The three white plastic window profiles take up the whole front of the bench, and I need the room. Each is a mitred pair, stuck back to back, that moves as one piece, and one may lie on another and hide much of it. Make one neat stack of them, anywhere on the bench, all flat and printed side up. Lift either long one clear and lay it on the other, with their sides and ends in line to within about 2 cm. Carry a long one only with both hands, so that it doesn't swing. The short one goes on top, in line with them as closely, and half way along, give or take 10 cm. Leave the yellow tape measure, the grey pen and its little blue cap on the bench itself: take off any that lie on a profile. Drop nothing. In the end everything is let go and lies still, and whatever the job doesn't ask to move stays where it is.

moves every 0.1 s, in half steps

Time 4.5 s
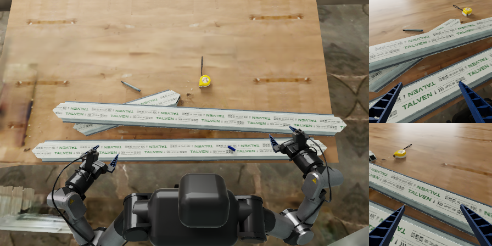C577 R604771300469558576593500537101e610767196 L400773277532558575592500460101e399764175

R484500505498496498500e506494504
R441500514494482492500e519478519
R385504521491464485500e536458538
R343516511485452481500e545438555
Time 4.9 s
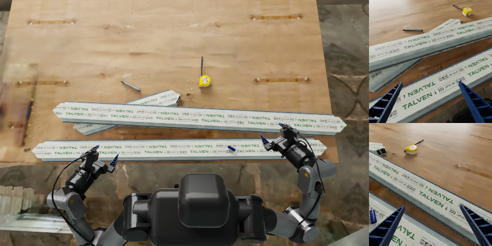C577 R589772303462564567585496552101e615760201 L400773277532558575592500460101e399764175

R327536482477446475500e546422563
R337556448474444472500e540410565
R364568422470450472500e531408558
R403572408470460474500e521414549
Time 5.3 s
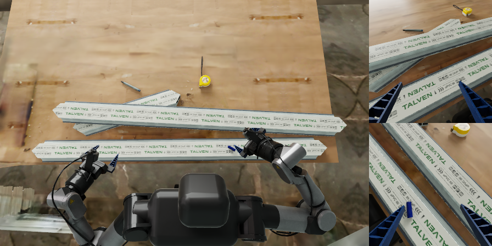C577 R559784292456581538561496579101e622744212 L400773277532558575592500460101e399764175

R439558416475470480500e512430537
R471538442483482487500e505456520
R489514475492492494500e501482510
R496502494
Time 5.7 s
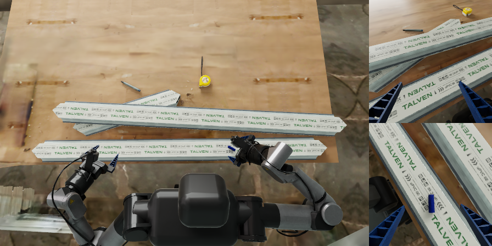C577 R553790282459588525552500585101e624736217 L400773277532558575592500460101e399764175

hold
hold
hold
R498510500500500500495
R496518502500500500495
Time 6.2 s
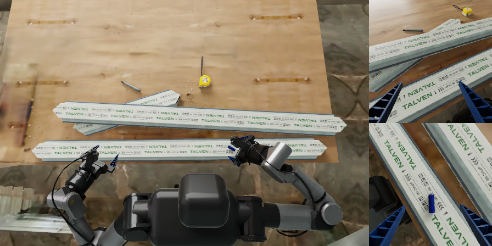C577 R553791282460588525552500585098e624736217 L400773277532558575592500460101e399764175

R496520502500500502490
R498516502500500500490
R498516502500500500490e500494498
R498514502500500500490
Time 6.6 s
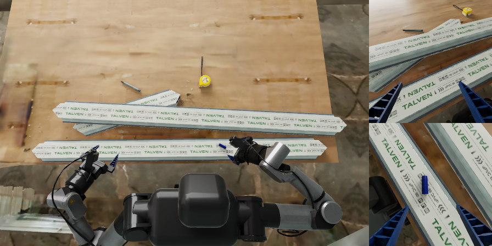C577 R552794282459588525552500585085e624736217 L400773277532558575592500460101e399764175

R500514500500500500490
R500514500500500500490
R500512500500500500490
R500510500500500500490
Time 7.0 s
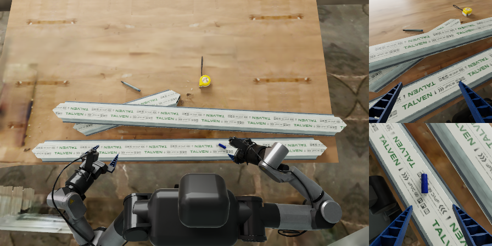C577 R552797282459588525552500586071e624737217 L400773277532558575592500460101e399764175

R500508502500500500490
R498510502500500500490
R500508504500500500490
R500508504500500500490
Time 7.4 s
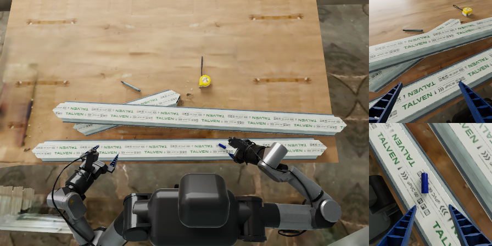C577 R552799282459588524552501586057e623737217 L400773277532558575592500460101e399764175

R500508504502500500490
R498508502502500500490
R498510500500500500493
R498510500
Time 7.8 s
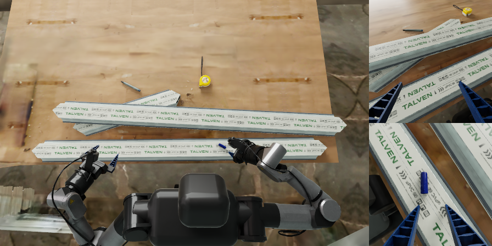C577 R551801282459588524551500586045e623738218 L400773277532558575592500460101e399764175

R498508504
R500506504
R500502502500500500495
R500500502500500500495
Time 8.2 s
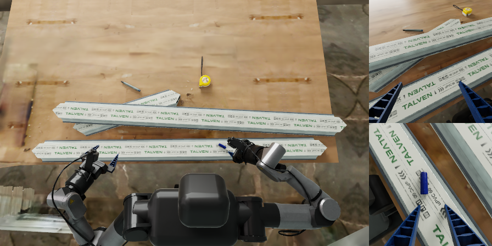C577 R551801283459588524551500586042e623738218 L400773277532558575592500460101e399764175

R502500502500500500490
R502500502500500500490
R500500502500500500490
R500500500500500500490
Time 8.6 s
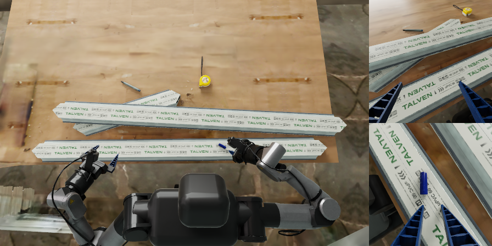C577 R551801283459588524551500586029e623738218 L400773277532558575592500460101e399764175

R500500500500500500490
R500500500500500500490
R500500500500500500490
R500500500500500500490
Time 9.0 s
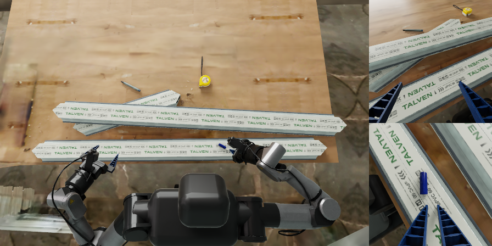C577 R551801283459588524551500586014e623738218 L400773277532558575592500460101e399764175

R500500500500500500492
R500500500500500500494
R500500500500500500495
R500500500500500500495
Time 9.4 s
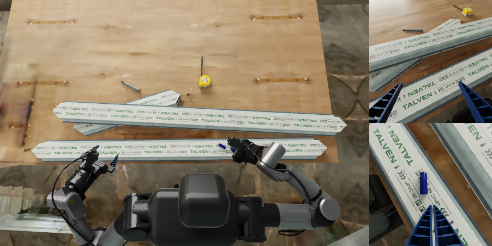C577 R551801283459588524551500586001e623738218 L400773277532558575592500460101e399764175

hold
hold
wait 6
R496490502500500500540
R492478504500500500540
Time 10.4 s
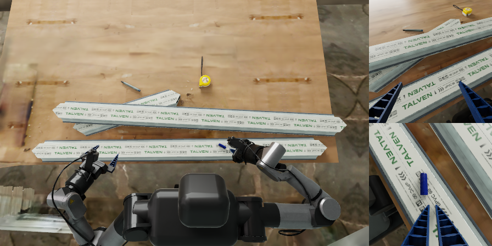C577 R551800283459588524552501586020e623738219 L400773277532558575592500460101e399764175

R486476505502498500533
R482478505502498500514
R478488505
R478496505
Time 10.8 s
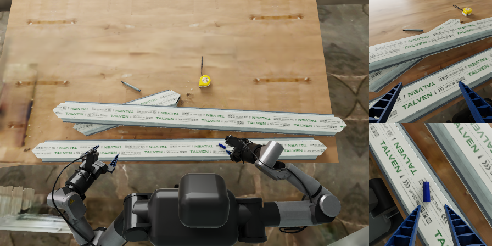C577 R547797284459588524552501586043e623736223 L400773277532558575592500460101e399764175

R480500505
R482500505
R482500505500496500500
R484498503
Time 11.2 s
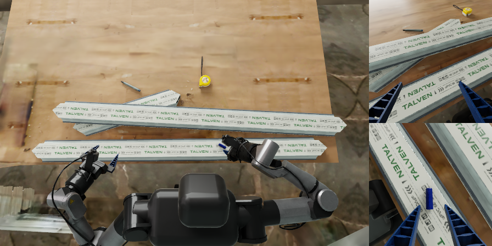C577 R544797285458588523550501586043e622738227 L400773277532558575592500460101e399764175

R486498505
R492500506
R492504504
R494506502
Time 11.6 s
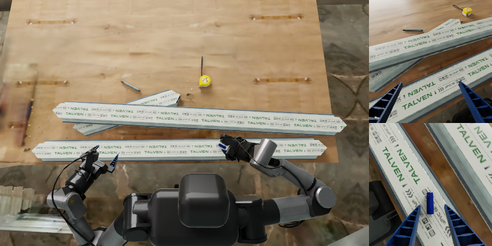C577 R542798285458588524550501587043e621740229 L400773277532558575592500460101e399764175

R494506502
R496506502
R494508502
R496508502
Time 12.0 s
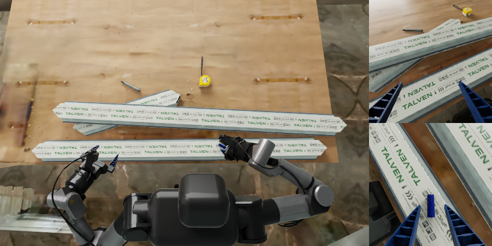C577 R541799285458588524550501587043e621741230 L400773277532558575592500460101e399764175

R494508502
R496508502
R494506502
R496506502
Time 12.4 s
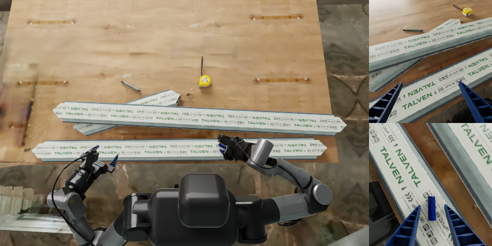C577 R540801286458588523550501587043e620743231 L400773277532558575592500460101e399764175

R494508504
R496506502
R498502502502500500495e502492502
R500502500502500500495e502490502
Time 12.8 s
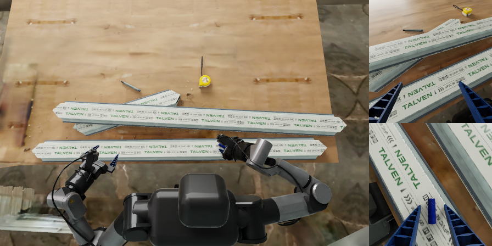C577 R539801286458588524550500586041e620744231 L400773277532558575592500460101e399764175

R500502498500500498490
R500500498498500500490
R498500498498498500490
R500500500500500500490
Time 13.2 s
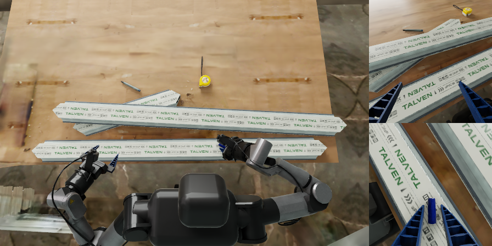C577 R539801286458588524550500587027e620743232 L400773277532558575592500460101e399764175

R500500500500500500490
R500500500500500500490
R500500500500500500490
R500500500500500500491
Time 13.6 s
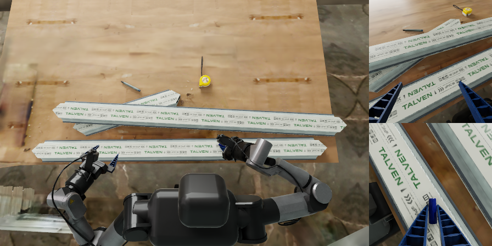C577 R539801286458588524550500587015e620743232 L400773277532558575592500460101e399764175

R500500500500500500492
R500500500500500500493
R500500500500500500495
R500500500500500500505
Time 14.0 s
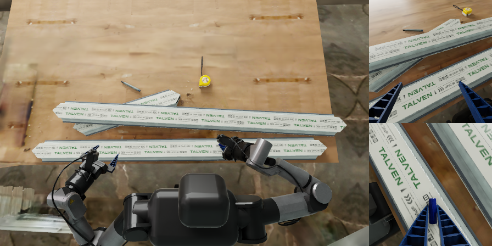C577 R539801286458588524550500587014e620743232 L400773277532558575592500460101e399764175

hold
hold
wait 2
R500488502
R500478504
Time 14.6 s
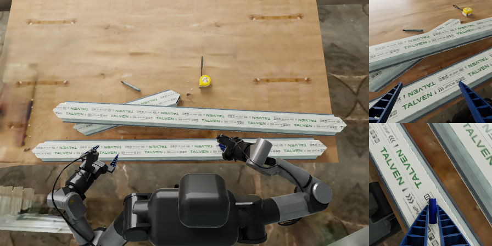C577 R539800286458588523550501587014e620742232 L400773277532558575592500460101e399764175

R501468510
R501468510
R501466512
R501474510
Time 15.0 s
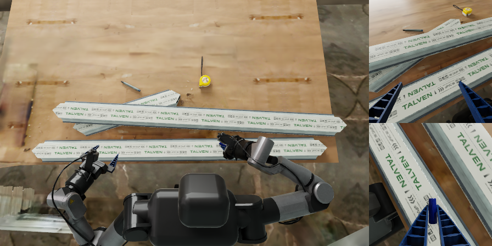C577 R539795286458588523550501587014e620740233 L400773277532558575592500460101e399764175

R501480518e499480512
R501484524e497482516
R502484530
R500484530
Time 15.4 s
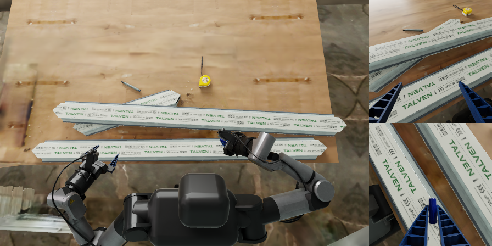C577 R539792291459588523550500587014e619737236 L400773277532558575592500460101e399764175

R498484530
R498482530
R498484526e495484518
R498490526e495484516
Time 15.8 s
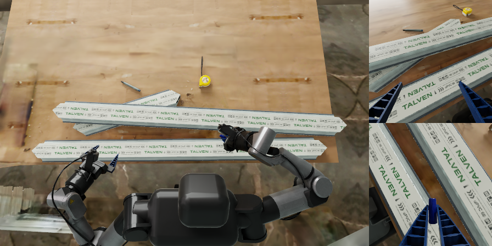C577 R539789296458588523550501587014e618737240 L400773277532558575592500460101e399764175

R502496530
R498498532
R498498532
R498498532e491494519
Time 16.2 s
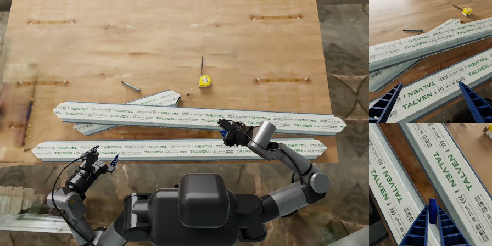C577 R539789302458588523550501587014e616738244 L400773277532558575592500460101e399764175

R500498532e493488518
R500496532
R499496524
R499498522
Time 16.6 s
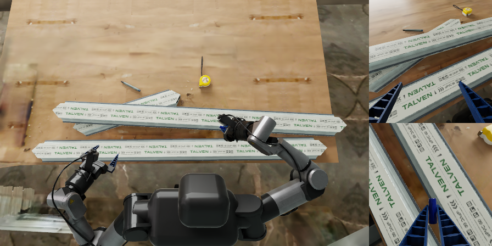C577 R539789307458588524550501587014e615737247 L400773277532558575592500460101e399764175

R500498528
R500498532e489492519
R498498532e491488519
R500496532
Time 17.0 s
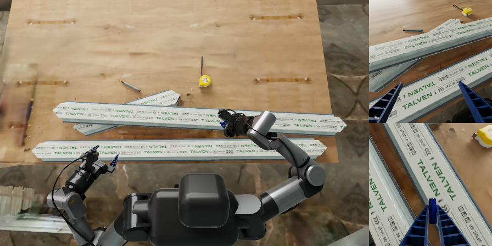C577 R540789313459588524550500587014e613736250 L400773277532558575592500460101e399764175

R498496532
R498498532
R499498522
R499498522e491488513
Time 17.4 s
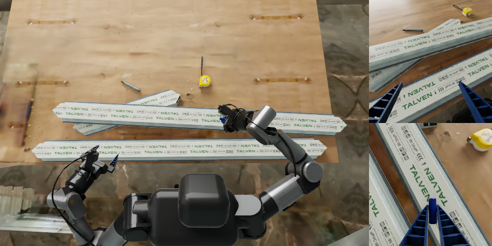C577 R540789318458588523550501587014e610737254 L400773277532558575592500460101e399764175

R498498528e489486515
R500496534
R498496532
R498498530
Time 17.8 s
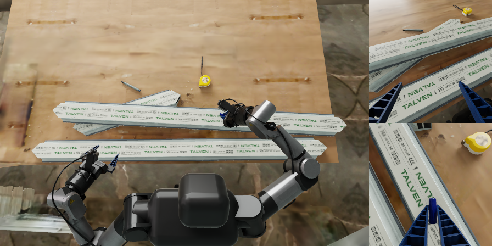C577 R540789324458588524550500587014e608736257 L400773277532558575592500460101e399764175

R498498530
R498498532
R499498524e491486513
R499498522e491484511
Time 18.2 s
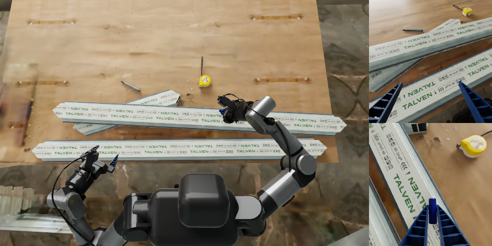C577 R540789329458588523550501587014e605736260 L400773277532558575592500460101e399764175

R502496528
R500496532
R498498530
R496498530
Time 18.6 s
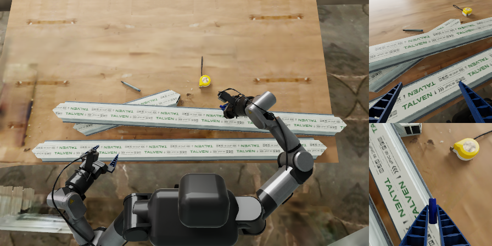C577 R540789335458588524550500587014e602735263 L400773277532558575592500460101e399764175

R496498530
R498498532e481488519
R499498522e487484513
R499500522
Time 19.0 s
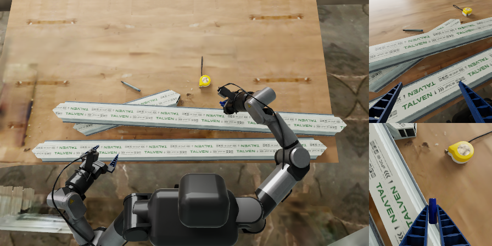C577 R540790340459588524550500587014e599734266 L400773277532558575592500460101e399764175

R498506526
R498510530
R498510528
R498510528
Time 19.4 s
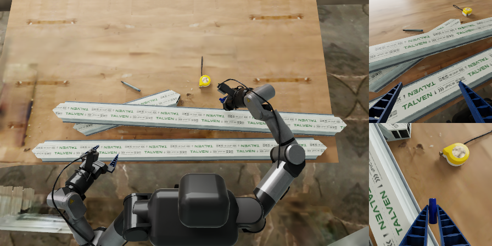C577 R540792345458588524550500587014e595735269 L400773277532558575592500460101e399764175

R498510528
R498508526
R499516516e485496509
R500524508e494498504
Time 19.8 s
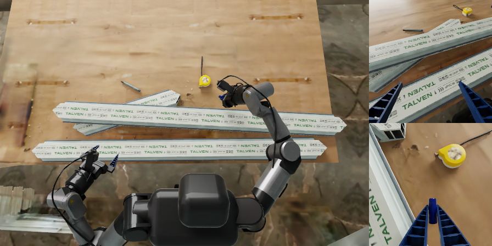C577 R540795349458588524550500587014e591735272 L400773277532558575592500460101e399764175

R502528504
R500526504
R498528502
R500526502
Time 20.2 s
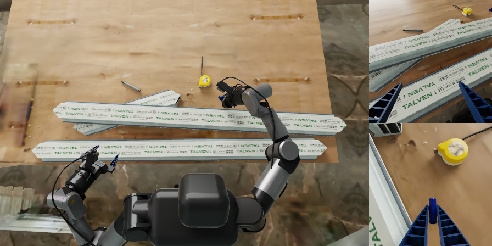C577 R540800350458588524550500587014e590737272 L400773277532558575592500460101e399764175

R500524502
R500522502
R500520502
R500512502
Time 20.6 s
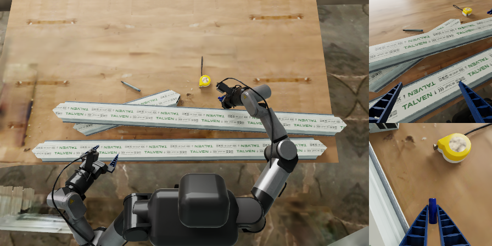C577 R540803350458588524550500587014e590739272 L400773277532558575592500460101e399764175

R500512500
R500512502
R500516500
R498514500
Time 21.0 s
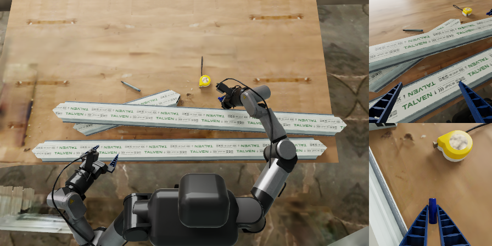C577 R540805351458588524550500587014e589740272 L400773277532558575592500460101e399764175

R500514500
R500512500
R500510500
R500510500
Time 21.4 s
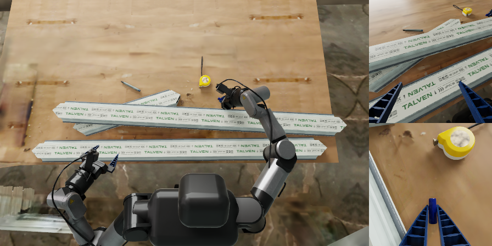C577 R540807351458588524550500587014e589740272 L400773277532558575592500460101e399764175

R500512502
R500512502
R498512500
R498512500
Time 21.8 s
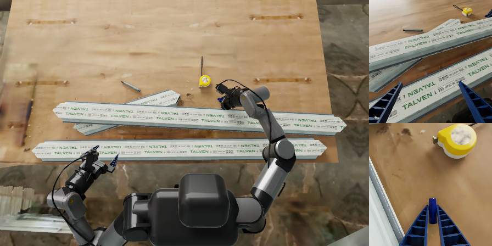C577 R540809351458588524550500587014e589741272 L400773277532558575592500460101e399764175

R500512500
R500510500
R500508500
R500506500
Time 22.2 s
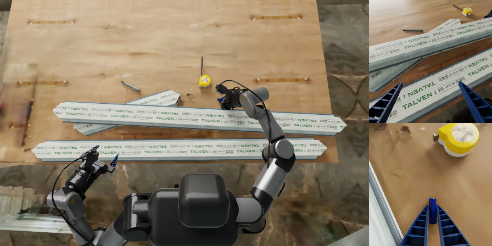C577 R540810351458588524550500587014e588742272 L400773277532558575592500460101e399764175

hold
hold
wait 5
R500500500500500500520
R500500500500500500520
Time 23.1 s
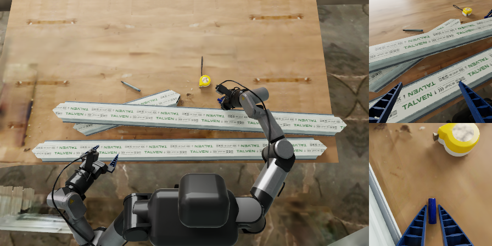C577 R540811351458588524550500587025e588742272 L400773277532558575592500460101e399764175

R500500500500500500514
hold
hold
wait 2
R500488500
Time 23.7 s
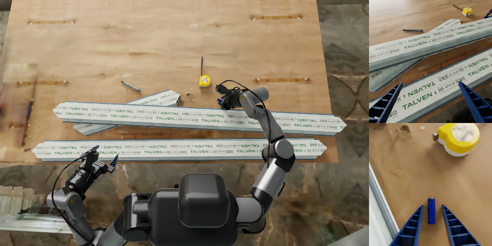C577 R540811351458588524550500587033e588742272 L400773277532558575592500460101e399764175

R500476500
R498466502
R496462502
R498462502
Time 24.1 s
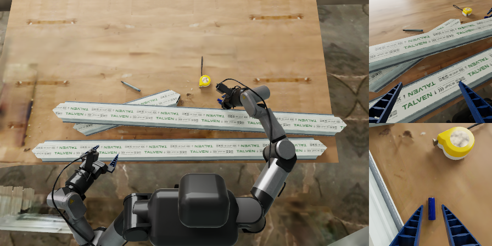C577 R540806351459588523550500587033e589740272 L400773277532558575592500460101e399764175

R498474502
R498474502502500500505
R496470500500500500505
R498464502
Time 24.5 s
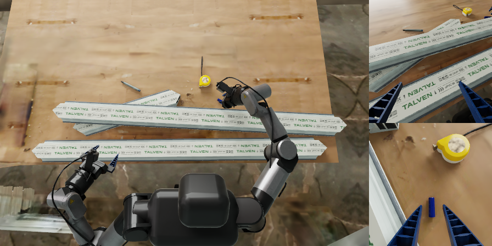C577 R540801351459588523550500587037e589738272 L400773277532558575592500460101e399764175

R498462502
R500474502
R498474502502500502522
R496470500500500500522
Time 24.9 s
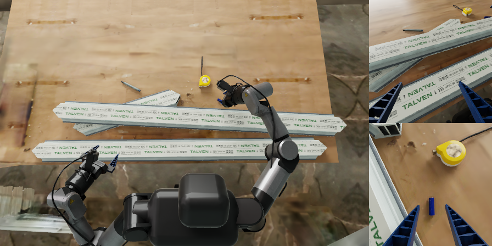C577 R540797351459588524550500587046e590736273 L400773277532558575592500460101e399764175

R498468502500500500513
R498468502502500500523
R500468500500500502521
R498468502500500502512
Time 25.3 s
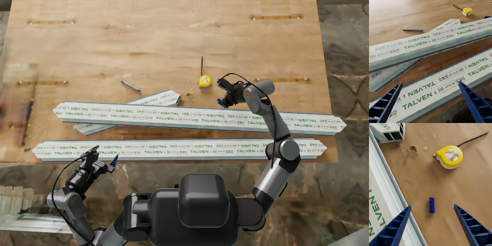C577 R540791351459588523550500587079e590733273 L400773277532558575592500460101e399764175

R498480504
R496490500
R498494500
R498496500
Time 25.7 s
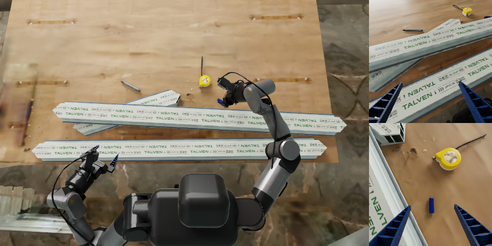C577 R540790351459588524550500586079e589732273 L400773277532558575592500460101e399764175

R498496500
R498496500
R498496500
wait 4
Le498498500
L498498502498502502500e492492504
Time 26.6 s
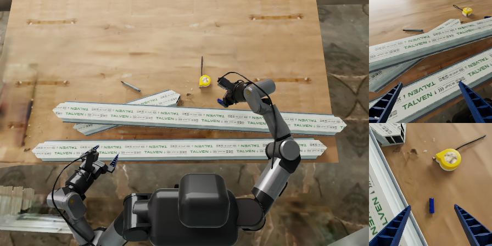C577 R540789351458588524550500586079e589732273 L400772277532558575592500460101e398763175

L494496506496504506500e482480507
L491496510495508510500e473470510
L491496513493510512500e467462514
L489494515491512513500e461452522
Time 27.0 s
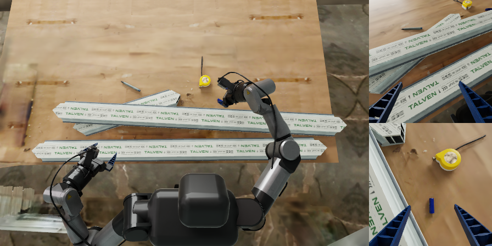C577 R540789351458588524550500586079e589732273 L398771279532563570589505455101e393757178

L489492519489514515500e458442528
L489490523487514517500e456434533
L490490529487516519500e457428542
L494490534487518521500e459422548
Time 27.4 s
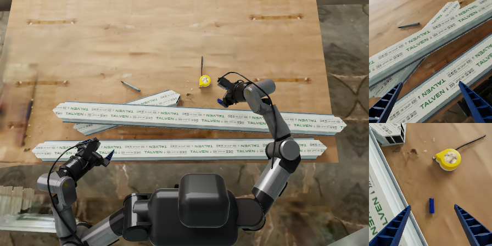C577 R540789351458588524550500586079e589732273 L396769285530573561583512445101e384743185

L496492536485520523500e465416556
L500492540482522525500e470412566
L503492544482522525500e477410575
L509494547482522527500e487410579
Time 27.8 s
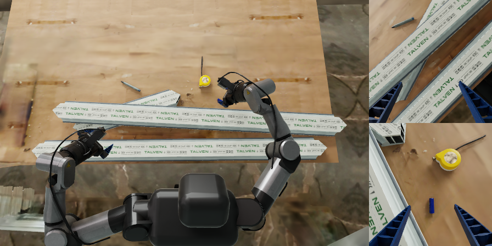C577 R540789351458588524550500586079e589732273 L396767293525584548570519431101e379726199

L513498549482522527500e497412586
L519502551482524527500e506416593
L525506554482524527500e518422599
L531510554482524527500e528428602
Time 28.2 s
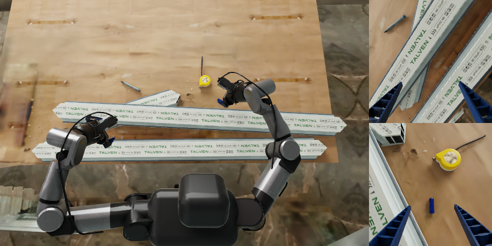C577 R540789351458588524550500586079e589732273 L400767304514593534553522418101e381709218

L537514554482526527500e538436604
L543518553482526527500e548446605
L547520549484526527500e556452600
L551522547486526525500e562460594
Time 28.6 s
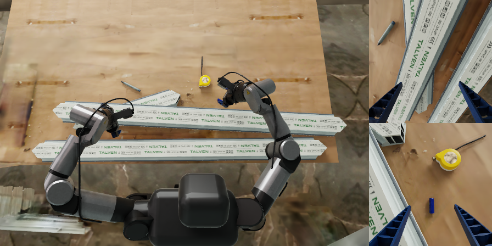C577 R540789351458588524550500586079e589732273 L408770313502597522536520409101e389699237

L553528543487524523500e567472590
L554532539487522521500e569480584
L554536533487522519500e572488576
L554536529489522519500e570494568
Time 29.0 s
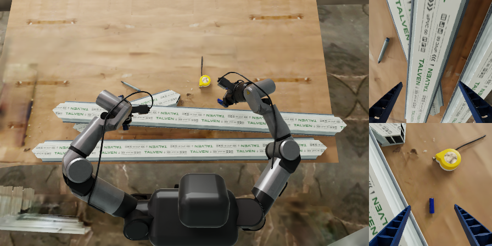C577 R540789351458588524550500586079e589732273 L420777322489598514515515402101e405694255

L551536523491522517500e567500560
L547534519491520515500e561504550
L541532515491516513500e555508543
L537528510493514510500e548508535
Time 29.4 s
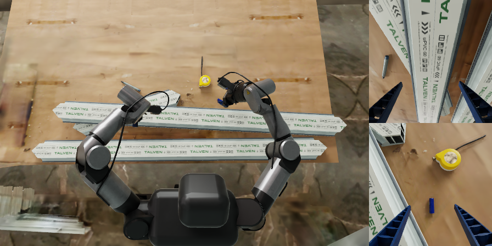C577 R540789351458588524550500586079e589732273 L430783326481598510500510401101e416695265

L530524508496510508500e539508524
L522518505496508506500e529506518
L514512503498504504500e517506511
L504504500e506502504
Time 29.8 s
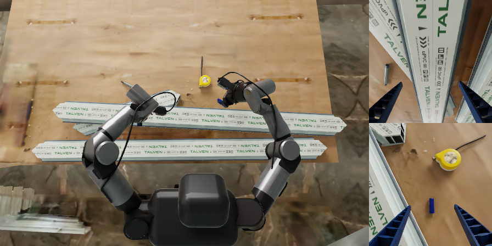C577 R540789351458588524550500586079e590732273 L434786327478597509495508400101e421696268

hold
hold
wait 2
R517498491502494494500e512494493
R562496468507478482500e542476474
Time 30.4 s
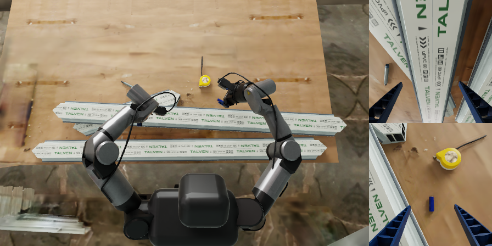C577 R541789350459588524549499587079e590732273 L434786327478597509495508400101e422696268

R614498431508460470500e571458448
R648504397502452464500e589446425
R648510373496452466500e585444413
R624514373492462473500e569452414
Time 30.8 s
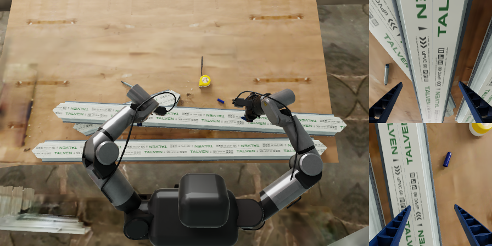C577 R569789328474596513513490599079e607721258 L434786327478597509495508400101e422696268

R580512409493476486500e544470439
R532506460496490494500e518488473
R507504490
R500504498
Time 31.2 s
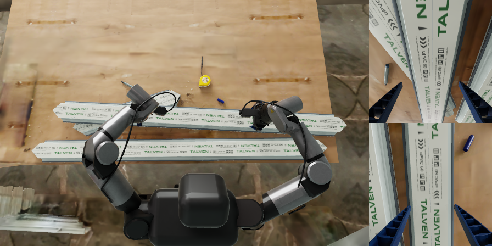C577 R576790320478597509505492600079e611718252 L434786327478597509495508400101e422696268

hold
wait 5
R500508498500500500521 L500512500
R500516498500500500521 L498522500
R500518498498500500513 L498526500
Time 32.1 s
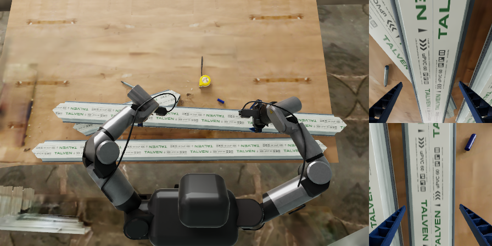C577 R576792320478597509505492600099e611719252 L434788327478597509495508400101e422697269

R500516498 L496524498
R500514500 L498522500
R502514500 L496522498
R502510500 L496514500
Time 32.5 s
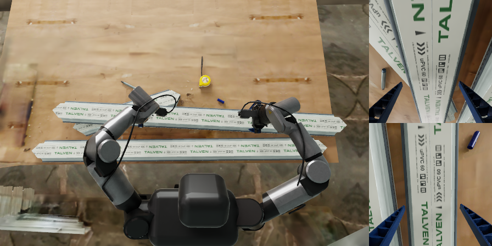C577 R576795320478597508505493600100e611719252 L434792327478597509495508400101e422698269

R502510500 L496512498
R500512500e498492500 L498512500
R500514500e498492500 L498514500
R502508502 L498512500
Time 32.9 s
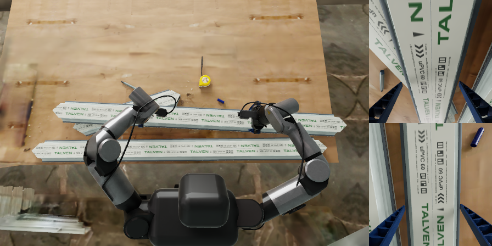C577 R576797320478597508505493600100e611719252 L434794327478597509495508400101e422699270

R500506502 L498510500
R498508502 L496510500
R500510500 L496510500
R500510500 L498510498
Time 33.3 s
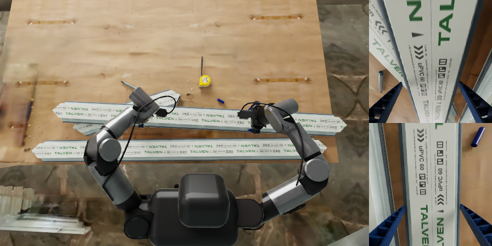C577 R575798320478597508505493600100e611719253 L433795327477597509495508400101e422699270

R500508500 L498510498
R500508500 L498510498e492514504
R502508500 L498508500e490514503
R500508500 L498508498
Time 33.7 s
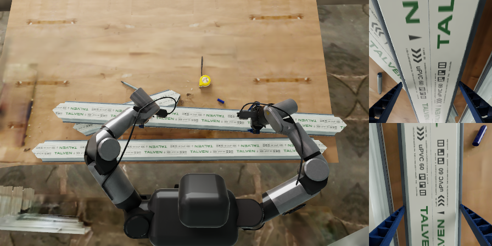C577 R575800320478597508505493600100e611720253 L433797327477597509495508400101e421701271

R500508500 L496506500
R500508500 L496506500
R502508500 L498508500
R500508500 L498508500
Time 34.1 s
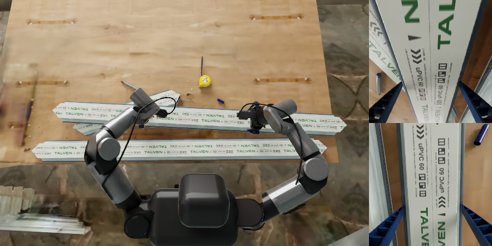C577 R575801320478597508505493600100e611720253 L433797327477597509495508400101e421701271

R500508502 L498508500
R502506502500500500460 L498506500498500500460
R502502500500500500460 L498504500498500500460
R502500500500502500460 L498502498500500500460
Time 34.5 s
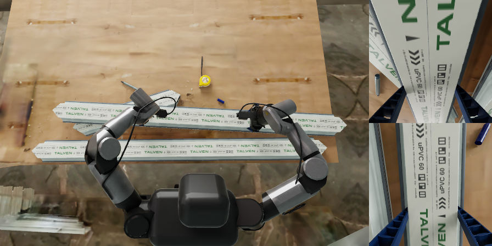C577 R575802320478597508505493600078e611721253 L433798327477597508495507400078e421702271

R502500500500502500460 L498502500500500500460
R502500500500500500460 L500502500500500498460
R502500500500500500460 L500502500500500498460
hold
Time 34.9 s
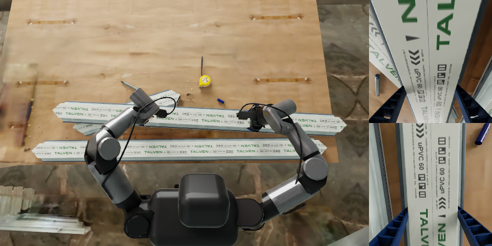C577 R575802320478597508505493600078e611721253 L433798327478597509495508400078e421702271

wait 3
R502488500 L500492500
R502476500498500500490 L500484500496500500490
R502466500496500498490 L498478500
R500460508498500498490 L496472508498498500490
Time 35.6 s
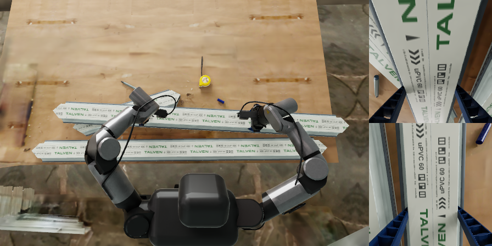C577 R576799319479598505505496600078e610720254 L434797326479598505495504400078e421702271

R498460508 L496470506498498500490
R498460508498500500490 L496468506498500500490
R498460508498500498490 L496470504496498500490
R498460508498500498490 L496470506
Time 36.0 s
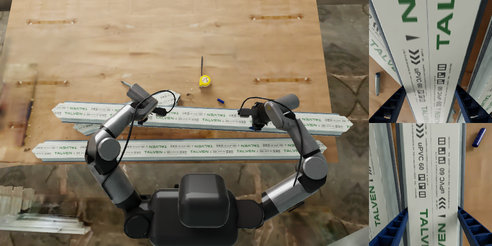C577 R576794319480598502505499600078e609718255 L434793326480598503495502400078e421701271

R498460508e488474507 L496470506498498500490
R498468506500500500490e488472505 L496474506
R500478508 L498482506
R500488506 L498490504
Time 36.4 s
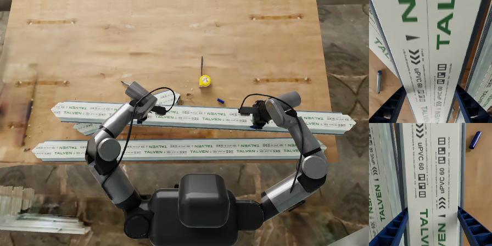C577 R576789319480598501505500600078e607714256 L434790326480598501495500400078e422701271

R498492504 L496492504
R498492504 L496492504
R498492504 L496492504
R498492506 L498492504
R500494504 L498496502
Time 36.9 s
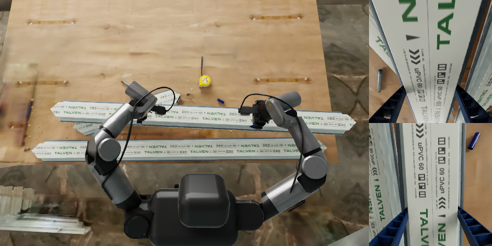C577 R576789319480598501505500600078e607714256 L433789326480598501495500400078e421700271

R500496502
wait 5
R492500492 L493500490
R487500483 L485500479
R483500481 L483500477
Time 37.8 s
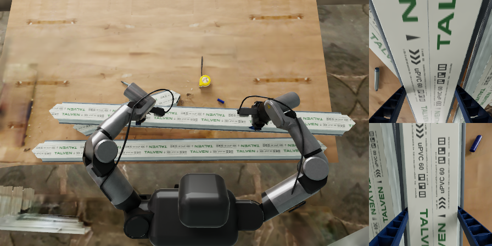C577 R574788317480598501504500600078e608714255 L431789324480598501496500400078e419699269

R485500481 L483500477
R485502481 L483500477
R487502483500500500490 L487500479e493482486
R489500483e500482494 L487500479500500500490e495480484
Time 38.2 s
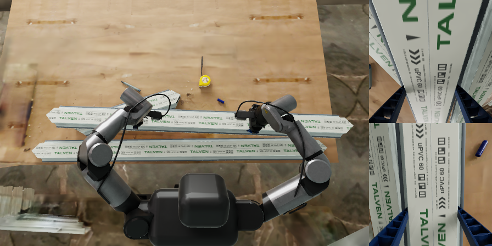C577 R571788314480598501504499600078e609713253 L428789319480598501496501400078e416697266

R487500483e498482492 L485498477
R485500481498498500490 L485500475
R485502481 L483500475
R485504477 L483500477498500500490
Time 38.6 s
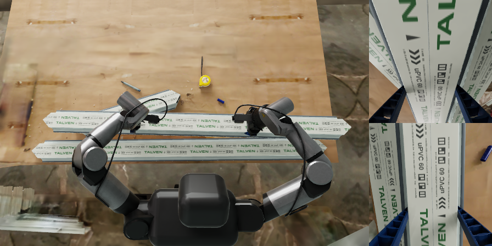C577 R568788310480598501503500600078e609710251 L425789314480598501497500400078e412695262

R485504477 L483500477
R485502479 L485502475
R487502481 L485502477
R487502483 L487502479e491486481
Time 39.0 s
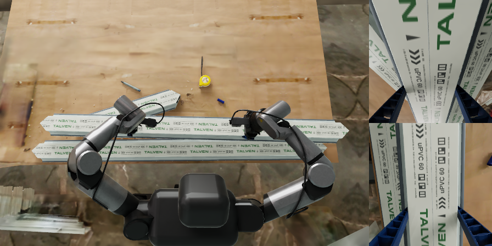C577 R564788306480598500503500600078e610710250 L422789310480598500498500400078e409694258

R485502481 L485500477e491486479
R485502479500498500490 L484500473
R485502481e500486492 L485500475500500500490
R485502481e498486494 L485500475
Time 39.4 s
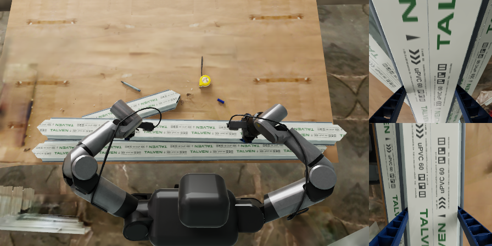C577 R561788302480598500502500600078e611708248 L419789305480598500498500400078e406692254

R485500479 L483500475
R485502479 L484502473
R487504481 L487502477500500500490
R487504481 L487500477
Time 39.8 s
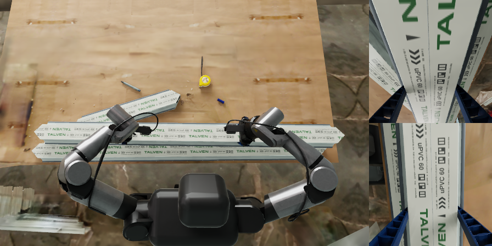C577 R558788298480598501501500600078e611707247 L416789300480598501499500400078e402692250

R485502481500498500490 L485500477
R485502479 L483500475
R485502479 L483500475e489494477
R485502479 L483500475498500500490e489494477
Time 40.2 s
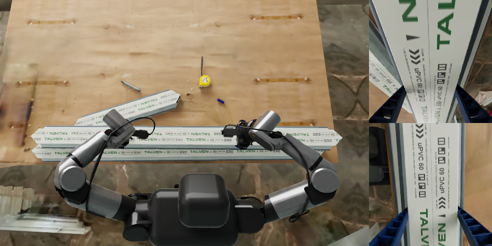C577 R555788294480598500501500600078e611707246 L413789295480598500500500400078e398692245

R485502479 L483500475
R485502479 L484500473
R487502481 L485502475
R487504483500498500490 L487504477
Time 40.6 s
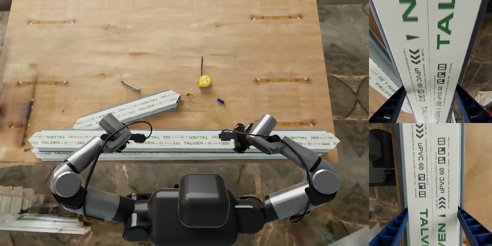C577 R552788291480598500501500600078e612706246 L410789291480598500500500400078e395693241

R487506483 L485506475500498502490
R485508481 L484506473
R485508479 L483506475
R485508481 L485506477
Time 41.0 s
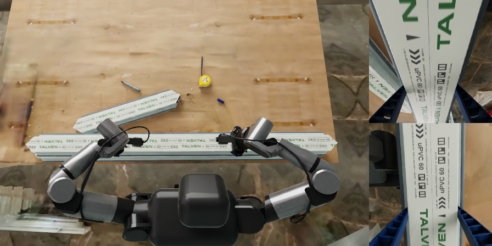C577 R549789287480598500500499600078e611706246 L407790286480598500501500400078e391696236

R487508483498498498490 L487504479e491502481
R489508485 L489504481e495500484
R491506485 L491504483
R493506486 L491504485
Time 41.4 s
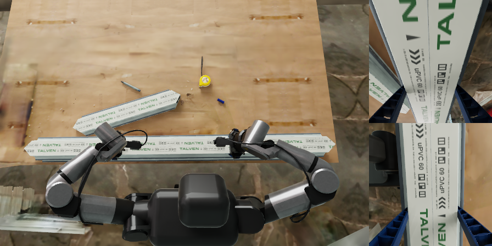C577 R547790284480598500499500600078e611706246 L404791282480598500502500400078e389697233

R495506490 L495502490
R496510494 L496504496
R498514496 L498508498
R500518494 L500512498
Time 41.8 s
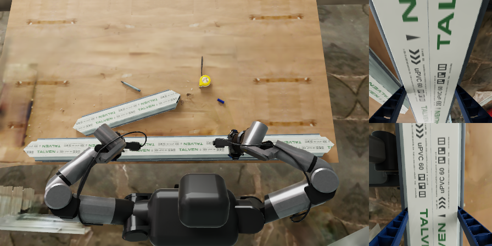C577 R546791284480598500499499600078e611706247 L404792281480598500502501400078e388698231

R500518492 L500514496e510488509
R500516494 L500512496e511486509
R500514494 L498506498
R500512494 L498506498
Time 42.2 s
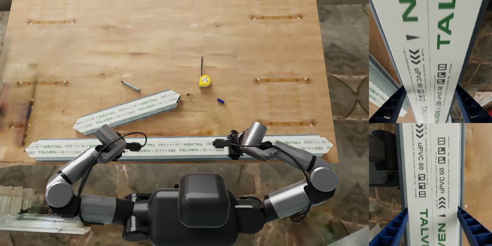C577 R546793283480598500499499600078e611707247 L404794281480598500502501400078e389697232

R500512494 L500506498
R500514494 L500508498
R500514494 L498508498
R498512494 L498508498
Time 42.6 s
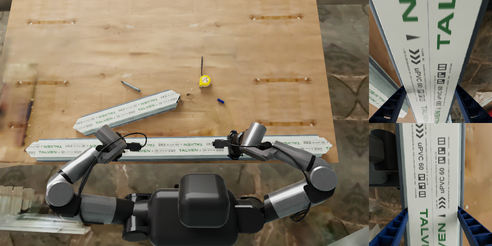C577 R546794283480598500499499600078e611707248 L403795281480598500502501400078e389697233

R500512494 L498508498
R500512494 L500508496
R500512494 L500508496
R500514494 L498508496
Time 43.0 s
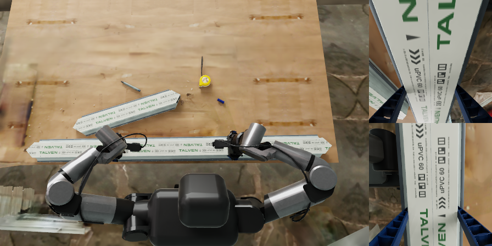C577 R546796283480598500499499600078e611707248 L403797281480598500502501400078e389696233

R498514494 L498508498
R500512494 L500506498e508490508
R500508494 L500504498
R500504494
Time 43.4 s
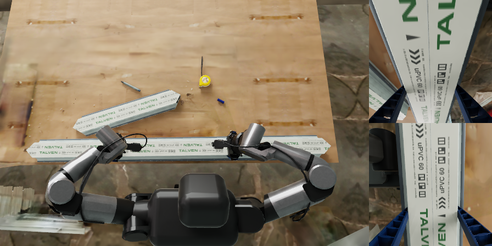C577 R546797283480598500499499600078e611708248 L403797281480598500502500400078e390696234

R500504494
R500504496
R500504496
R500504496
R500502496
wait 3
R500500500500500500524 L500500500500500500523
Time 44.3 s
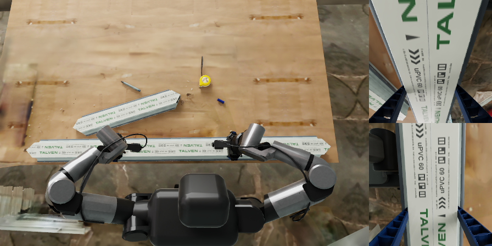C577 R546797283480598500499500600078e611708248 L403798280480598500501500400078e390695234

R500500500500500500524 L500500500500500500523
R500500500500500502520 L502500500500498498520
hold
hold
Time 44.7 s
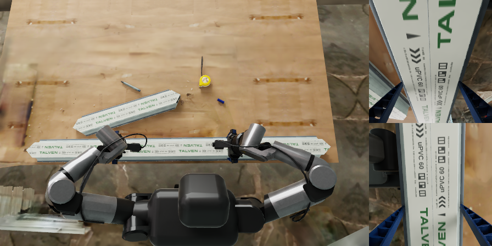C577 R546797283480598500499500600100e611708248 L403797281480598500501500400100e390695234

hold
hold
R500490500 L500494500
R500476500 L500486500
R502468502 L500482500
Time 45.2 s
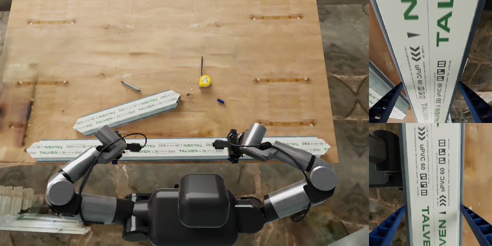C577 R546795282480598499499501600100e611707247 L403796280480598500502500400100e389696233

R502468504 L500482500
R502468504 L500482502
R500470504 L502482502e504492496
R506480502 L502486502e506490498
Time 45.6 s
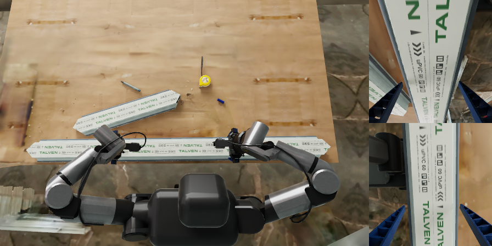C577 R546789282480598499499501600100e611706246 L403793280480598500502500400100e389696231

R512488503 L500490502
R514492501 L498492500
R512494501 L498492500
R510494501 L500492500
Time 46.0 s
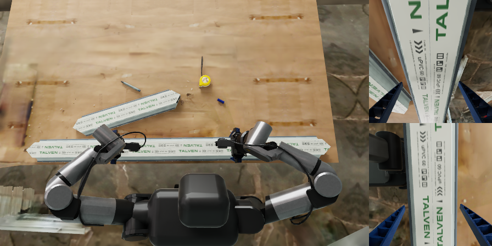C577 R549788282480598499499500600100e612706244 L403791281480598500502500400100e389695231

R510494501 L500494500
R508494500 L500494500
R508496500 L500494500e508488500
R508496502 L500494500e510486503
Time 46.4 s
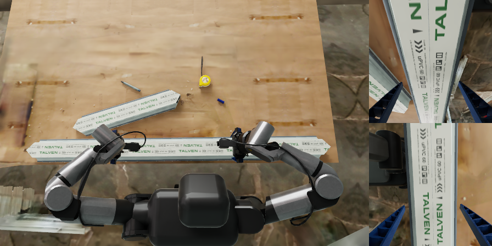C577 R550787282480598499499500600100e613706242 L403790280481598500502500400100e389695230

R508496502 L498494502
R506496500 L498496502
R506496498 L498496500
R508496500 L500496500
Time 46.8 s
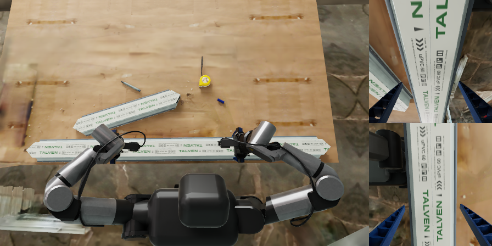C577 R551787282480598499499500600100e614706241 L403789281480598500502500400100e390693230

R508496500 L500496500e508490502
R506496500 L500494500
R506496500 L498494500
R508496500 L498496500
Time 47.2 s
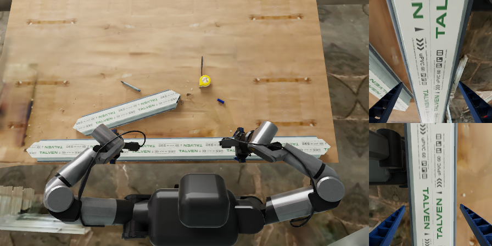C577 R553786282480598499499500600100e614706240 L403788281480598500502500400100e391692230

R506496500 L498496498
R504496500 Le508490502
Le510490505
hold
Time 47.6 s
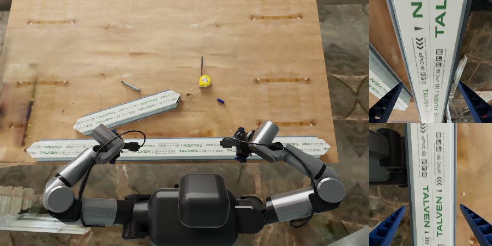C577 R553786282480598499499501600100e614706240 L403788280480598500502500400100e392691230

hold
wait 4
L498500502e506494506
L492496508498496502500e509492511
L479490517498490504500e513490519
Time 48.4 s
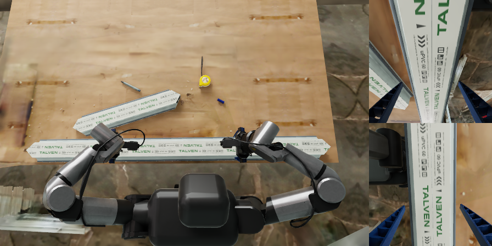C577 R553786282480598499499500600100e614706240 L402787282480598499504500400100e393690231

L470488526498488504500e519488525
L466484534498484504500e522488531
L467482544498482504500e528488540
L469482552498482504500e531492548
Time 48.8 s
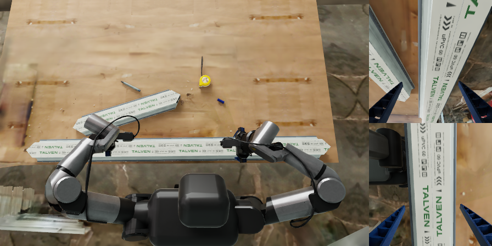C577 R553786282480598499499500600100e614706240 L396784289478597495515498401100e398688238

L472486560498484502500e535496556
L482490567500484500500e536504560
L492496574502486498500e536512564
L503504578502490496500e538520568
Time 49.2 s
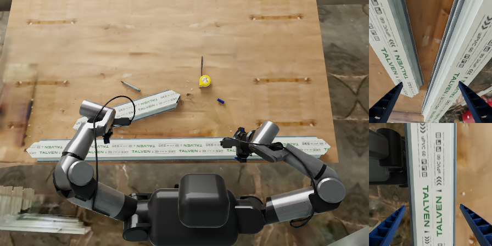C577 R553786283480598499499500600100e614706240 L393781302479598494524499403100e404688248

L515512581502490494500e538530570
L525522582503492490500e536538568
L533530578505496488500e534546564
L538536572505496488500e531548556
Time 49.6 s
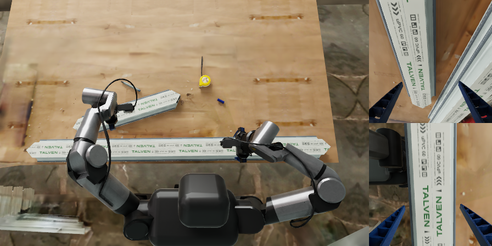C577 R553786283480598499499500600100e614706240 L398785318486599495529500404100e411695261

L544540567505498486500e529552552
L543542557505498486500e525552544
L539540546503498486500e520548535
L534534538503500488500e516544529
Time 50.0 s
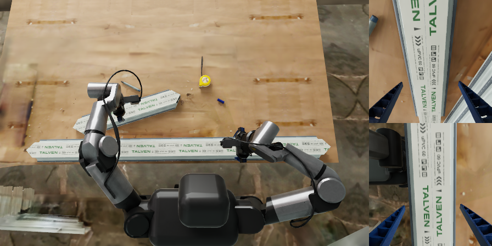C577 R553786283480598499499500600100e614706240 L407793331497600499530500405100e416705271

L525528526502500492500e511532519
L515518513502498494500e505518510
L508508506e504508504
hold
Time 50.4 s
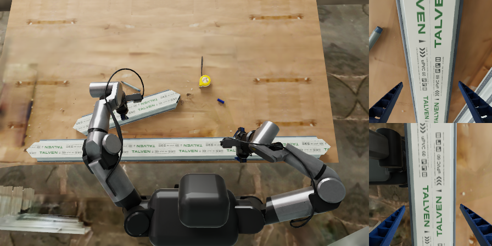C577 R553786283480598499499500600100e614706240 L410795334500600500531500405100e418709273

hold
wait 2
L498512500
L498520500
L500522498
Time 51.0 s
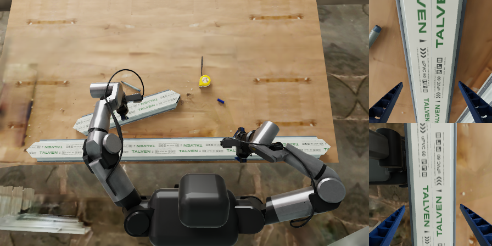C577 R553786283480598499499500600100e614706240 L410798334500600501531501405100e418710273

L502520498
L502518498
L502516498
L502514498
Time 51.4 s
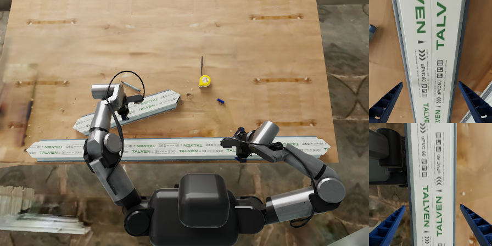C577 R553786283480598499499500600100e614706240 L410801334500600501531501405100e418711273

L502510498
L502510498
L502510500
L502512498
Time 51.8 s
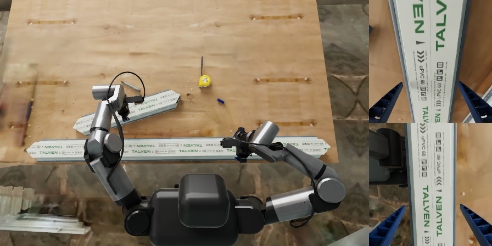C577 R553786283480598499499500600100e614706240 L410803334500600500531500405100e418712274

L502510500
L502508500
L502508500
L502506500
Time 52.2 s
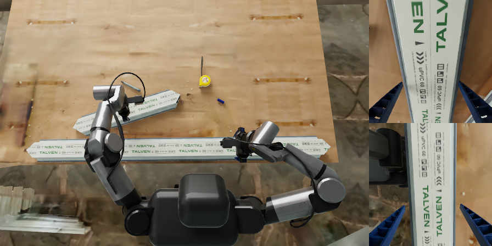C577 R553786283480598499499500600100e614706240 L410804334500600500531500405100e418713274

L504506500
L504508500
L502508500e494514500
L502508500e492512500
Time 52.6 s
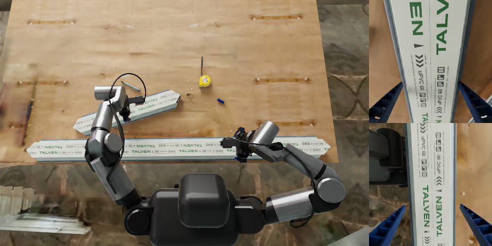C577 R553786283480598499499500600100e614706240 L410806334500600500530500405100e417714274

L500506500
L498506500
L498506500
L500504500
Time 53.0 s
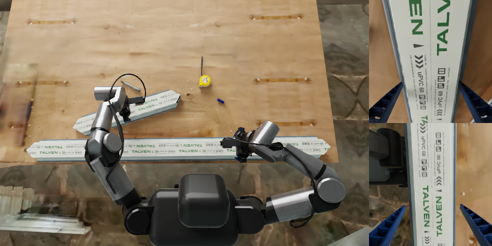C577 R553786283480598499499500600100e614706240 L410807334500600500531500405100e417715274

L500502500500502500460
L500502500500502500460
L500500500500500500460
L500500500500500500460
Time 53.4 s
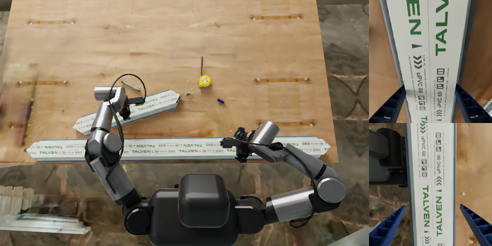C577 R553786283480598499499500600100e614706240 L410807334500600500530500405078e417715274

L500500500500500500460
L500500500500500500460
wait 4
L502488500
L504476498
L504466498
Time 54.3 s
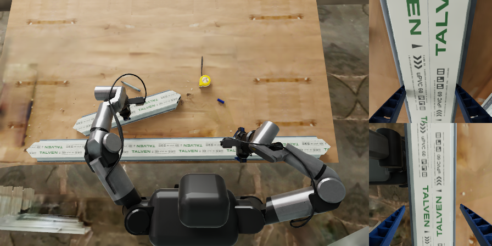C577 R553786283480598499499500600100e614706240 L411805333500600499530499405078e416714274

L502462502
L502464500
L502466500
L504468498
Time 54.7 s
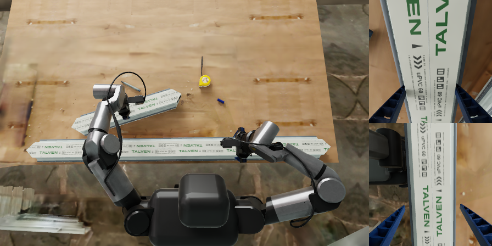C577 R553786283480598499499500600100e614706240 L412800333500600500530500405078e416710272

L506468494
L510466493
L510466493
L510468495
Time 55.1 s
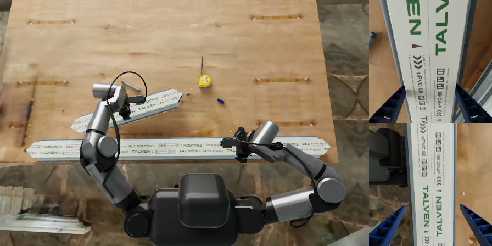C577 R553786283480598499499500600100e614706240 L414795331500600500530499405078e416706270

L510468493
L510466493
L508470494
L508470494
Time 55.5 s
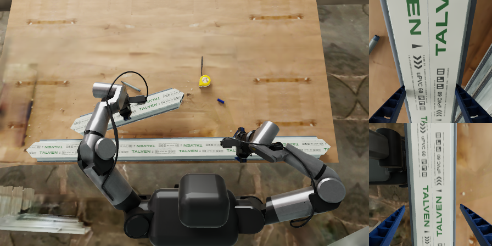C577 R553786283480598499499500600100e614706240 L416790329500600500530500405078e415702268

L510470493
L510466493
L510468493
L510468493
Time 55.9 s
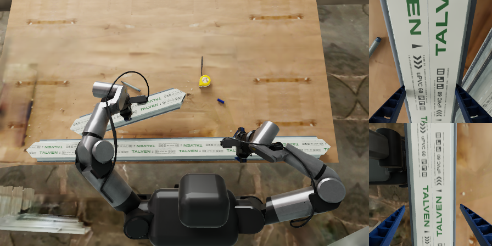C577 R553786283480598499499500600100e614706240 L419785327500600500530500405078e415698267

L508476496
L502486500
L498494500
L498494500
L498494502
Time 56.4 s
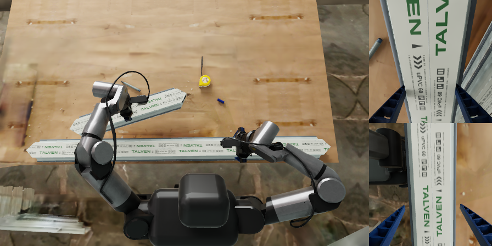C577 R553786283480598499499500600100e614706240 L419783327500600500530500405078e415697266

L500496502
hold
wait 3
L508500492
L519500483500502500490
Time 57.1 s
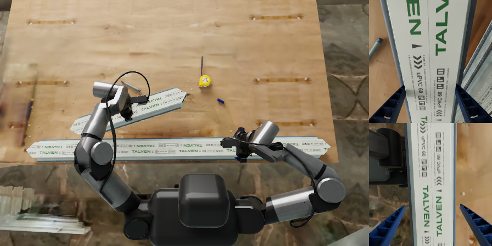C577 R553786283480598499499500600100e614706240 L420782326500600500530500405078e415696265

L523500479500506500490
L521498481
L521500481500504500490
L519500483
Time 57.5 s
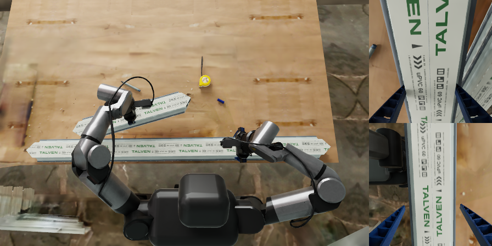C577 R553786283480598499499500600100e614706240 L425782322500600500528500404078e415693263

L521500483500504500490
L521500483
L523500481500504500490
L521500481502506500490
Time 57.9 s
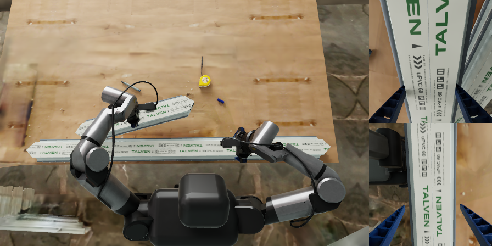C577 R553786283480598499499500600100e614706240 L429782319500600500526500403078e414691261

L523500481
L521500479500504500490e507484490
L521500479
L521500483500504500490
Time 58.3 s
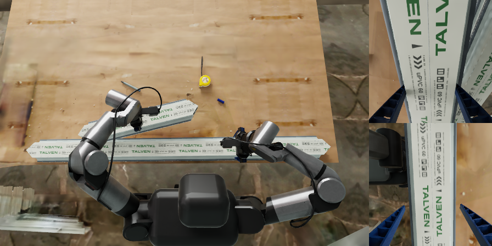C577 R553786283480598499499500600100e614706240 L433782315500600500524500403078e415688259

L523502483500506500490
L521502483
L523500481500504500490
L523500481500506500490
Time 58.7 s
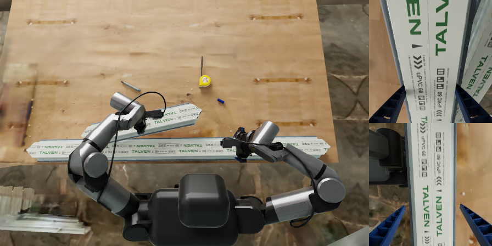C577 R553786283480598499499500600100e614706240 L437782311500600500521500402078e415687257

L523500479
L523500481502504500490
L525500481502506500490
L519500483
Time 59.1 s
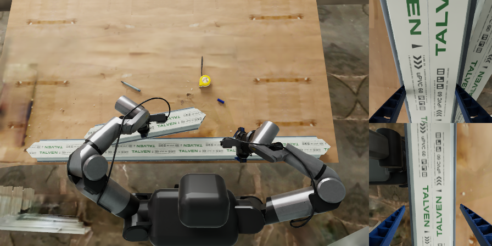C577 R553786283480598499499500600100e614706240 L442782307500600500518500402078e416685256

L519502483
L523500483500504500490
L525500479500506500490
L527500480500506500490
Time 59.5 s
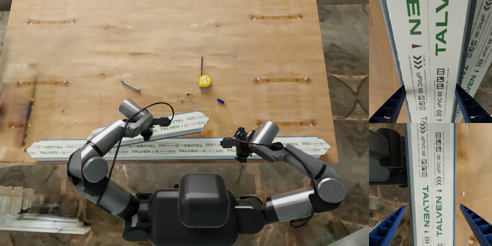C577 R553786283480598499499500600100e614706240 L446782303500600500516500401078e417683255

L525500479
L525500481500506500490
L525502481500506500490
L523502483
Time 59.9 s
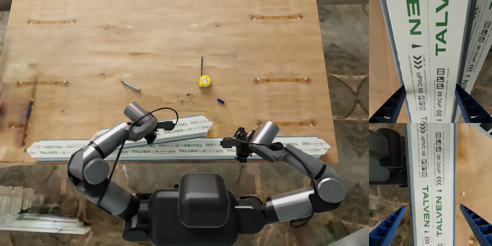C577 R553786283480598499499500600100e614706240 L450782300500600500514500401078e418682254

L523500483500506500490
L523500481500506500490
L525500479
L525500479500504500490
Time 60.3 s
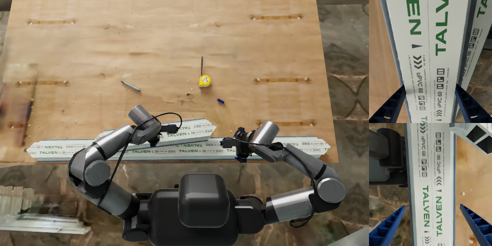C577 R553786283480598499499500600100e614706240 L454782297499600500512500401078e420681253

L527500480500506500490
L525502477500506500490
L525502477500506498490
L521500481
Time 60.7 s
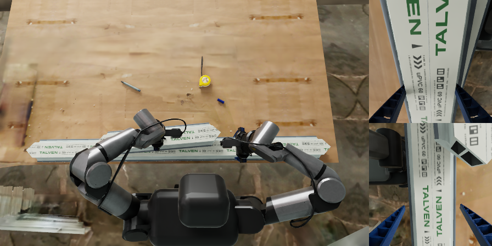C577 R553786283480598499499500600100e614706240 L459782292500600500509500400078e421679253

L523500481500504500490
L525502479
L525502477500506500490
L523502479500506500490
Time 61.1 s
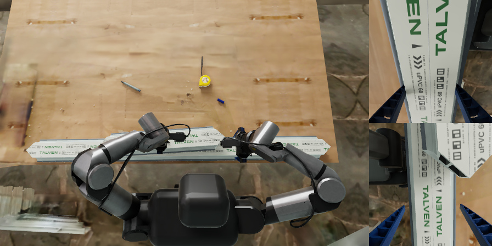C577 R553786283480598499499500600100e614706240 L463782289500600500507500400078e424678252

L523502481
L521502483500504500490
L519502483
L517502483500504500490
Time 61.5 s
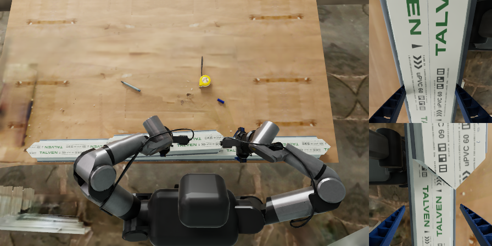C577 R553786283480598499499500600100e614706240 L467782286500600501505501400078e426677252

L517502485
L513502489e498504506
L508506492500504500490e496508508
L504512492
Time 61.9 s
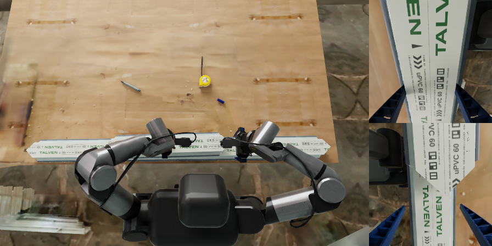C577 R553786283480598499499500600100e614706240 L469783284499600501503501400078e426677252

L506514492
L506512492
L504510494
L504510494
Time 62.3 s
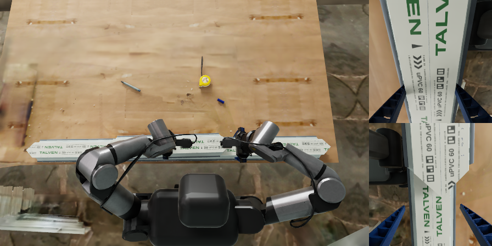C577 R553786283480598499499500600100e614706240 L470785283500600501503501400078e427677253

L504510494
L502510494e493510510
L502510494e493510510
L504510492
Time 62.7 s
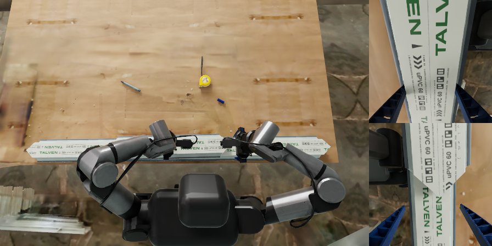C577 R553786283480598499499500600100e614706240 L470786283499600501503501400078e427678255

L504508494
L504508494
L502508494
L502510494
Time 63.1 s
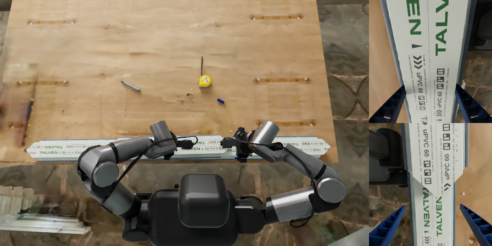C577 R553786283480598499499500600100e614706240 L471787282500600501503501400078e427678255

L502510494498502500490
L502510494e493512512
L502508496e491512510
L502506496
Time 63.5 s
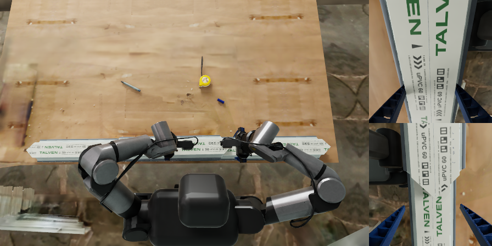C577 R553786283480598499499500600100e614706240 L471788282499600501502501400078e427680256

L500502496
L500502496
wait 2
L500502498500502500523
L500502498500502500523
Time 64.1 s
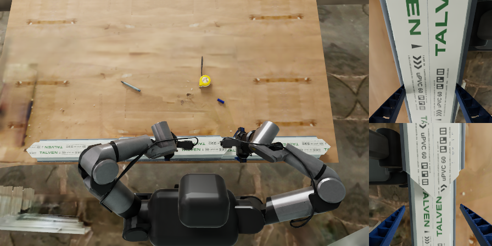C577 R553786283480598499499500600100e614706240 L471788282499600501502501400080e427680256

L500502498500500500520
hold
hold
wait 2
L500488500
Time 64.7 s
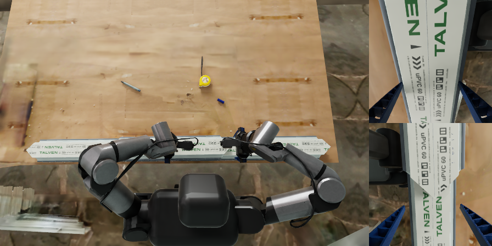C577 R553786283480598499499500600100e614706240 L471788281499600501502501400100e427680256

L500476500
L502468502
L502468502
L504468502
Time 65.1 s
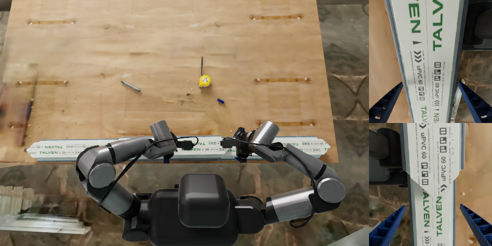C577 R553786283480598499499500600100e614706240 L471783281499600500502500400100e425678254

L504472502
L502472502
L502470502
L504468502
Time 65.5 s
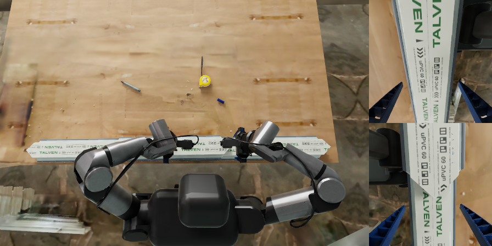C577 R553786283480598499499500600100e614706240 L471778281499600500502500400100e424677252

L502468502
L502468502
L502480502
L504492502
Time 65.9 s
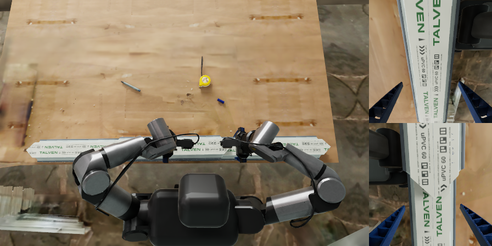C577 R553786283480598499499500600100e614706240 L471773281499600501502501400100e423677250

hold
hold
hold
hold
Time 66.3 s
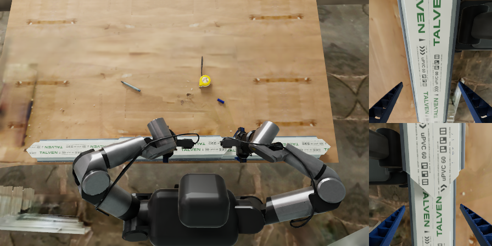C577 R553786283480598499499500600100e614706240 L471773282500600501502501400100e423677250

hold
hold
hold
hold
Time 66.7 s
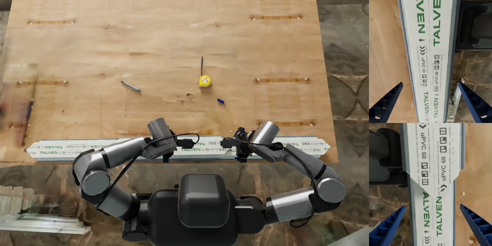C577 R553786283480598499499500600100e614706240 L471773282500600501502501400100e423677250

hold
hold
hold
hold
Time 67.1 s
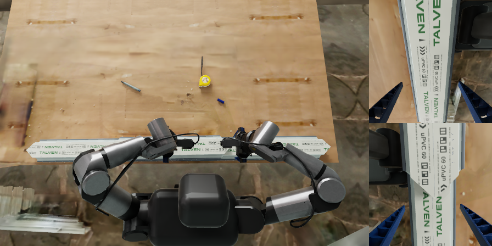C577 R553786283480598499499500600100e614706240 L471773282500600501502501400100e423677250

done
